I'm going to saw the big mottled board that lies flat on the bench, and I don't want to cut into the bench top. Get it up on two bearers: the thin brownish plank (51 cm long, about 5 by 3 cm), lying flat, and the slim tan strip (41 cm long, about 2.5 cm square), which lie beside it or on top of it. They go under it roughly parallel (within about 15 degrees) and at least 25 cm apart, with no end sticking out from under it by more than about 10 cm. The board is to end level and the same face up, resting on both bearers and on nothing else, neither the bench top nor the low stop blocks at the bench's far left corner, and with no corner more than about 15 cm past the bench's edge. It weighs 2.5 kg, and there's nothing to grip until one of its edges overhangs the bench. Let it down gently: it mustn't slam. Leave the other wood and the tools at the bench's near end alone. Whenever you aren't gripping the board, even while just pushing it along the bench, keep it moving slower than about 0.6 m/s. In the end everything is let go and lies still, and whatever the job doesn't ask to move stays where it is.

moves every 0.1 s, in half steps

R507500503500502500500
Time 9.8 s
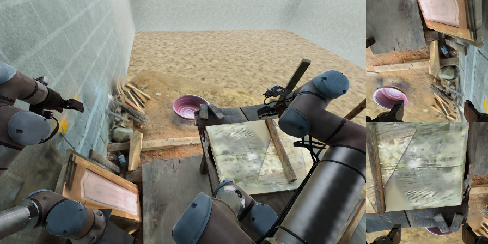C547 R604622376503587549400504499087 L381622376501587549400502499088

R525498512496508503500
R554498527495516507500
R590498546492528512500
R630502563489540516500
R670512580486550521500
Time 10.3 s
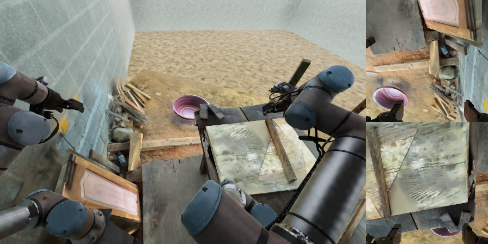C547 R614622381504589546400500510087 L381622376501587549400502499088

R709528593482560524500
R745548603479570526500
R698544581484556521500
R719564583482562522500
R741590583480568522500
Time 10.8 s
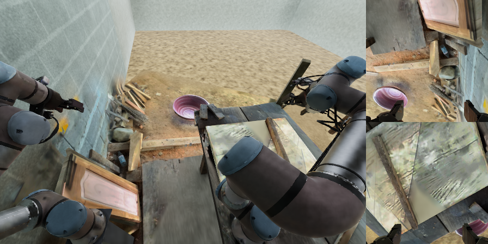C547 R645628394506593535409490541087 L381622376501587549400502499088

R695578565483554517500
R726608567481562520500
R748638563479568520500
R702618548485556515500
R726650545481564516500
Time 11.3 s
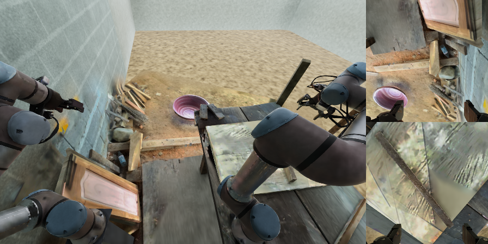C547 R679644404505597524428487569087 L381622376501587549400502499088

R664616530486546511500
R690650527484554513500
R707684520482562514500
R670654515486550511500
R682684506484556511500
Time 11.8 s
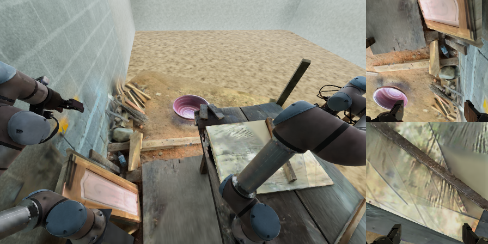C547 R707667408504599514452490587087 L381622376501587549400502499088

R680702497482558512500
R641664494485546509500
R640678488485548509500
R629680482485546507500
R622678479485544507500
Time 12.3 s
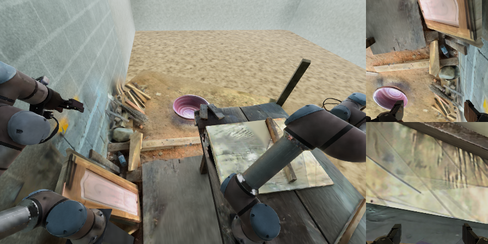C547 R730694407502600505476495597087 L381622376501587549400502499088

R606664478487540507500
R578628481491530504500
R550586486493520503500
R529550491496512501500
R515526495498506500500
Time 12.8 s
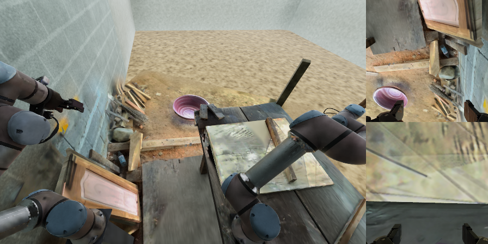C547 R741711405500600500491500600087 L381622376501587549400502499088

R507512497
R506506499
R504504499
hold
hold
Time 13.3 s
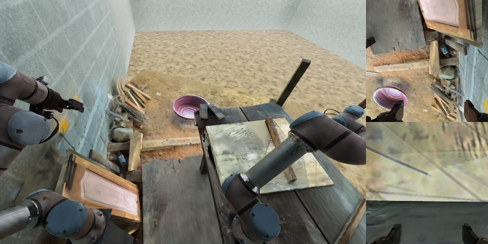C547 R742712405500600500492500600087 L381622376501587549400502499088

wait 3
R498510500
R496522499
R496534499
R493544497
R493548497
R493550497
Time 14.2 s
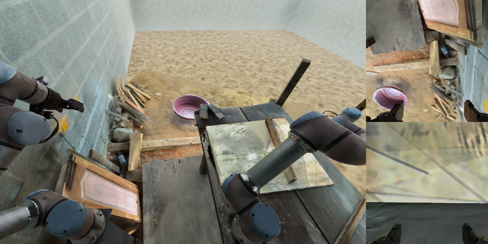C547 R741717404500600500492500600087 L381622376501587549400502499088

R493552497
R495546497
R491544498
R489544498
R485546497
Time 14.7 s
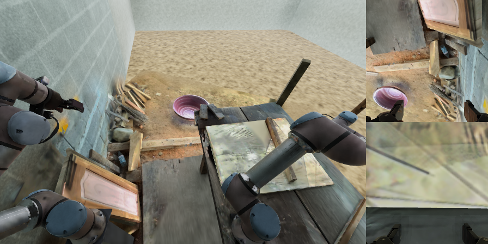C547 R741724404500600500492500600087 L381622376501587549400502499088

R483546497
R473536499
R465524498
R457514498
R453504497
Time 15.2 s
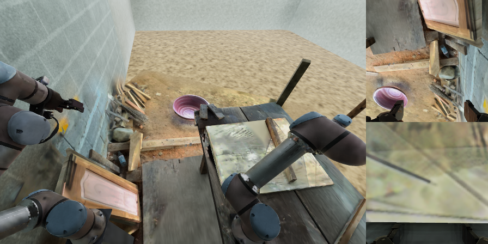C547 R737729404500600500492500600087 L381622376501587549400502499088

R451498497
R449498497
R447498498
R453498499
R459498500
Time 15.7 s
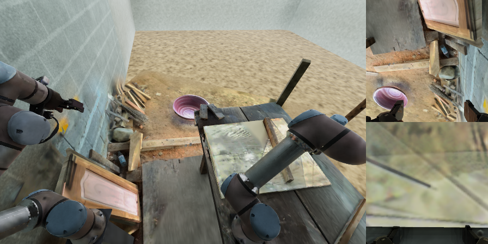C547 R731729403500600500492500600087 L381622376501587549400502499088

R465498500
R467498500
R469498500
R469498500
R471498499
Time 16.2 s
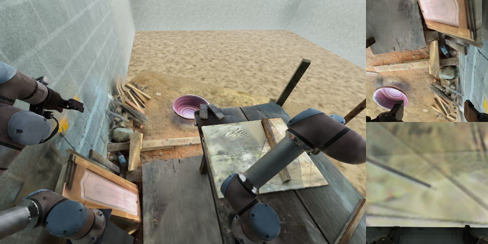C547 R727729403500600500492500600087 L381622376501587549400502499088

R471498499
R472498501
R472498501
R472498501
R471498499
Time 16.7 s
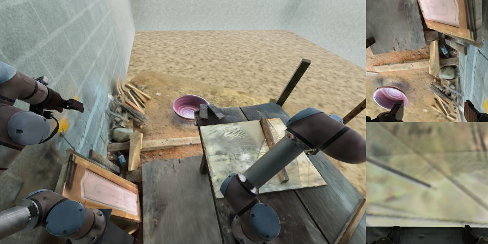C547 R723729402500600500492500600087 L381622376501587549400502499088

R469498500
R469498500
R469498500
R469500500
R471500499
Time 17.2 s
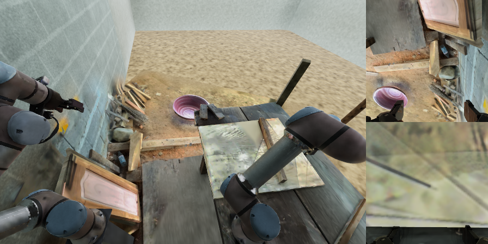C547 R720729402501600500492500600087 L381622376501587549400502499088

R471500499
R471500499
R471500499
R469500500
R469498500
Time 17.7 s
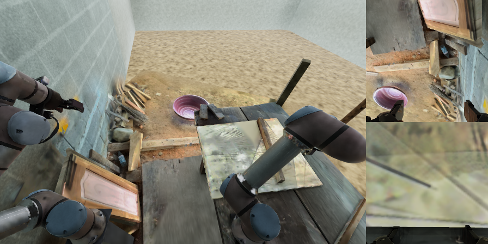C547 R717729402501600500492500600087 L381622376501587549400502499088

R469498500
R469498500
R471498499
R471500499
R471500499
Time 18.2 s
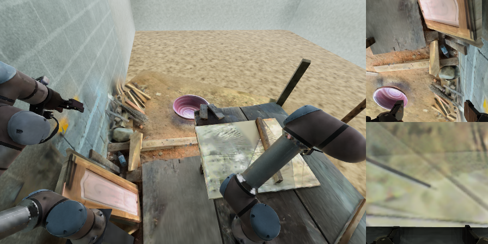C547 R714729402501600500492500600087 L381622376501587549400502499088

R471500499
R480488502
R490478502
R498466502
R507458503
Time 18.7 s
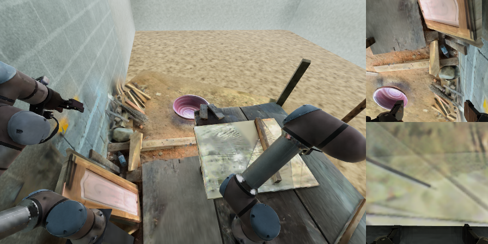C547 R711727401500600500492500600087 L381622376501587549400502499088

R513452504
R517450503
R514456501
R514456501
R514456501
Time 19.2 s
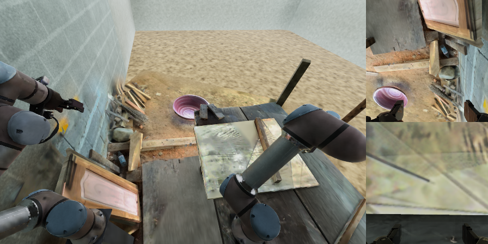C547 R714721402500600500492500600087 L381622376501587549400502499088

R517454503
R517452503
R519450503
R519448503
R514456501
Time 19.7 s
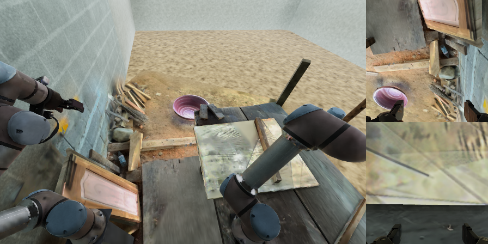C547 R716715402500600500492500600087 L381622376501587549400502499088

R511468502
R506478501
R502486502
R500490500
R500492500
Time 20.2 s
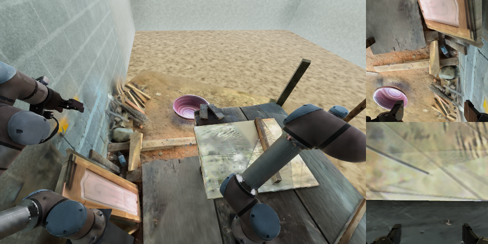C547 R717712402500600500492500600087 L381622376501587549400502499088

R500494500
hold
hold
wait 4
R494500501500498500500
R482498503500490500500
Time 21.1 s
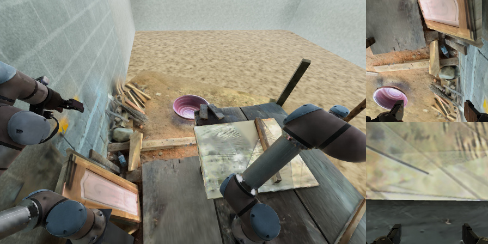C547 R717711402500600500492500600087 L381622376501587549400502499088

R461494509500478500500
R436488514500462500500
R410484517500444500500
R388478519500430500500
R367476519500418500500
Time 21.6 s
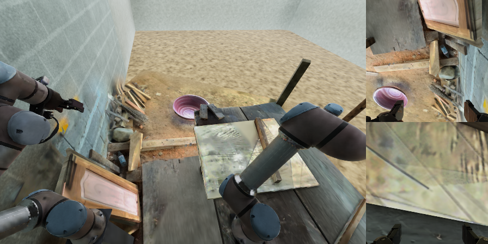C547 R707709404500600500470500595087 L381622376501587549400502499088

R350474516500408500500
R335476513500400500500
R328476506500394500500
R325480500500392500500
R326482494500392500500
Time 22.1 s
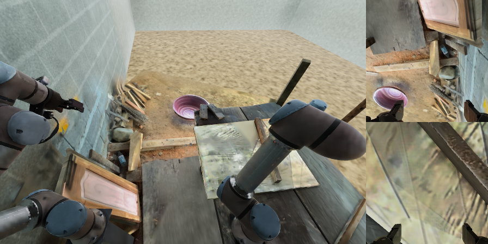C547 R683705406500600500427500568087 L381622376501587549400502499088

R331486487500396500500
R342488483500402500500
R358492480500410500500
R376494479500422500500
R399496480500436498500
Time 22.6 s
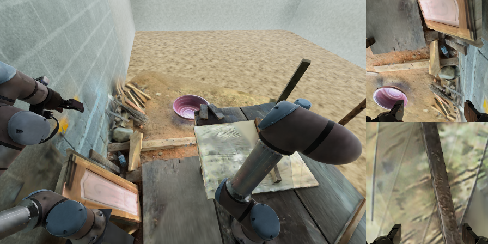C547 R660703404500600500403500525087 L381622376501587549400502499088

R426498485500454498500
R453500488500470498500
R472500493498482500500
R485502497498492500500
R493502497
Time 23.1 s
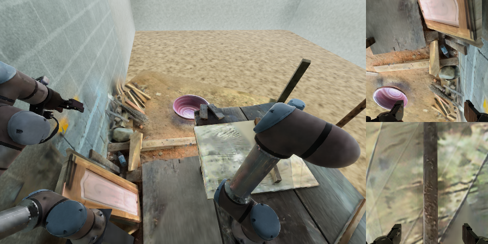C547 R653703402500600500400500509087 L381622376501587549400502499088

R496502499
hold
hold
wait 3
R502512500500500500474
R502524500500500500474
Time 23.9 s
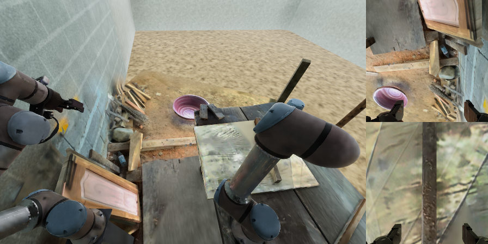C547 R653703402500600499400500509087 L381622376501587549400502499088

R504536499502500500474
R504544499
R504542499500498500483
R504544499
R504546499
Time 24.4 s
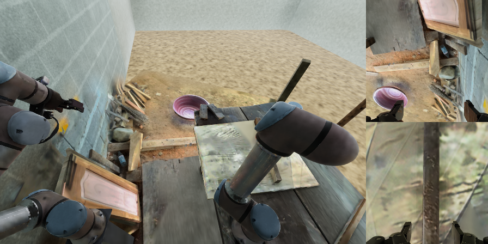C547 R653709402500600500400500508062 L381622376501587549400502499088

R504548499
R504550497
R504544497
R502534498500500500460
R502522498500500500460
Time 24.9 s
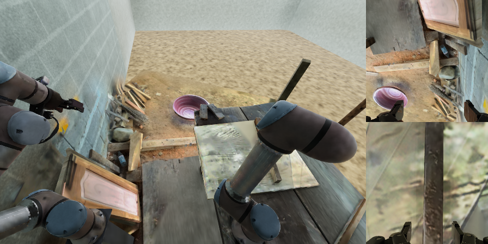C547 R654715402500600500400500508062 L381622376501587549400502499088

R500514498500500500460
R500508498
R500504498500500500460
R500502500500500500463
R500502500500500500471
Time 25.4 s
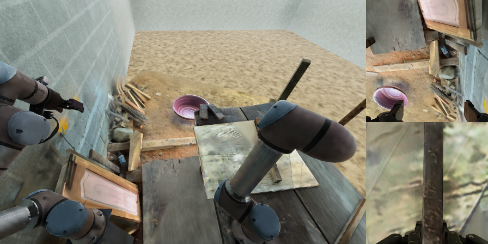C547 R654716402500600500400500508029 L381622376501587549400502499088

R500496498500500500471
R500496498500500500471
R500496498
R500496498
R500496498
R500496498
R500484500
R500474500
R500464500
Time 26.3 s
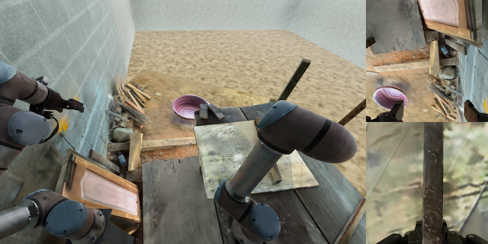C547 R653715402500600499400500508029 L381622376501587549400502499088

R502456502
R502452502
R503450504
R501448504
R501448504
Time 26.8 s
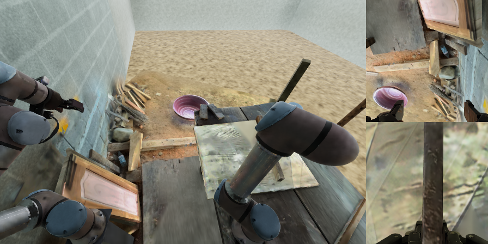C547 R654708402500600499400500508029 L381622376501587549400502499088

R501458504
R500472502
R500482502
R500490502
R501494504
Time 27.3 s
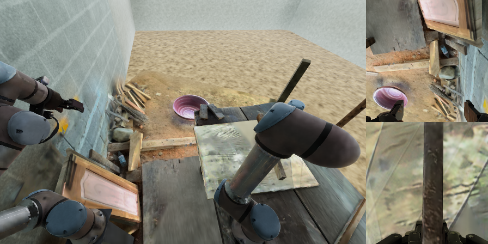C547 R653704401500600499400500508029 L381622376501587549400502499088

R503498504
hold
hold
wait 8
R505500493500502502490
R520504478501508506490
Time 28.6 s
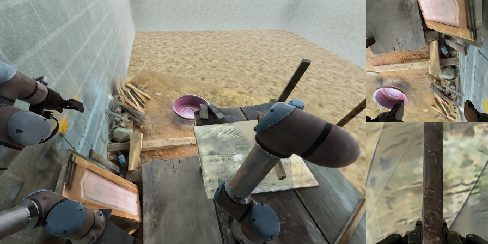C547 R654704402500600500400500508029 L381622376501587549400502499088

R542510453503518514490
R569518422504530522490
R594522393506542529490
R613524363509554537490
R624524336514566542490
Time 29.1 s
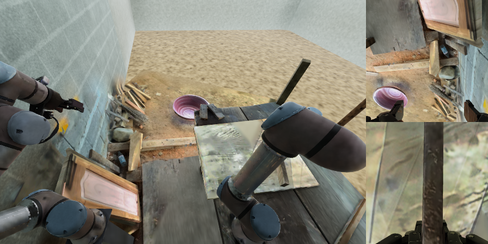C547 R665707390488599503404488525029 L381622376501587549400502499088

R630522315519574545490
R629516301525582546490
R626510291531588547490
R617502287535590544490
R609496288538592542490
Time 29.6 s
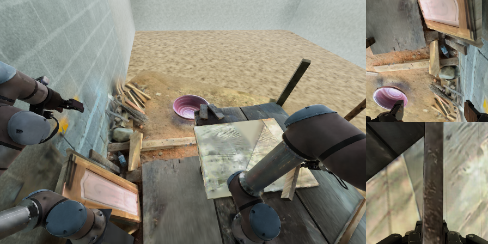C547 R685710360470592524428462558029 L381622376501587549400502499088

R597488292540592537490
R587484305540588531490
R574480319539582525490
R562480342534572518490
R549480369529558513490
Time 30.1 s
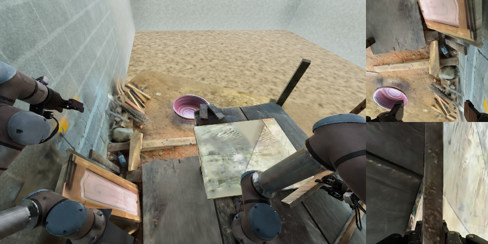C547 R698708332474580555466439572029 L381622376501587549400502499088

R535484402522544508490
R521488437513528506490
R511492463509516502490
R505494483504508501490
R502496491
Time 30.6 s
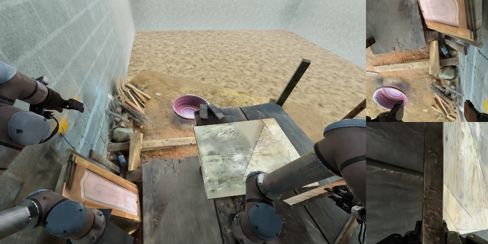C547 R701706322481575564478433571029 L381622376501587549400502499088

R501498496
R500498498
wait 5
R500512502
R500524502
R500536502
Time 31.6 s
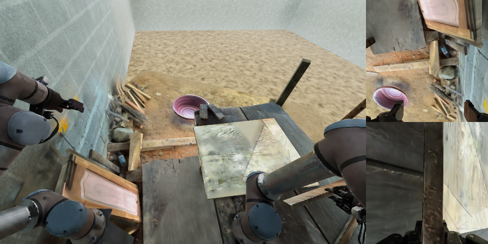C547 R701707322481574564478433571029 L381622376501587549400502499088

R500546500
R500550500
R500550500
R500552500
R500550500
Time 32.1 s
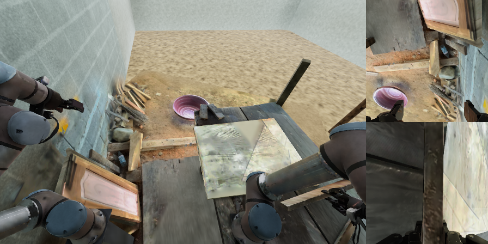C547 R701714322481574564478433571029 L381622376501587549400502499088

R500546500
R500540500
R500530500500500502517
R500520500500500502517
R500512500500500502517
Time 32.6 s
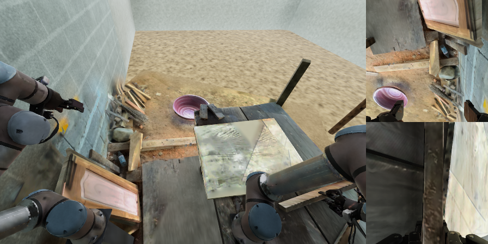C547 R701719322481574564479433571029 L381622376501587549400502499088

R500508500500500500517
R500504500500500500517
hold
hold
hold
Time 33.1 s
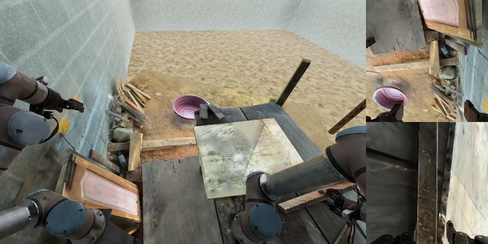C547 R701719322481574564479433571046 L381622376501587549400502499088

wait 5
R502500489
R507500480
R509498470
R513498463
R515498459
R514498457
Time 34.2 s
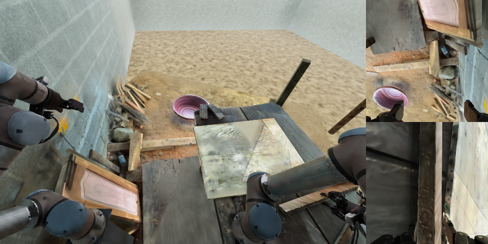C547 R702719318481574564479433571046 L381622376501587549400502499088

R511488463
R511478470
R508466476
R507466482
R506460487500500500526
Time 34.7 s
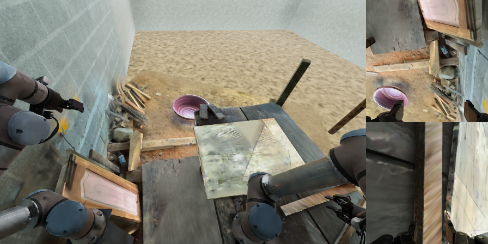C547 R703716313480574564479433571046 L381622376501587549400502499088

R504458489500500500526
R504454491500500500526
R504452491500500498526
R505450493500500498517
R505448493
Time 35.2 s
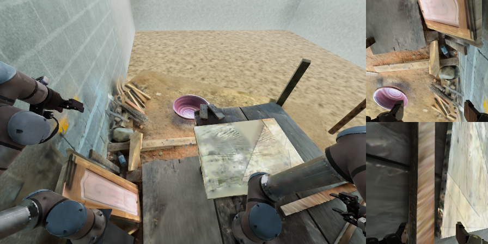C547 R704710312480574565479433571072 L381622376501587549400502499088

R503460495
R503472495
R501484496
R502490498
R502494498
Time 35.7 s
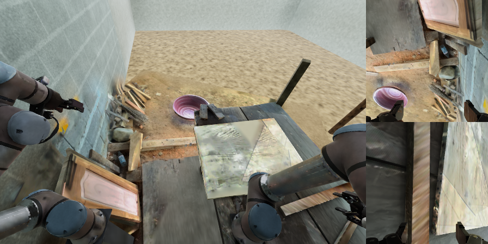C547 R704706312481574565479433571072 L381622376501587549400502499088

R502496498
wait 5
L503500504
L508500511502504500500
L519502525502508500500
L532502543504512501500
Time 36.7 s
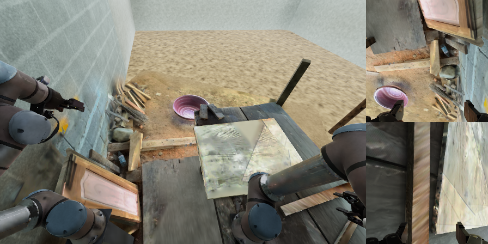C547 R704705311481574564478433571072 L382621377502587550400502501088

L548506560506518501500
L563508578508524500500
L580510593511530502500
L598514608513536502500
L612520619515540503500
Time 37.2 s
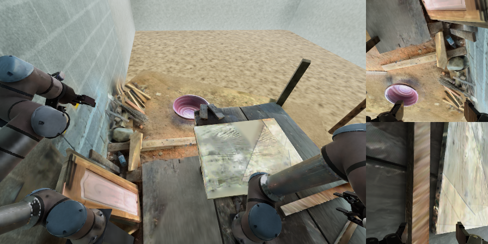C547 R704705311481574564479433571072 L392622389508584553401501514088

L628524629517544503500
L644530636519548505500
L658538639523552504500
L673546639525556505500
L686554636527560505500
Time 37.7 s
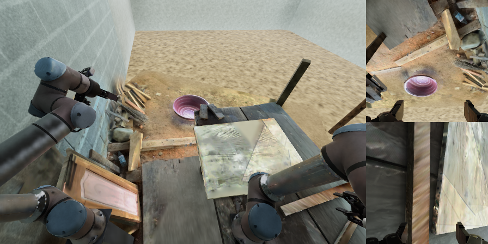C547 R704705312481574564479433571072 L414627410520579558408496538088

L698562632532562506500
L708572624534564506500
L716580612536566507500
L724590598538568507500
L727600583542568508500
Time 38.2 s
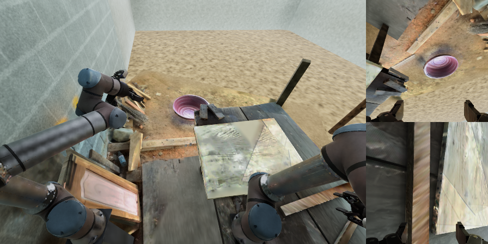C547 R704705312481574564479433571072 L445637429538569562425484565088

L730608567544570508500
L730616546548570507500
L727624527550570507500
L723630505552570507500
L715636484554568506500
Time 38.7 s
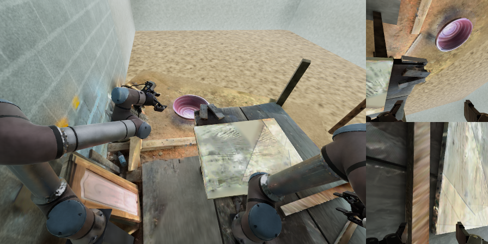C547 R704705312481574564479433571072 L479654436558555559453463580088

L705640464556566506500
L693644443560564505500
L679646424560562505500
L664646406562562503500
L646644391561560501500
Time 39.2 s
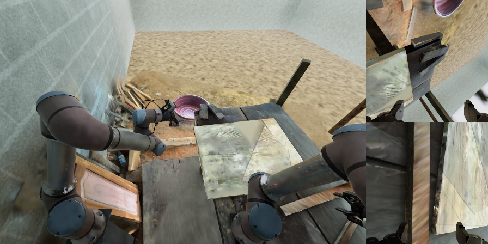C547 R704705312481574564479433571072 L508675428576540551482437576088

L627642376563556500500
L609640366563554498500
L591636357562550496500
L574630350560548497500
L556624345560546495500
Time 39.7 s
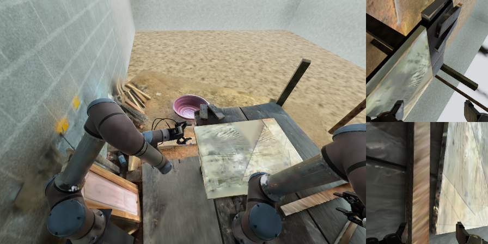C547 R704705312481574564479433571072 L525696408589524539499416554088

L540616344558542493500
L526610345555538492500
L512602347553536492500
L503592353549532491500
L492584361547530491500
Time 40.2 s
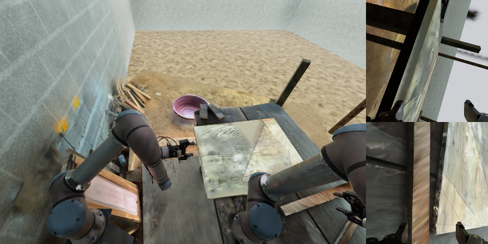C547 R704705312481574564479433571072 L529712386596511525504404528088

L486576370543526492500
L482566381539524491500
L478558394535520491500
L476548407529518492500
L479540422525514493500
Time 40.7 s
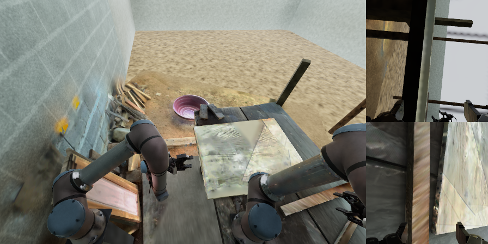C547 R704705312481574564479433571072 L526721369599503515502400507088

L482532438519510494500
L486524456514508497500
L491516471508504499500
L495510483
L496506491
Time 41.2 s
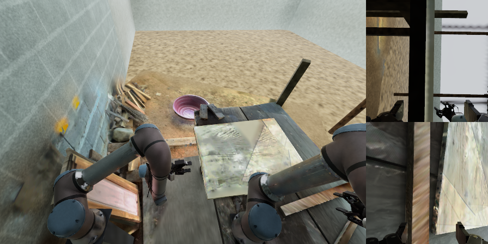C547 R704705312481574564479433571072 L524724362599500511500400501088

L499504494
L499502496
hold
hold
R513504495494496499500
R548514487479486496500
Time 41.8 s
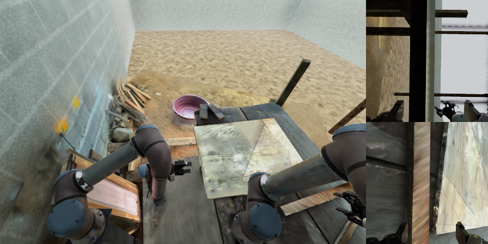C547 R704705311481575564478434571072 L524725362599500511500400500088

R603528477459474487500
R667540471437462479500
R730542477421456468500
R778534495411456460500
R727522504428468465500
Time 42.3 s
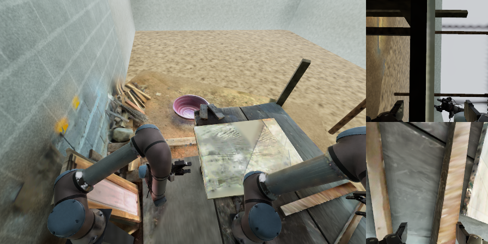C547 R730711308481593533457462582072 L524725362599500511500400500088

R731510526431472460500
R711498540442478460500
R677494542453484466500
R627494535467490476500
R578496524481494483500
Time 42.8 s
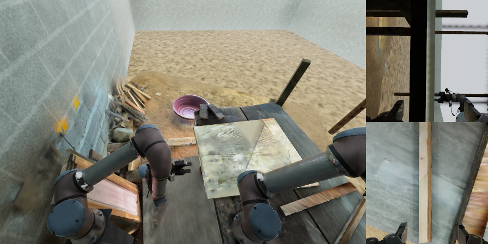C547 R759711312497600503444496583072 L524725362599500511500400500088

R541498515490496492500
R520500507495498497500
R509502502
R502502502
hold
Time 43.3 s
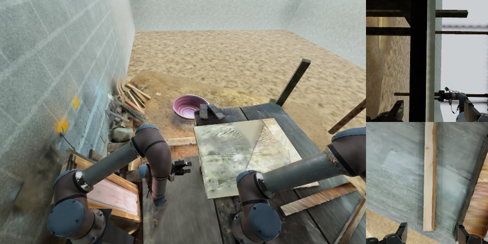C547 R763710313500600500443500582072 L524725362599500511500400500088

hold
hold
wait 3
R495508497500500500488 L511500502502500500462
R493516493500500500488 L523500504502500500462
R490524490500500498488 L535500504500500500462
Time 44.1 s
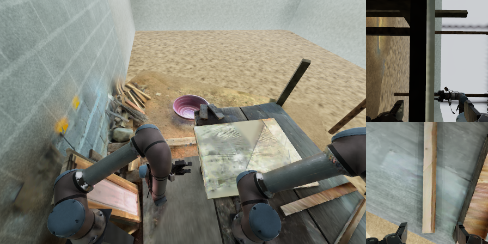C547 R762712313499600500443500582069 L525725362599500511500400500083

R490528488 L543500504
R488532488500500498494 L547500503500500500472
R487532486 L550500505500500500487
R485532486 L550500505
R488528488 L543500504
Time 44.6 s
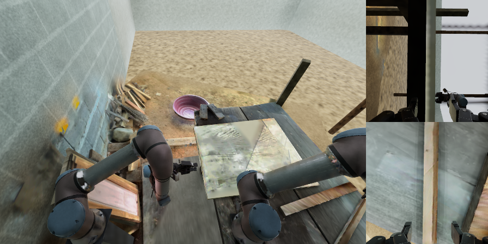C547 R760716312500600500443500582060 L532725363599500511500400500050

R488528488 L543500504
R488528488 L545500504
R488530488 L547500503
R487532486 L550500505
R485534486 L550502505
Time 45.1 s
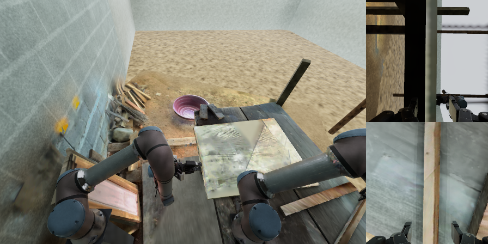C547 R758721310500600500443500582060 L539725363599500511500400500050

R485534486 L550502505
R485534486 L550502505
R488530488 L543502504
R492522491500502500460 L531502502500500500460
R495514495500502500460 L520502500500500500460
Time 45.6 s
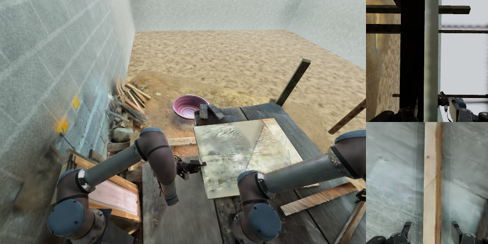C547 R756725308500600500443500582060 L546724364599500511500400500050

R497508496500502500460 L512502500500500500460
R500504498 L506504499
R500502498500500500460 L502504500500500502460
R500502498500500500465 L500504498500500500474
R500502500500500500474 L500502498500500500481
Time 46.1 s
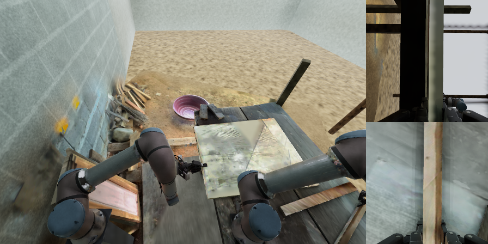C547 R756726308500600500444500583026 L546725364599500511500400500019

R500502500500500500474 L500502498500500500481
R500500500500500500474 L500502498500500500481
R500500500
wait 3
R500490500 L500490492
R500478500 L501480486501498504490
R500466500 L502472479
R500456500 L506460477499496506490
R504448499 L505458475499496506490
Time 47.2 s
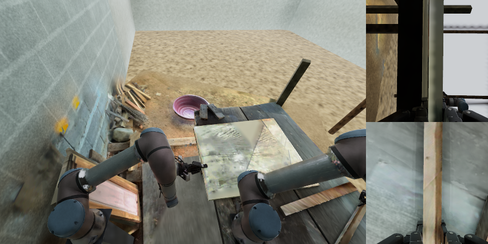C547 R755724308499600500444500583026 L547723362599502512502400500019

R504446499 L507456474499496506490
R504446499 L507456472499494506490
R504456499 L504464479501496504490
R502456500 L506464478501496504490
R502456500 L506464478499496504490
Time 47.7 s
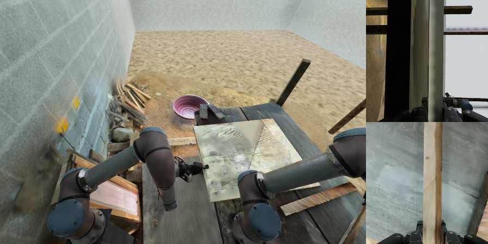C547 R755717308499600500444500583026 L547718358599505514505400501019

R502452500 L508460478499496506490
R502448500 L508458476499496506490
R502446500 L507456474499496506490
R502446500 L507456472499494506490
R502446502 L509456472499494506490
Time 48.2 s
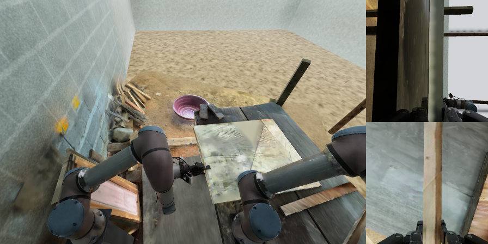C547 R755711308499600500444500583026 L548712354598508517508400501019

R502456502 L506466478499496504490
R504468501 L506474487
R502478502 L503484493
R502484500 L502488498
R502488500 L502492500
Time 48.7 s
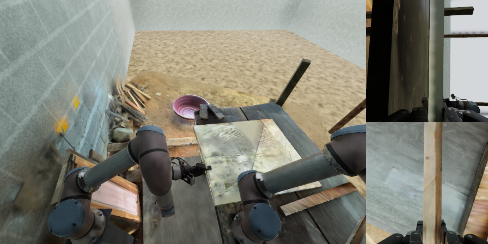C547 R755707308499600500444500583026 L549709352598510518510401502019

R502490500 L502494500
R502492502 L502494500
R502494502 L502496500
hold
hold
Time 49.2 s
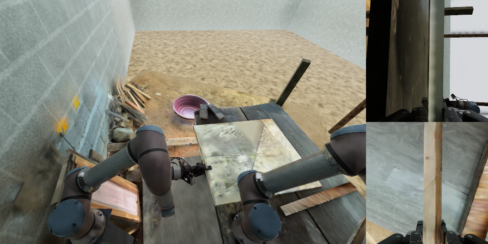C547 R756706308500600500444500583026 L549708352598510518510401502019

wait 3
R499502506
R495502527
R491500559
R484498599500504500490
R474494643
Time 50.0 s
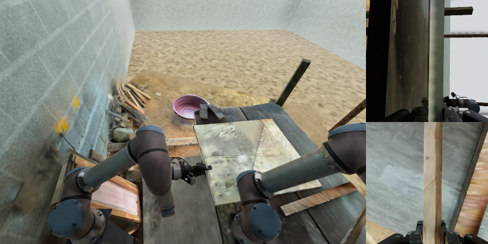C547 R755706314500600500444500583026 L549708352598510518510400502019

R460492687500508500490
R442492724500510500490
R420490759500512500490
R431494708500510500490
R411494728500510500490
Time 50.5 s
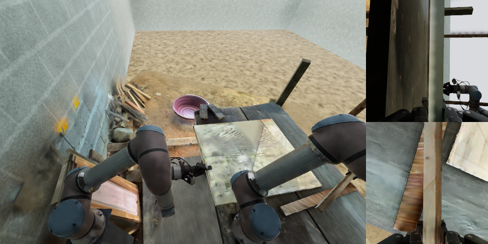C547 R747704346501600500448500585026 L549708352598510518510400502019

R384492750500510500490
R402494702500508500490
R371492732500510502490
R338490752500512502490
R363492705500510502490
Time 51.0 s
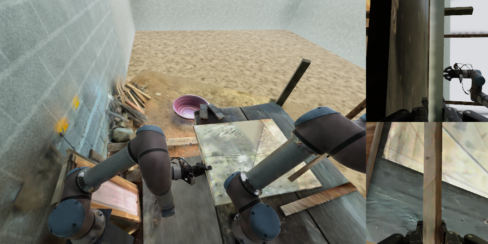C547 R729702381501600500452500588026 L549708352598510518510400502019

R323490731500510500490
R364494666500508500490
R321492694500510500490
R360496644500508500490
R309492676500510500490
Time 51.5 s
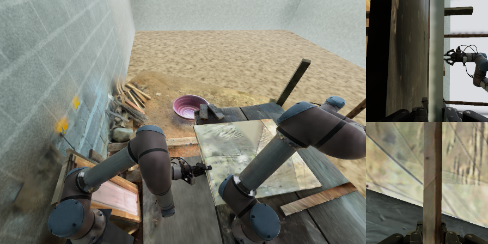C547 R706700410501600500457500590026 L549708352598510518510400502019

R350496632498508500490
R294492661498510502490
R337494620498508502490
R281492643500510502490
R329494607500508500490
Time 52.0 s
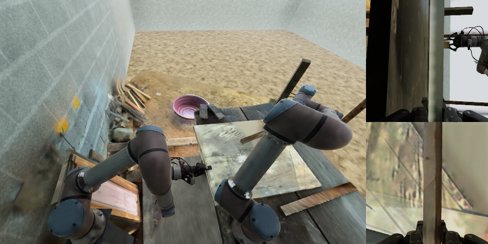C547 R679698432500600500461500592026 L549708352598510518510400502019

R273492626500510500490
R224490633500510500490
R267492605500508500490
R229492604500510500490
R300494570498508500490
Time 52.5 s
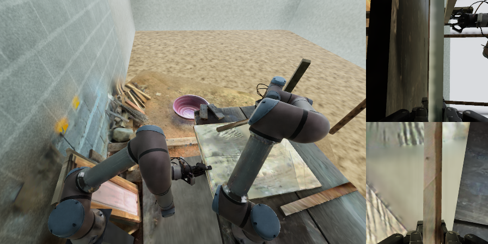C547 R643696450501600500465500594026 L549708352598510518510401502019

R261492569498510500490
R227492563498510500490
R277494546500508500490
R249492539500510502490
R240492526500510502490
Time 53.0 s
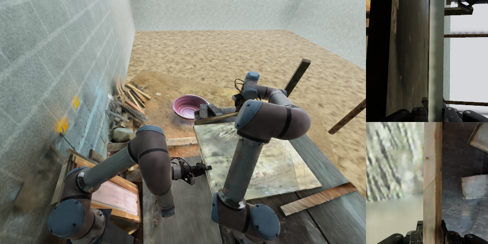C547 R607695459501600500470500595026 L549708352598510518510401502019

R294494518500508502490
R284494508498508500490
R288494499498508500490
R287494493498508500490
R302496486498508500490
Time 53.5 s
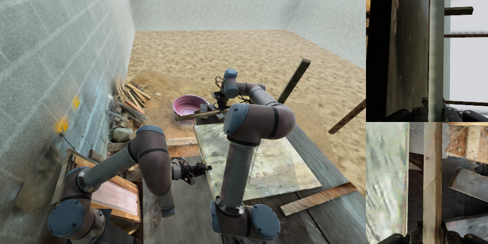C547 R574693460500600500474500596026 L549708352598510518510401502019

R332498485500506500490
R377500486
R421500490
R456502494
R477502498
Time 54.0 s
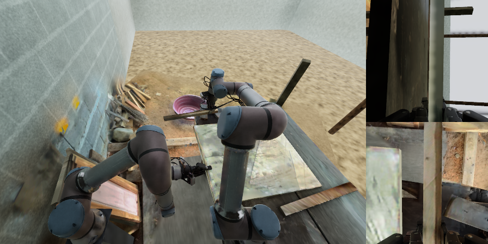C547 R556692458500600500476500597026 L549708352598510518510401502019

R490502500
R496502501
hold
hold
R500504500
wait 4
R500512498
R500524498
R500536498
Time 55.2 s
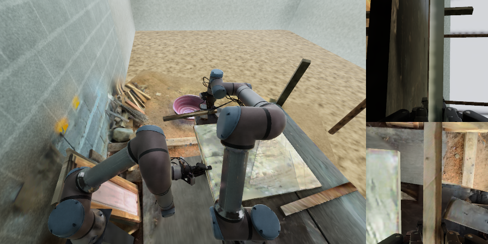C547 R555694458500600500476500597026 L549708352598510518510401502019

R500544498
R500546498
R500548498
R498550498
R498548498
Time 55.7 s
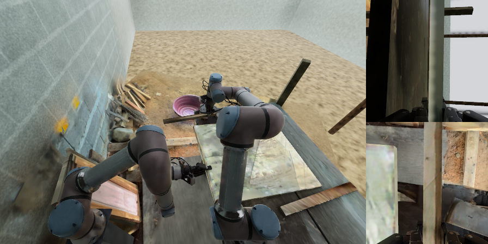C547 R555701458500600500476500597026 L549708352598510518510401502019

R497548496
R497548496
R497548496
R500550498
R500550498
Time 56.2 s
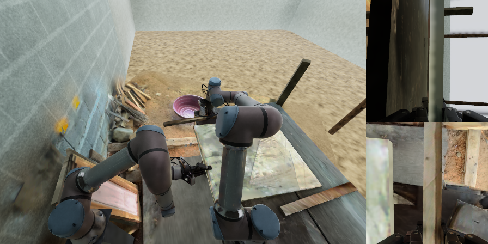C547 R555708458500600500476500597026 L549708352598510518510401502019

R500550498
R498550498
R498548498
R498548498500492500490
R500548498500484500490
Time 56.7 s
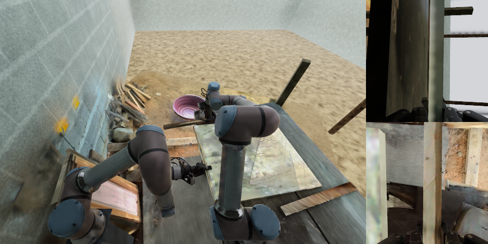C547 R554715458500600500475500597026 L549708352598510518510401502019

R500542498500482500490
R500534498500470500490
R500526498500460500490
R499516496498450500490
R501510496498444500490
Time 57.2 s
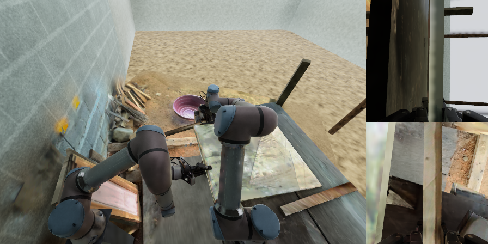C547 R554720457500600500459500591026 L549708352598510518510401502019

R501506494500440500490
R501502494500440500490
R502502491500438500490
R503498493500438500490
R502496491500438500490
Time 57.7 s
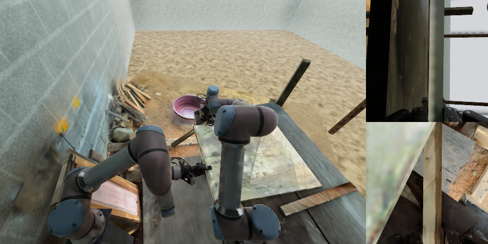C547 R554721456500600500433500574026 L549708352598510518510401502019

R504494491500438500490
R504494489500438500490
R504494489500438500490
R506494487500438500490
R506494487500440500490
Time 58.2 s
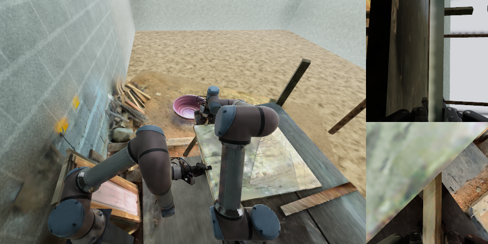C547 R555721455500600499412501548026 L549708352598510518510400502019

R505494485502440500490
R505494483502440500490
R503494483502438502490
R503494481500438502490
R504496479500438500490
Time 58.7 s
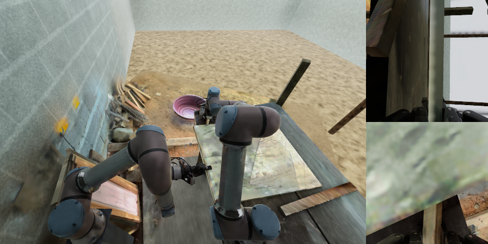C547 R556721452500600500402500518026 L549708352598510518510400502019

R506496478500438500490
R507506480500448500490
R507518482500458500490
R505528485500466500490
R504530489500474500490
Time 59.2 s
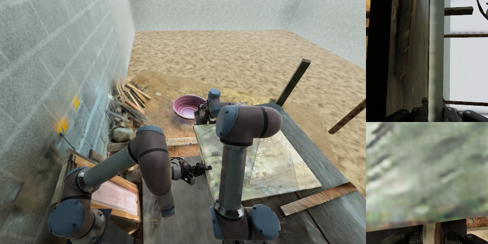C547 R556723449500600499400500493026 L549708352598510518510400502019

R502524491500482500524
R503518495500490500524
R504510497500494500524
R502506498500498500524
R502504500500500500523
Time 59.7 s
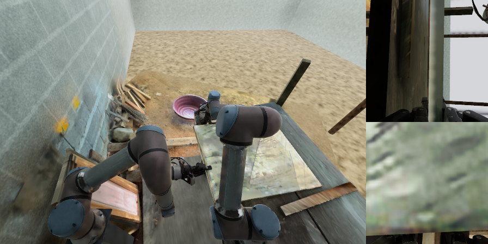C547 R556726448500600500401500487047 L549708352598510518510400502019

R502502500500500500507
hold
hold
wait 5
R499488504500500500537
R498478511500500500537
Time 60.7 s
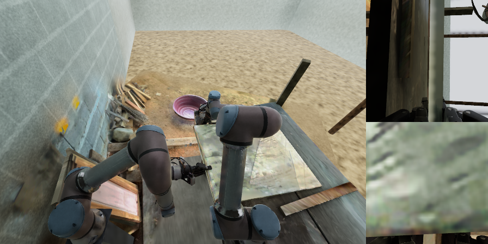C547 R557726448500600499401500487050 L549708352598510518510400502019

R497468515500500500537
R496458521500500500537
R496454523502500500528
R496450523502500500513
R496450523
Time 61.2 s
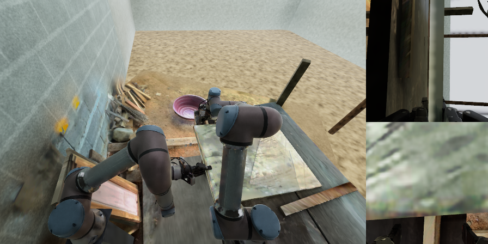C547 R556721451500600499401500487087 L549708352598510518510400502019

R496450523
R495460519
R497458515
R496456511
R498452509
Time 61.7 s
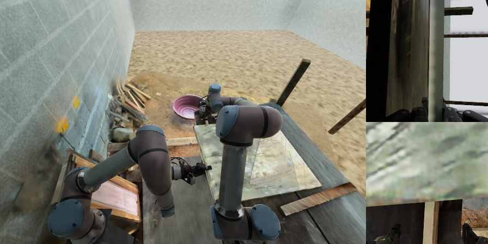C547 R556715453500600500401500487087 L549708352598510518510400502019

R497448507
R497446507
R499444504
R499444504
R499444504
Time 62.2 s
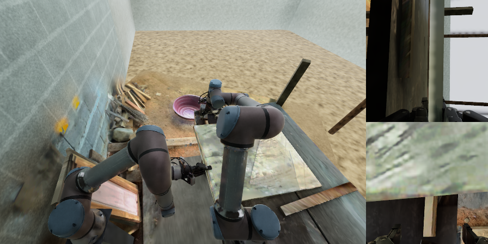C547 R556708454500600500401500487087 L549708352598510518510400502019

R499454504
R499466504
R498476502
R498484502
R498490502
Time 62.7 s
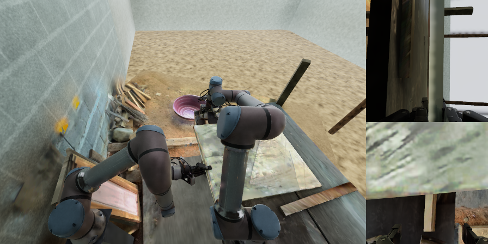C547 R556704455500600500401500487087 L549708352598510518510400502019

R498492502
R498494502
R498494500
R498496500
hold
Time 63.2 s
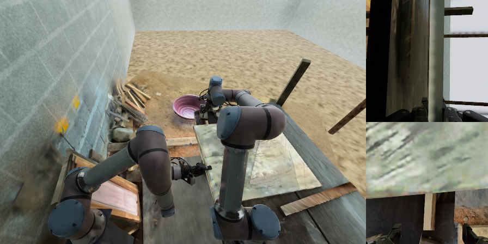C547 R556703455500600500401500487087 L549708352598510518510400502019

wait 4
R513502502498502500500
R549502509498508500500
R603504519496516501500
R674508528492528500500
R746514529490538500500
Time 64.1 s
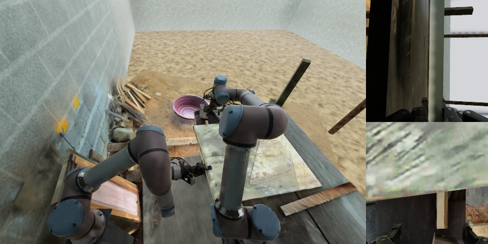C547 R566702457500600499400500493087 L549708352598510518510400502019

R710514522490532500500
R765514511490542500500
R700512503492532501500
R765514489490542502500
R705512488492532501500
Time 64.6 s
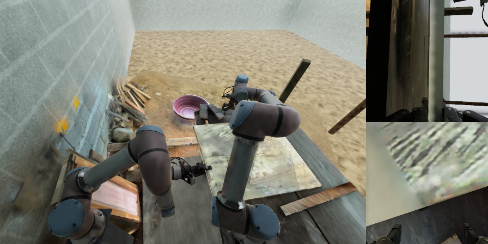C547 R602704459499600494401500512087 L549708352598510518510400502019

R780516466488544502500
R720514467490534502500
R797516436487546505500
R732514444491536504500
R803516402489550504500
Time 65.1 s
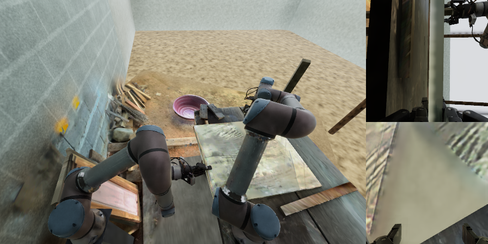C547 R640705453496599489405500533087 L549708352598510518510400502019

R735514417491538504500
R801516368489552506500
R732514391491540506500
R791516338489552508500
R722514369491540506500
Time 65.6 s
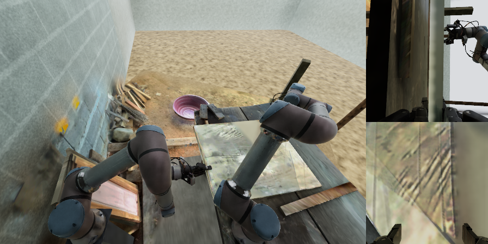C547 R680707436491599486416500554087 L549708352598510518510400502019

R771516309489550508500
R705514347491540506500
R747516287490550510500
R686514331491538508500
R718516272492548510500
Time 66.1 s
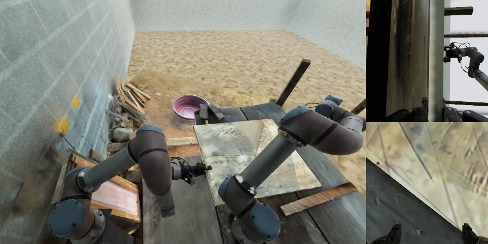C547 R715708410484597484431500572087 L549708352598510518510400502019

R662514321493536507500
R684514268494546509500
R637512320495534507500
R653514272494542509500
R612512324495532507500
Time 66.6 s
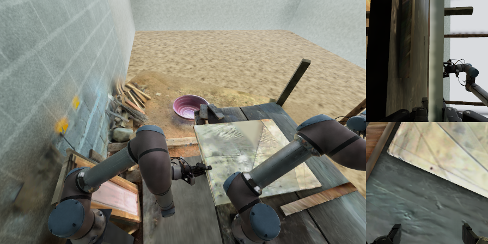C547 R740709380477596485447500585087 L549708352598510518510400502019

R621514286496538509500
R615514267496540511500
R591512310498532509500
R582512308498532509500
R566510331498528509500
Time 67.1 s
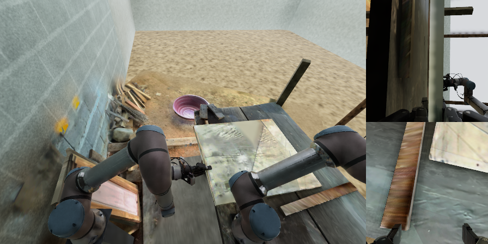C547 R756710350470595488463500593087 L549708352598510518510400502019

R549510363497522507500
R533508402499516504500
R519508439498510502500
R508506468
R503506483
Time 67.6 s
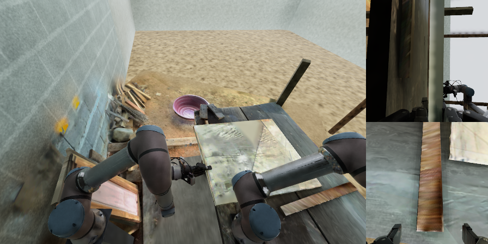C547 R761711336468594490471500596087 L549708352598510518510400502019

R500506492
R501506496
R500506498
R500506500
hold
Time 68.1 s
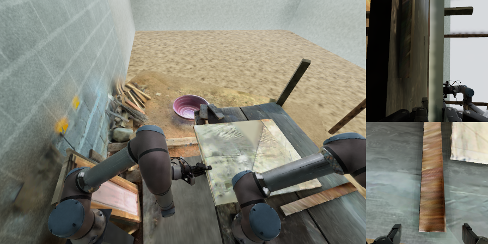C547 R761711335467594490472500596087 L549708352598510518510400502019

hold
hold
hold
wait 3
R498506500500500500493 L498494511500502502490
R494514499500500500493 L498490523
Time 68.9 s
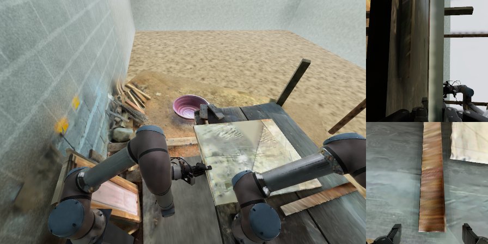C547 R761712335467594490472500596087 L549708352598510518510401502019

R491522498500500500493 L498486533500506502490
R489528496 L498482541500506502490
R487528496 L498480543500508502490
R489528496 L496480545501508504490
R489528496 L496480545501508504490
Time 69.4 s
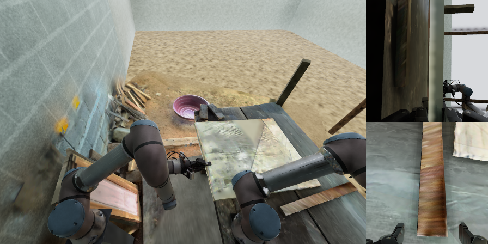C547 R760716335467594490472500596080 L549706358598512514512401501019

R489524496 L497482539501506504490
R489524496 L497482539500506502490
R489524496500502500500 L500480541500506502490
R489526496 L500480543500506502490
R489528496 L500478545500508502490
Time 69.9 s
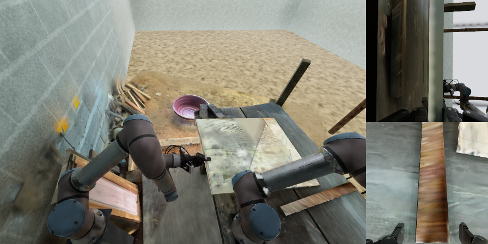C547 R758721335467594490472500596080 L548703364599513511513401501019

R489528496 L500478545501508504490
R489528496 L500478545499508504490
R489528496 L500478545499508504490
R491524496 L501480540498506502490
R493516495500502500460 L501486528
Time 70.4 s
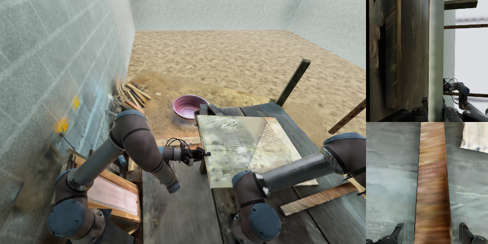C547 R757725334467594490472500596080 L549700370599515507515401501019

R495510497500502500460 L501490518
R497504496500502500460 L500494510
L501496506
R498500498500500500460 L501496504
R498498498500500500460
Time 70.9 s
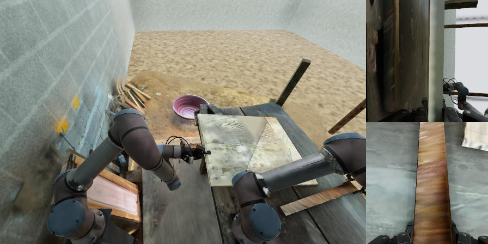C547 R757726334467594490473500596053 L549700372599515506515401501019

R498498498500500500460
R500498500500500500460
R500500500500500500460
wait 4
R495496497500502500490
R493492493
R483492485500508500490
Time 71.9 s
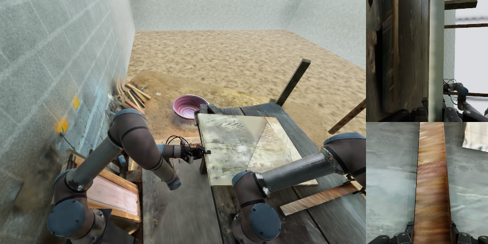C547 R756726333467594490473500596053 L549699372599515506515401501019

R474492480500510500490 L500500498
R469494475502514500490 L500498498
R464498472502514500490
R462498471502516500490
R462500471500516500490 L500498500500500502490
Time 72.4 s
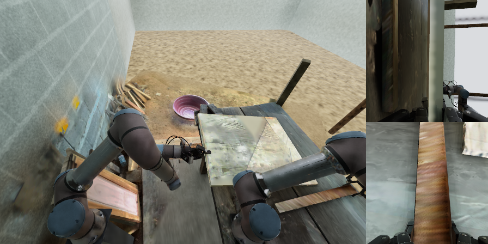C547 R751725330466594493480500598053 L549699372599515506515401501019

R462500471500516500490 L500498500
R462500471500516500490 L500498500
R469500477500512500490
R469498477500512500490 L500498502
R467498478500512500490
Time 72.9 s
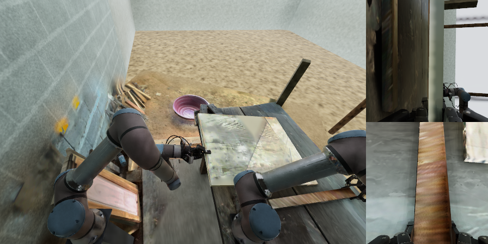C547 R746725326466594495487500599053 L549699372599516506516401501019

R465498474500514500490 L500498502
R462500472500516500490 L500498502
R460500473500516500490 L500496502
R460500471500516500490
R460500471500516498490 L500496502
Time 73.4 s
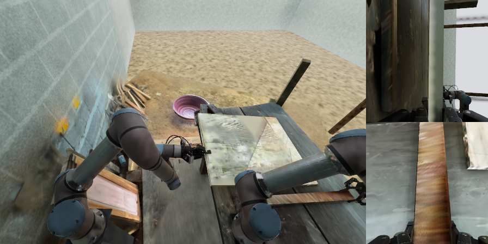C547 R740725322465594498495500600053 L549698372599516506516401501019

R465500474500514498490
R465500474500514498490 L500496500
R463500476500516500490
R463500474500516500490 L500496500
R461500475500516500490
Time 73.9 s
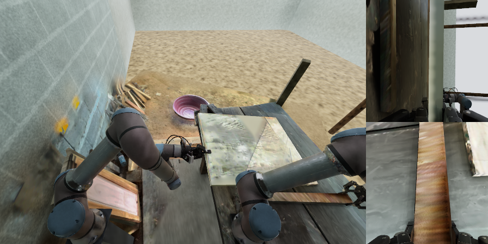C547 R735725318465594501503500600053 L549698372599516506516401501019

R460500473500516500490 L502498500
R458500473500516500490 L502498500500500502490
R458500473500518500490
R461500475500516500490 L502498500
R461500477500516500490
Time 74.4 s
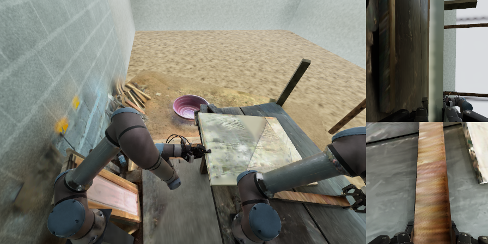C547 R729725314466594503511500599053 L549697372598516506516401501019

R461500477500516500490 L502498498
R461498477500518500490
R459498475500518500490
R459500475500518500490 L500498500
R457500476500518500490 L500498500
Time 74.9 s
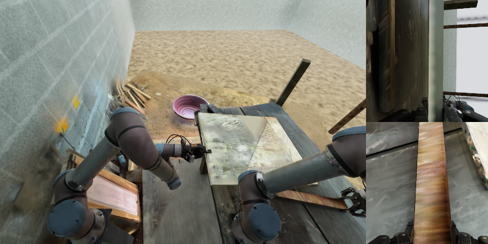C547 R723725310466594506520500598053 L549697372598517506517401500019

R457500476500518500490 L500496500
R461500477500516498490
R461500477500518498490 L500496500
R459500479500518498490 L500496500
R459500479500518500490 L500496500
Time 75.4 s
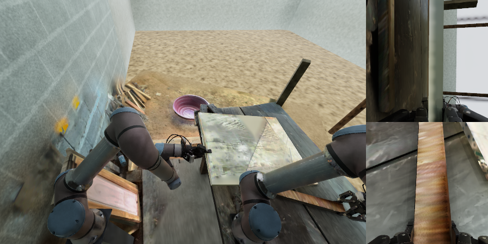C547 R717725306467594509529501596053 L549696372598517506517401500019

R457500479500518500490 L500494500500500502490
R457500478502518500490 L500494500
R455500478502520500490 L500496500
R457500479500518500490
R457500479500520500490
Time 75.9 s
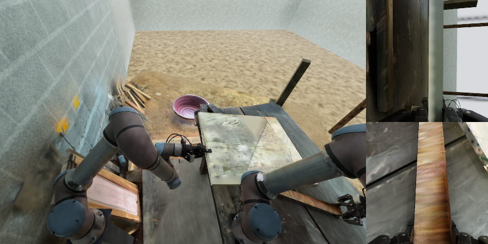C547 R710725303468594513538500593053 L549696372598517506518402500019

R456500482500520500490
R456500482500520500490
R454500482500520500490
R454500482500520500490
R454500482500520500490
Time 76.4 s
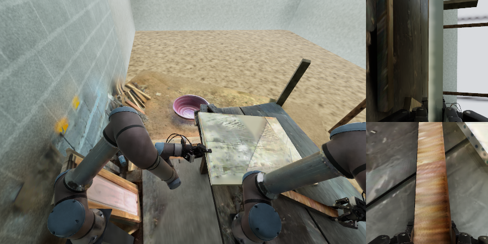C547 R703725300469594516547500588053 L549696372598518506518402500019

R459500485500518500490
R459500487500520500490
R457500488500520500490
R455500488500522500490
R453500488500522498490
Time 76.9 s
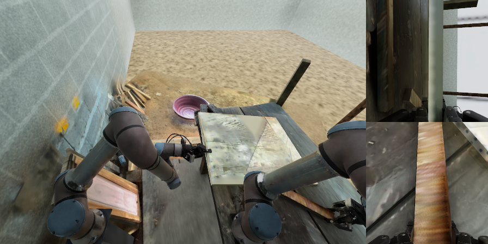C547 R697725298471594519556500583053 L549696372598518506518402500019

R453500488500522498490
R453500488500522498490
R462500491500518500490
R462502493500518500490
R460502495500518500490
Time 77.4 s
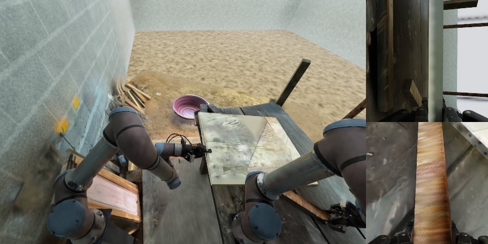C547 R690725296474594522564500577053 L549696372598518506518402500019

R457502498500520500490
R455500498500520500490
R453500499500522500490
R455500498500520500490
R454500503500522500490
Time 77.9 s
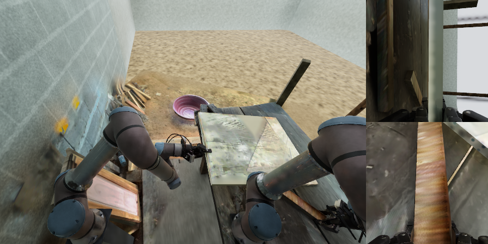C547 R684725296476594524572500569053 L549696372598518506518402500019

R454500505500522500490
R452500507500524500490
R453502509500524500490
R453502511500526500490
R463502509500520500490
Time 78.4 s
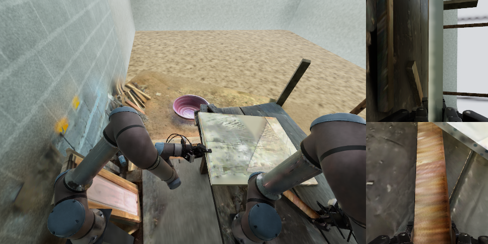C547 R677725297479594527580501560053 L549696372598518506518402500019

R466502513500520500490
R464500517500520500490
R463500521500520500490
R462500523500522498490
R460500526500522498490
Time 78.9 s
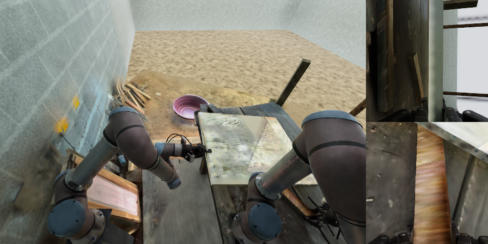C547 R671725300482594529586501551053 L549696372598518506518402500019

R460502526500522498490
R463502529500522500490
R465502533502522500490
R468502535502522500490
R469502538500522500490
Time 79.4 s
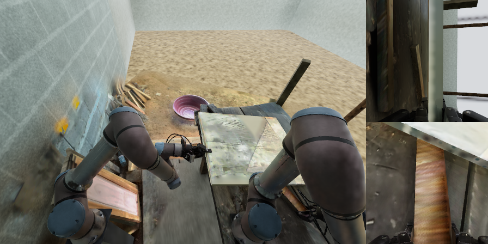C547 R666725304486594531591500541053 L549696372598518506518402500019

R469502538500522500490
R469500540500522500490
R474500535500518500490
R478500537500518500490
R481500538500516500490
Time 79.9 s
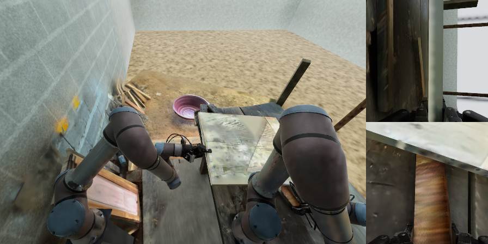C547 R661725309489594532595500531053 L549696372598518506518402500019

R483502540500516500490
R485502539500514500490
R485502537500514500490
R486500535500512500490
R487500531500512500490
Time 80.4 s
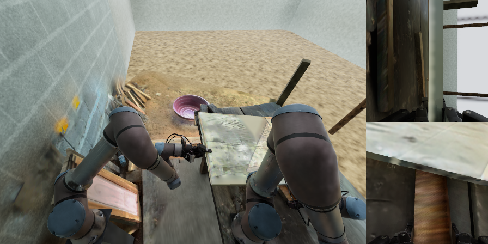C547 R659725315491594533597500524053 L549696372598518506518402500019

R489500529500510500490
R491500526500510500490
R492500524500508500490
R492502522500508500490
R493502520500506500490
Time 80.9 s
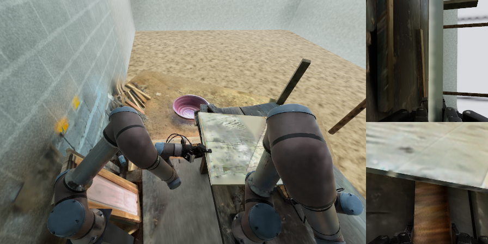C547 R658725319493594533598501519053 L549696372598518506518402500019

R493502518500506500490
R495500515
R494500513502504500490
R496500511
R496500511500504498490
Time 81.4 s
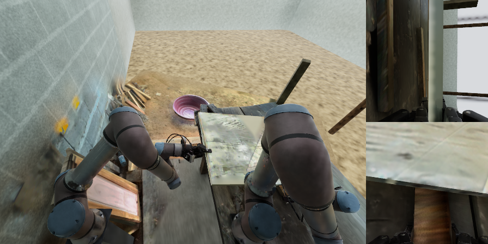C547 R657725321494594534599501517053 L549696372598518506518402500019

R498500511
R498500511500506500490
R498500509
R498500509
R498500509500504500490
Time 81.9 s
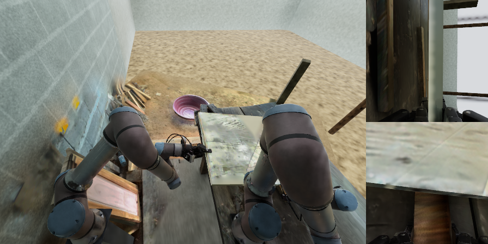C547 R657725322495594534599500514053 L549696372598518506518402500019

R498500509500504500490
R498500509500506500490
R498500509
R498502509
R498502511500506500490
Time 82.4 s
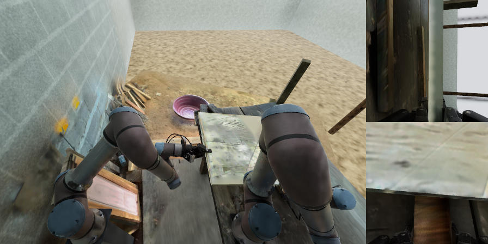C547 R656725323495594534599501512053 L549696372598518506518402500019

R498502511
R498500509
R499500506
hold
hold
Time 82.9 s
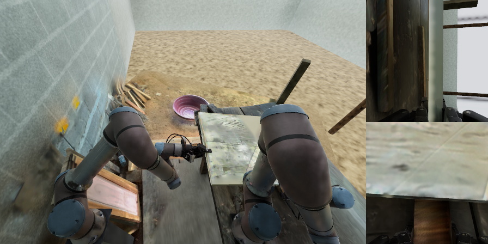C547 R656725324496594534599501510053 L549696372598518506518402500019

hold
hold
hold
R500502500500500500527
R500502500500500500527
R500502498500500500527
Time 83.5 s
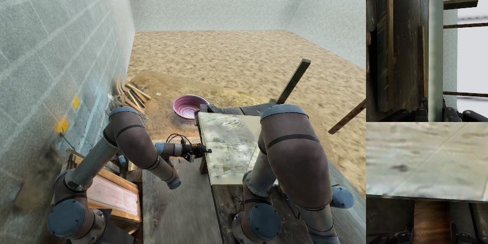C547 R656725324496594534600500510053 L549696372598518506518402500019

R498500498500500500527
R498500498500500500527
R500500498500500500512
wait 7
R500488498 L500504500
R501476496 L498510500500502498490
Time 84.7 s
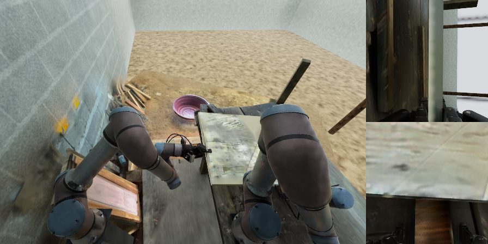C547 R656725324496594534600501510080 L549696372598518506518402500019

R502466491 L498514500
R502458489 L496520501499502496490
R502454487 L496522501
R502452487 L496524501
R502452487 L496524501499500496490
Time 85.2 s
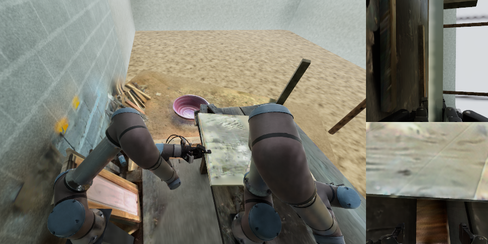C547 R656719323496594534600500510080 L549698372599516506516401500019

R502454487 L496524501
R506456487 L496528501499500494490
R508456486 L496530501499500494490
R511456484 L496532501499500492490
R513456483 L498534500500500492490
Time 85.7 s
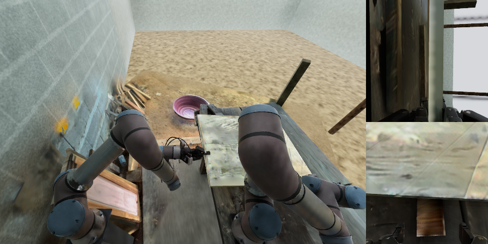C547 R657712321496594534600500510080 L548702372599513506513401500019

R513456483 L498534498500500492490
R513458483 L498534498500500492490
R514460485 L498534498500500492490
R514462485 L498532500500500492490
R512466488 L498530500499500492490
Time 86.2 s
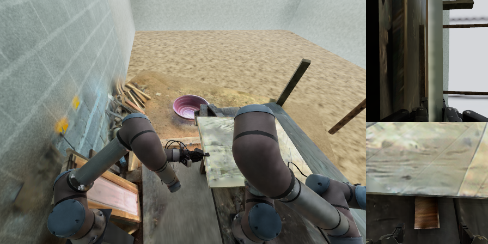C547 R659706318496594534600500510080 L548706372599509506509400500019

R508474490 L498522500
R507482493 L498522500
R503490495 L498522500499500496490
R502494498 L498524500501500494490
L498528500
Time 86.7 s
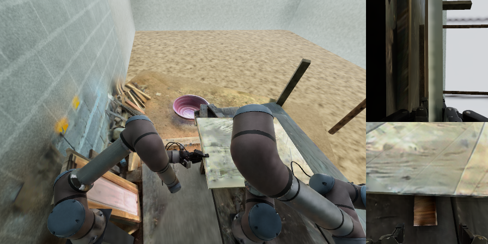C547 R660703317496594534600500510080 L548709372600505506505400500019

L498526500
L498524500499500496490
L498522500
L498522500499500496490
L498520500
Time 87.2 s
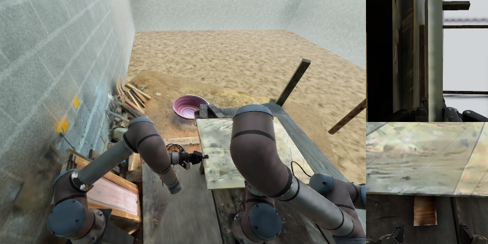C547 R660703317496594534600500510080 L547712372600503506503400500019

L498520500
L498518500500500498490
L498516500
L498516500500500498490
L498514500
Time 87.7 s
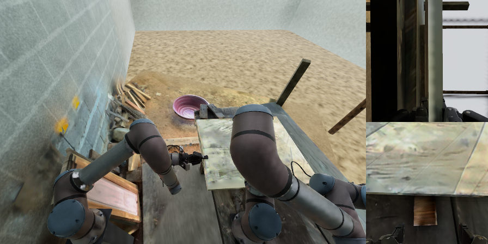C547 R660703317496594534600500510080 L547714372600501506501400500019

L498514500
L498514500500500498490
L498514500
L498514500
L498514500
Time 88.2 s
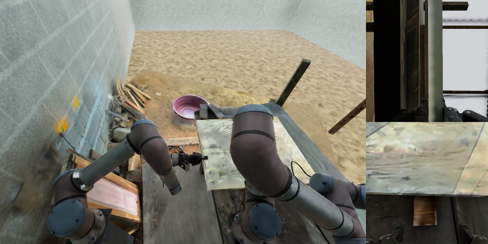C547 R660703317496594534600500510080 L547715372600500506500400499019

L498514500500500498490
L498514500
L498514500
L498510500
L498508500
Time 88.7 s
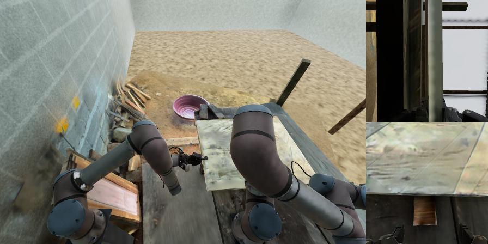C547 R660703317496594534600500510080 L547716372600499506499400499019

L498508500
L498506500
L498506500
L498506500
L498506500
L498506500
L498506500
L498506500
L498506500
L498506500
L498506500
L498506500498500500531
L498506500498500500531
L498506500498500500531
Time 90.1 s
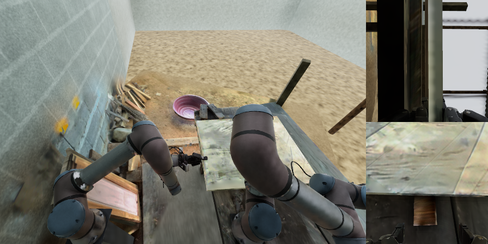C547 R660703317496594534600500510080 L547716372600499506499400499021

L500506500498500500531
L500506500500500500527
L500506500500500500512
L500506500
L500504500
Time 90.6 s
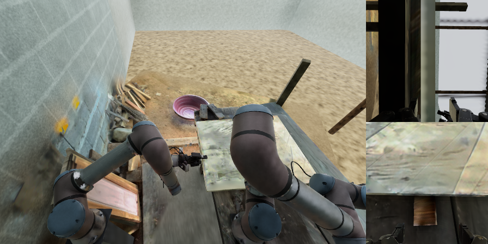C547 R660703317496594534600500510080 L547717372600498506498400500050

hold
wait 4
L487500498
L475500499
L465500496
L457498496
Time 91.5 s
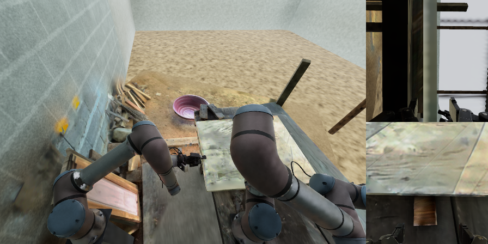C547 R660703317496594534600500510080 L544718372600499506499400500050

L453498497
L451496497
L453496497
L453496497
L461496497
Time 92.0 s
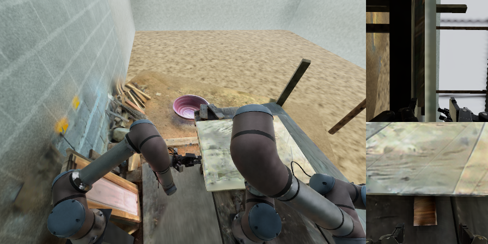C547 R660703317496594534600500510080 L537718371600499506499400500050

L463486497
L465478498
L465470498
L465466498
L465464496
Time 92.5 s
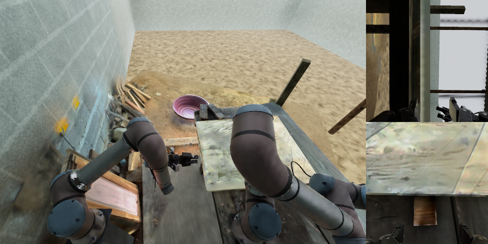C547 R660703317496594534600500510080 L532715371600499506499400500050

L465462496
L465462496
L471468497
L479476498
L487484498
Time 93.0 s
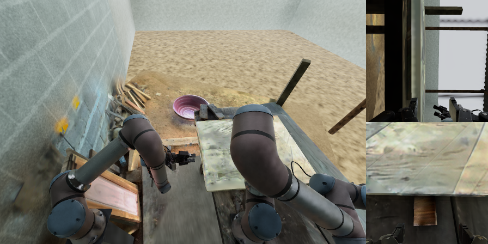C547 R660703317496594534600500510080 L527711371600499506499400500050

L494490499
L496492501
L498494500
hold
hold
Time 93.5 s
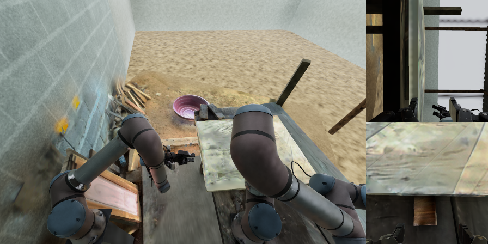C547 R660703317496594534600500510080 L527710371600499506499400500050

hold
hold
hold
hold
hold
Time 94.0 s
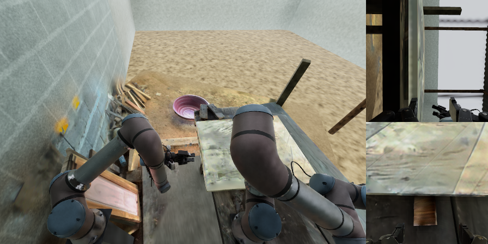C547 R660703317496594534600500510080 L527709371600498506498400500050

hold
hold
hold
hold
hold
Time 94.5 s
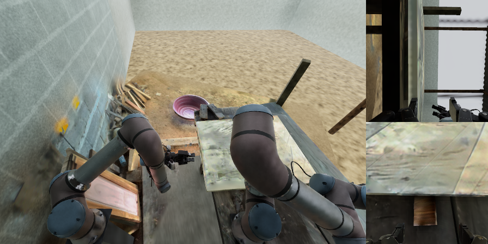C547 R660703317496594534600500510080 L527709371600498506498400500050

hold
hold
hold
hold
hold
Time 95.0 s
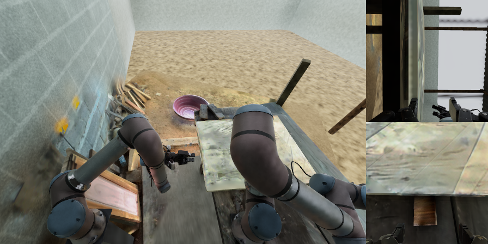C547 R660703317496594534600500510080 L527710371600498506498400500050

done
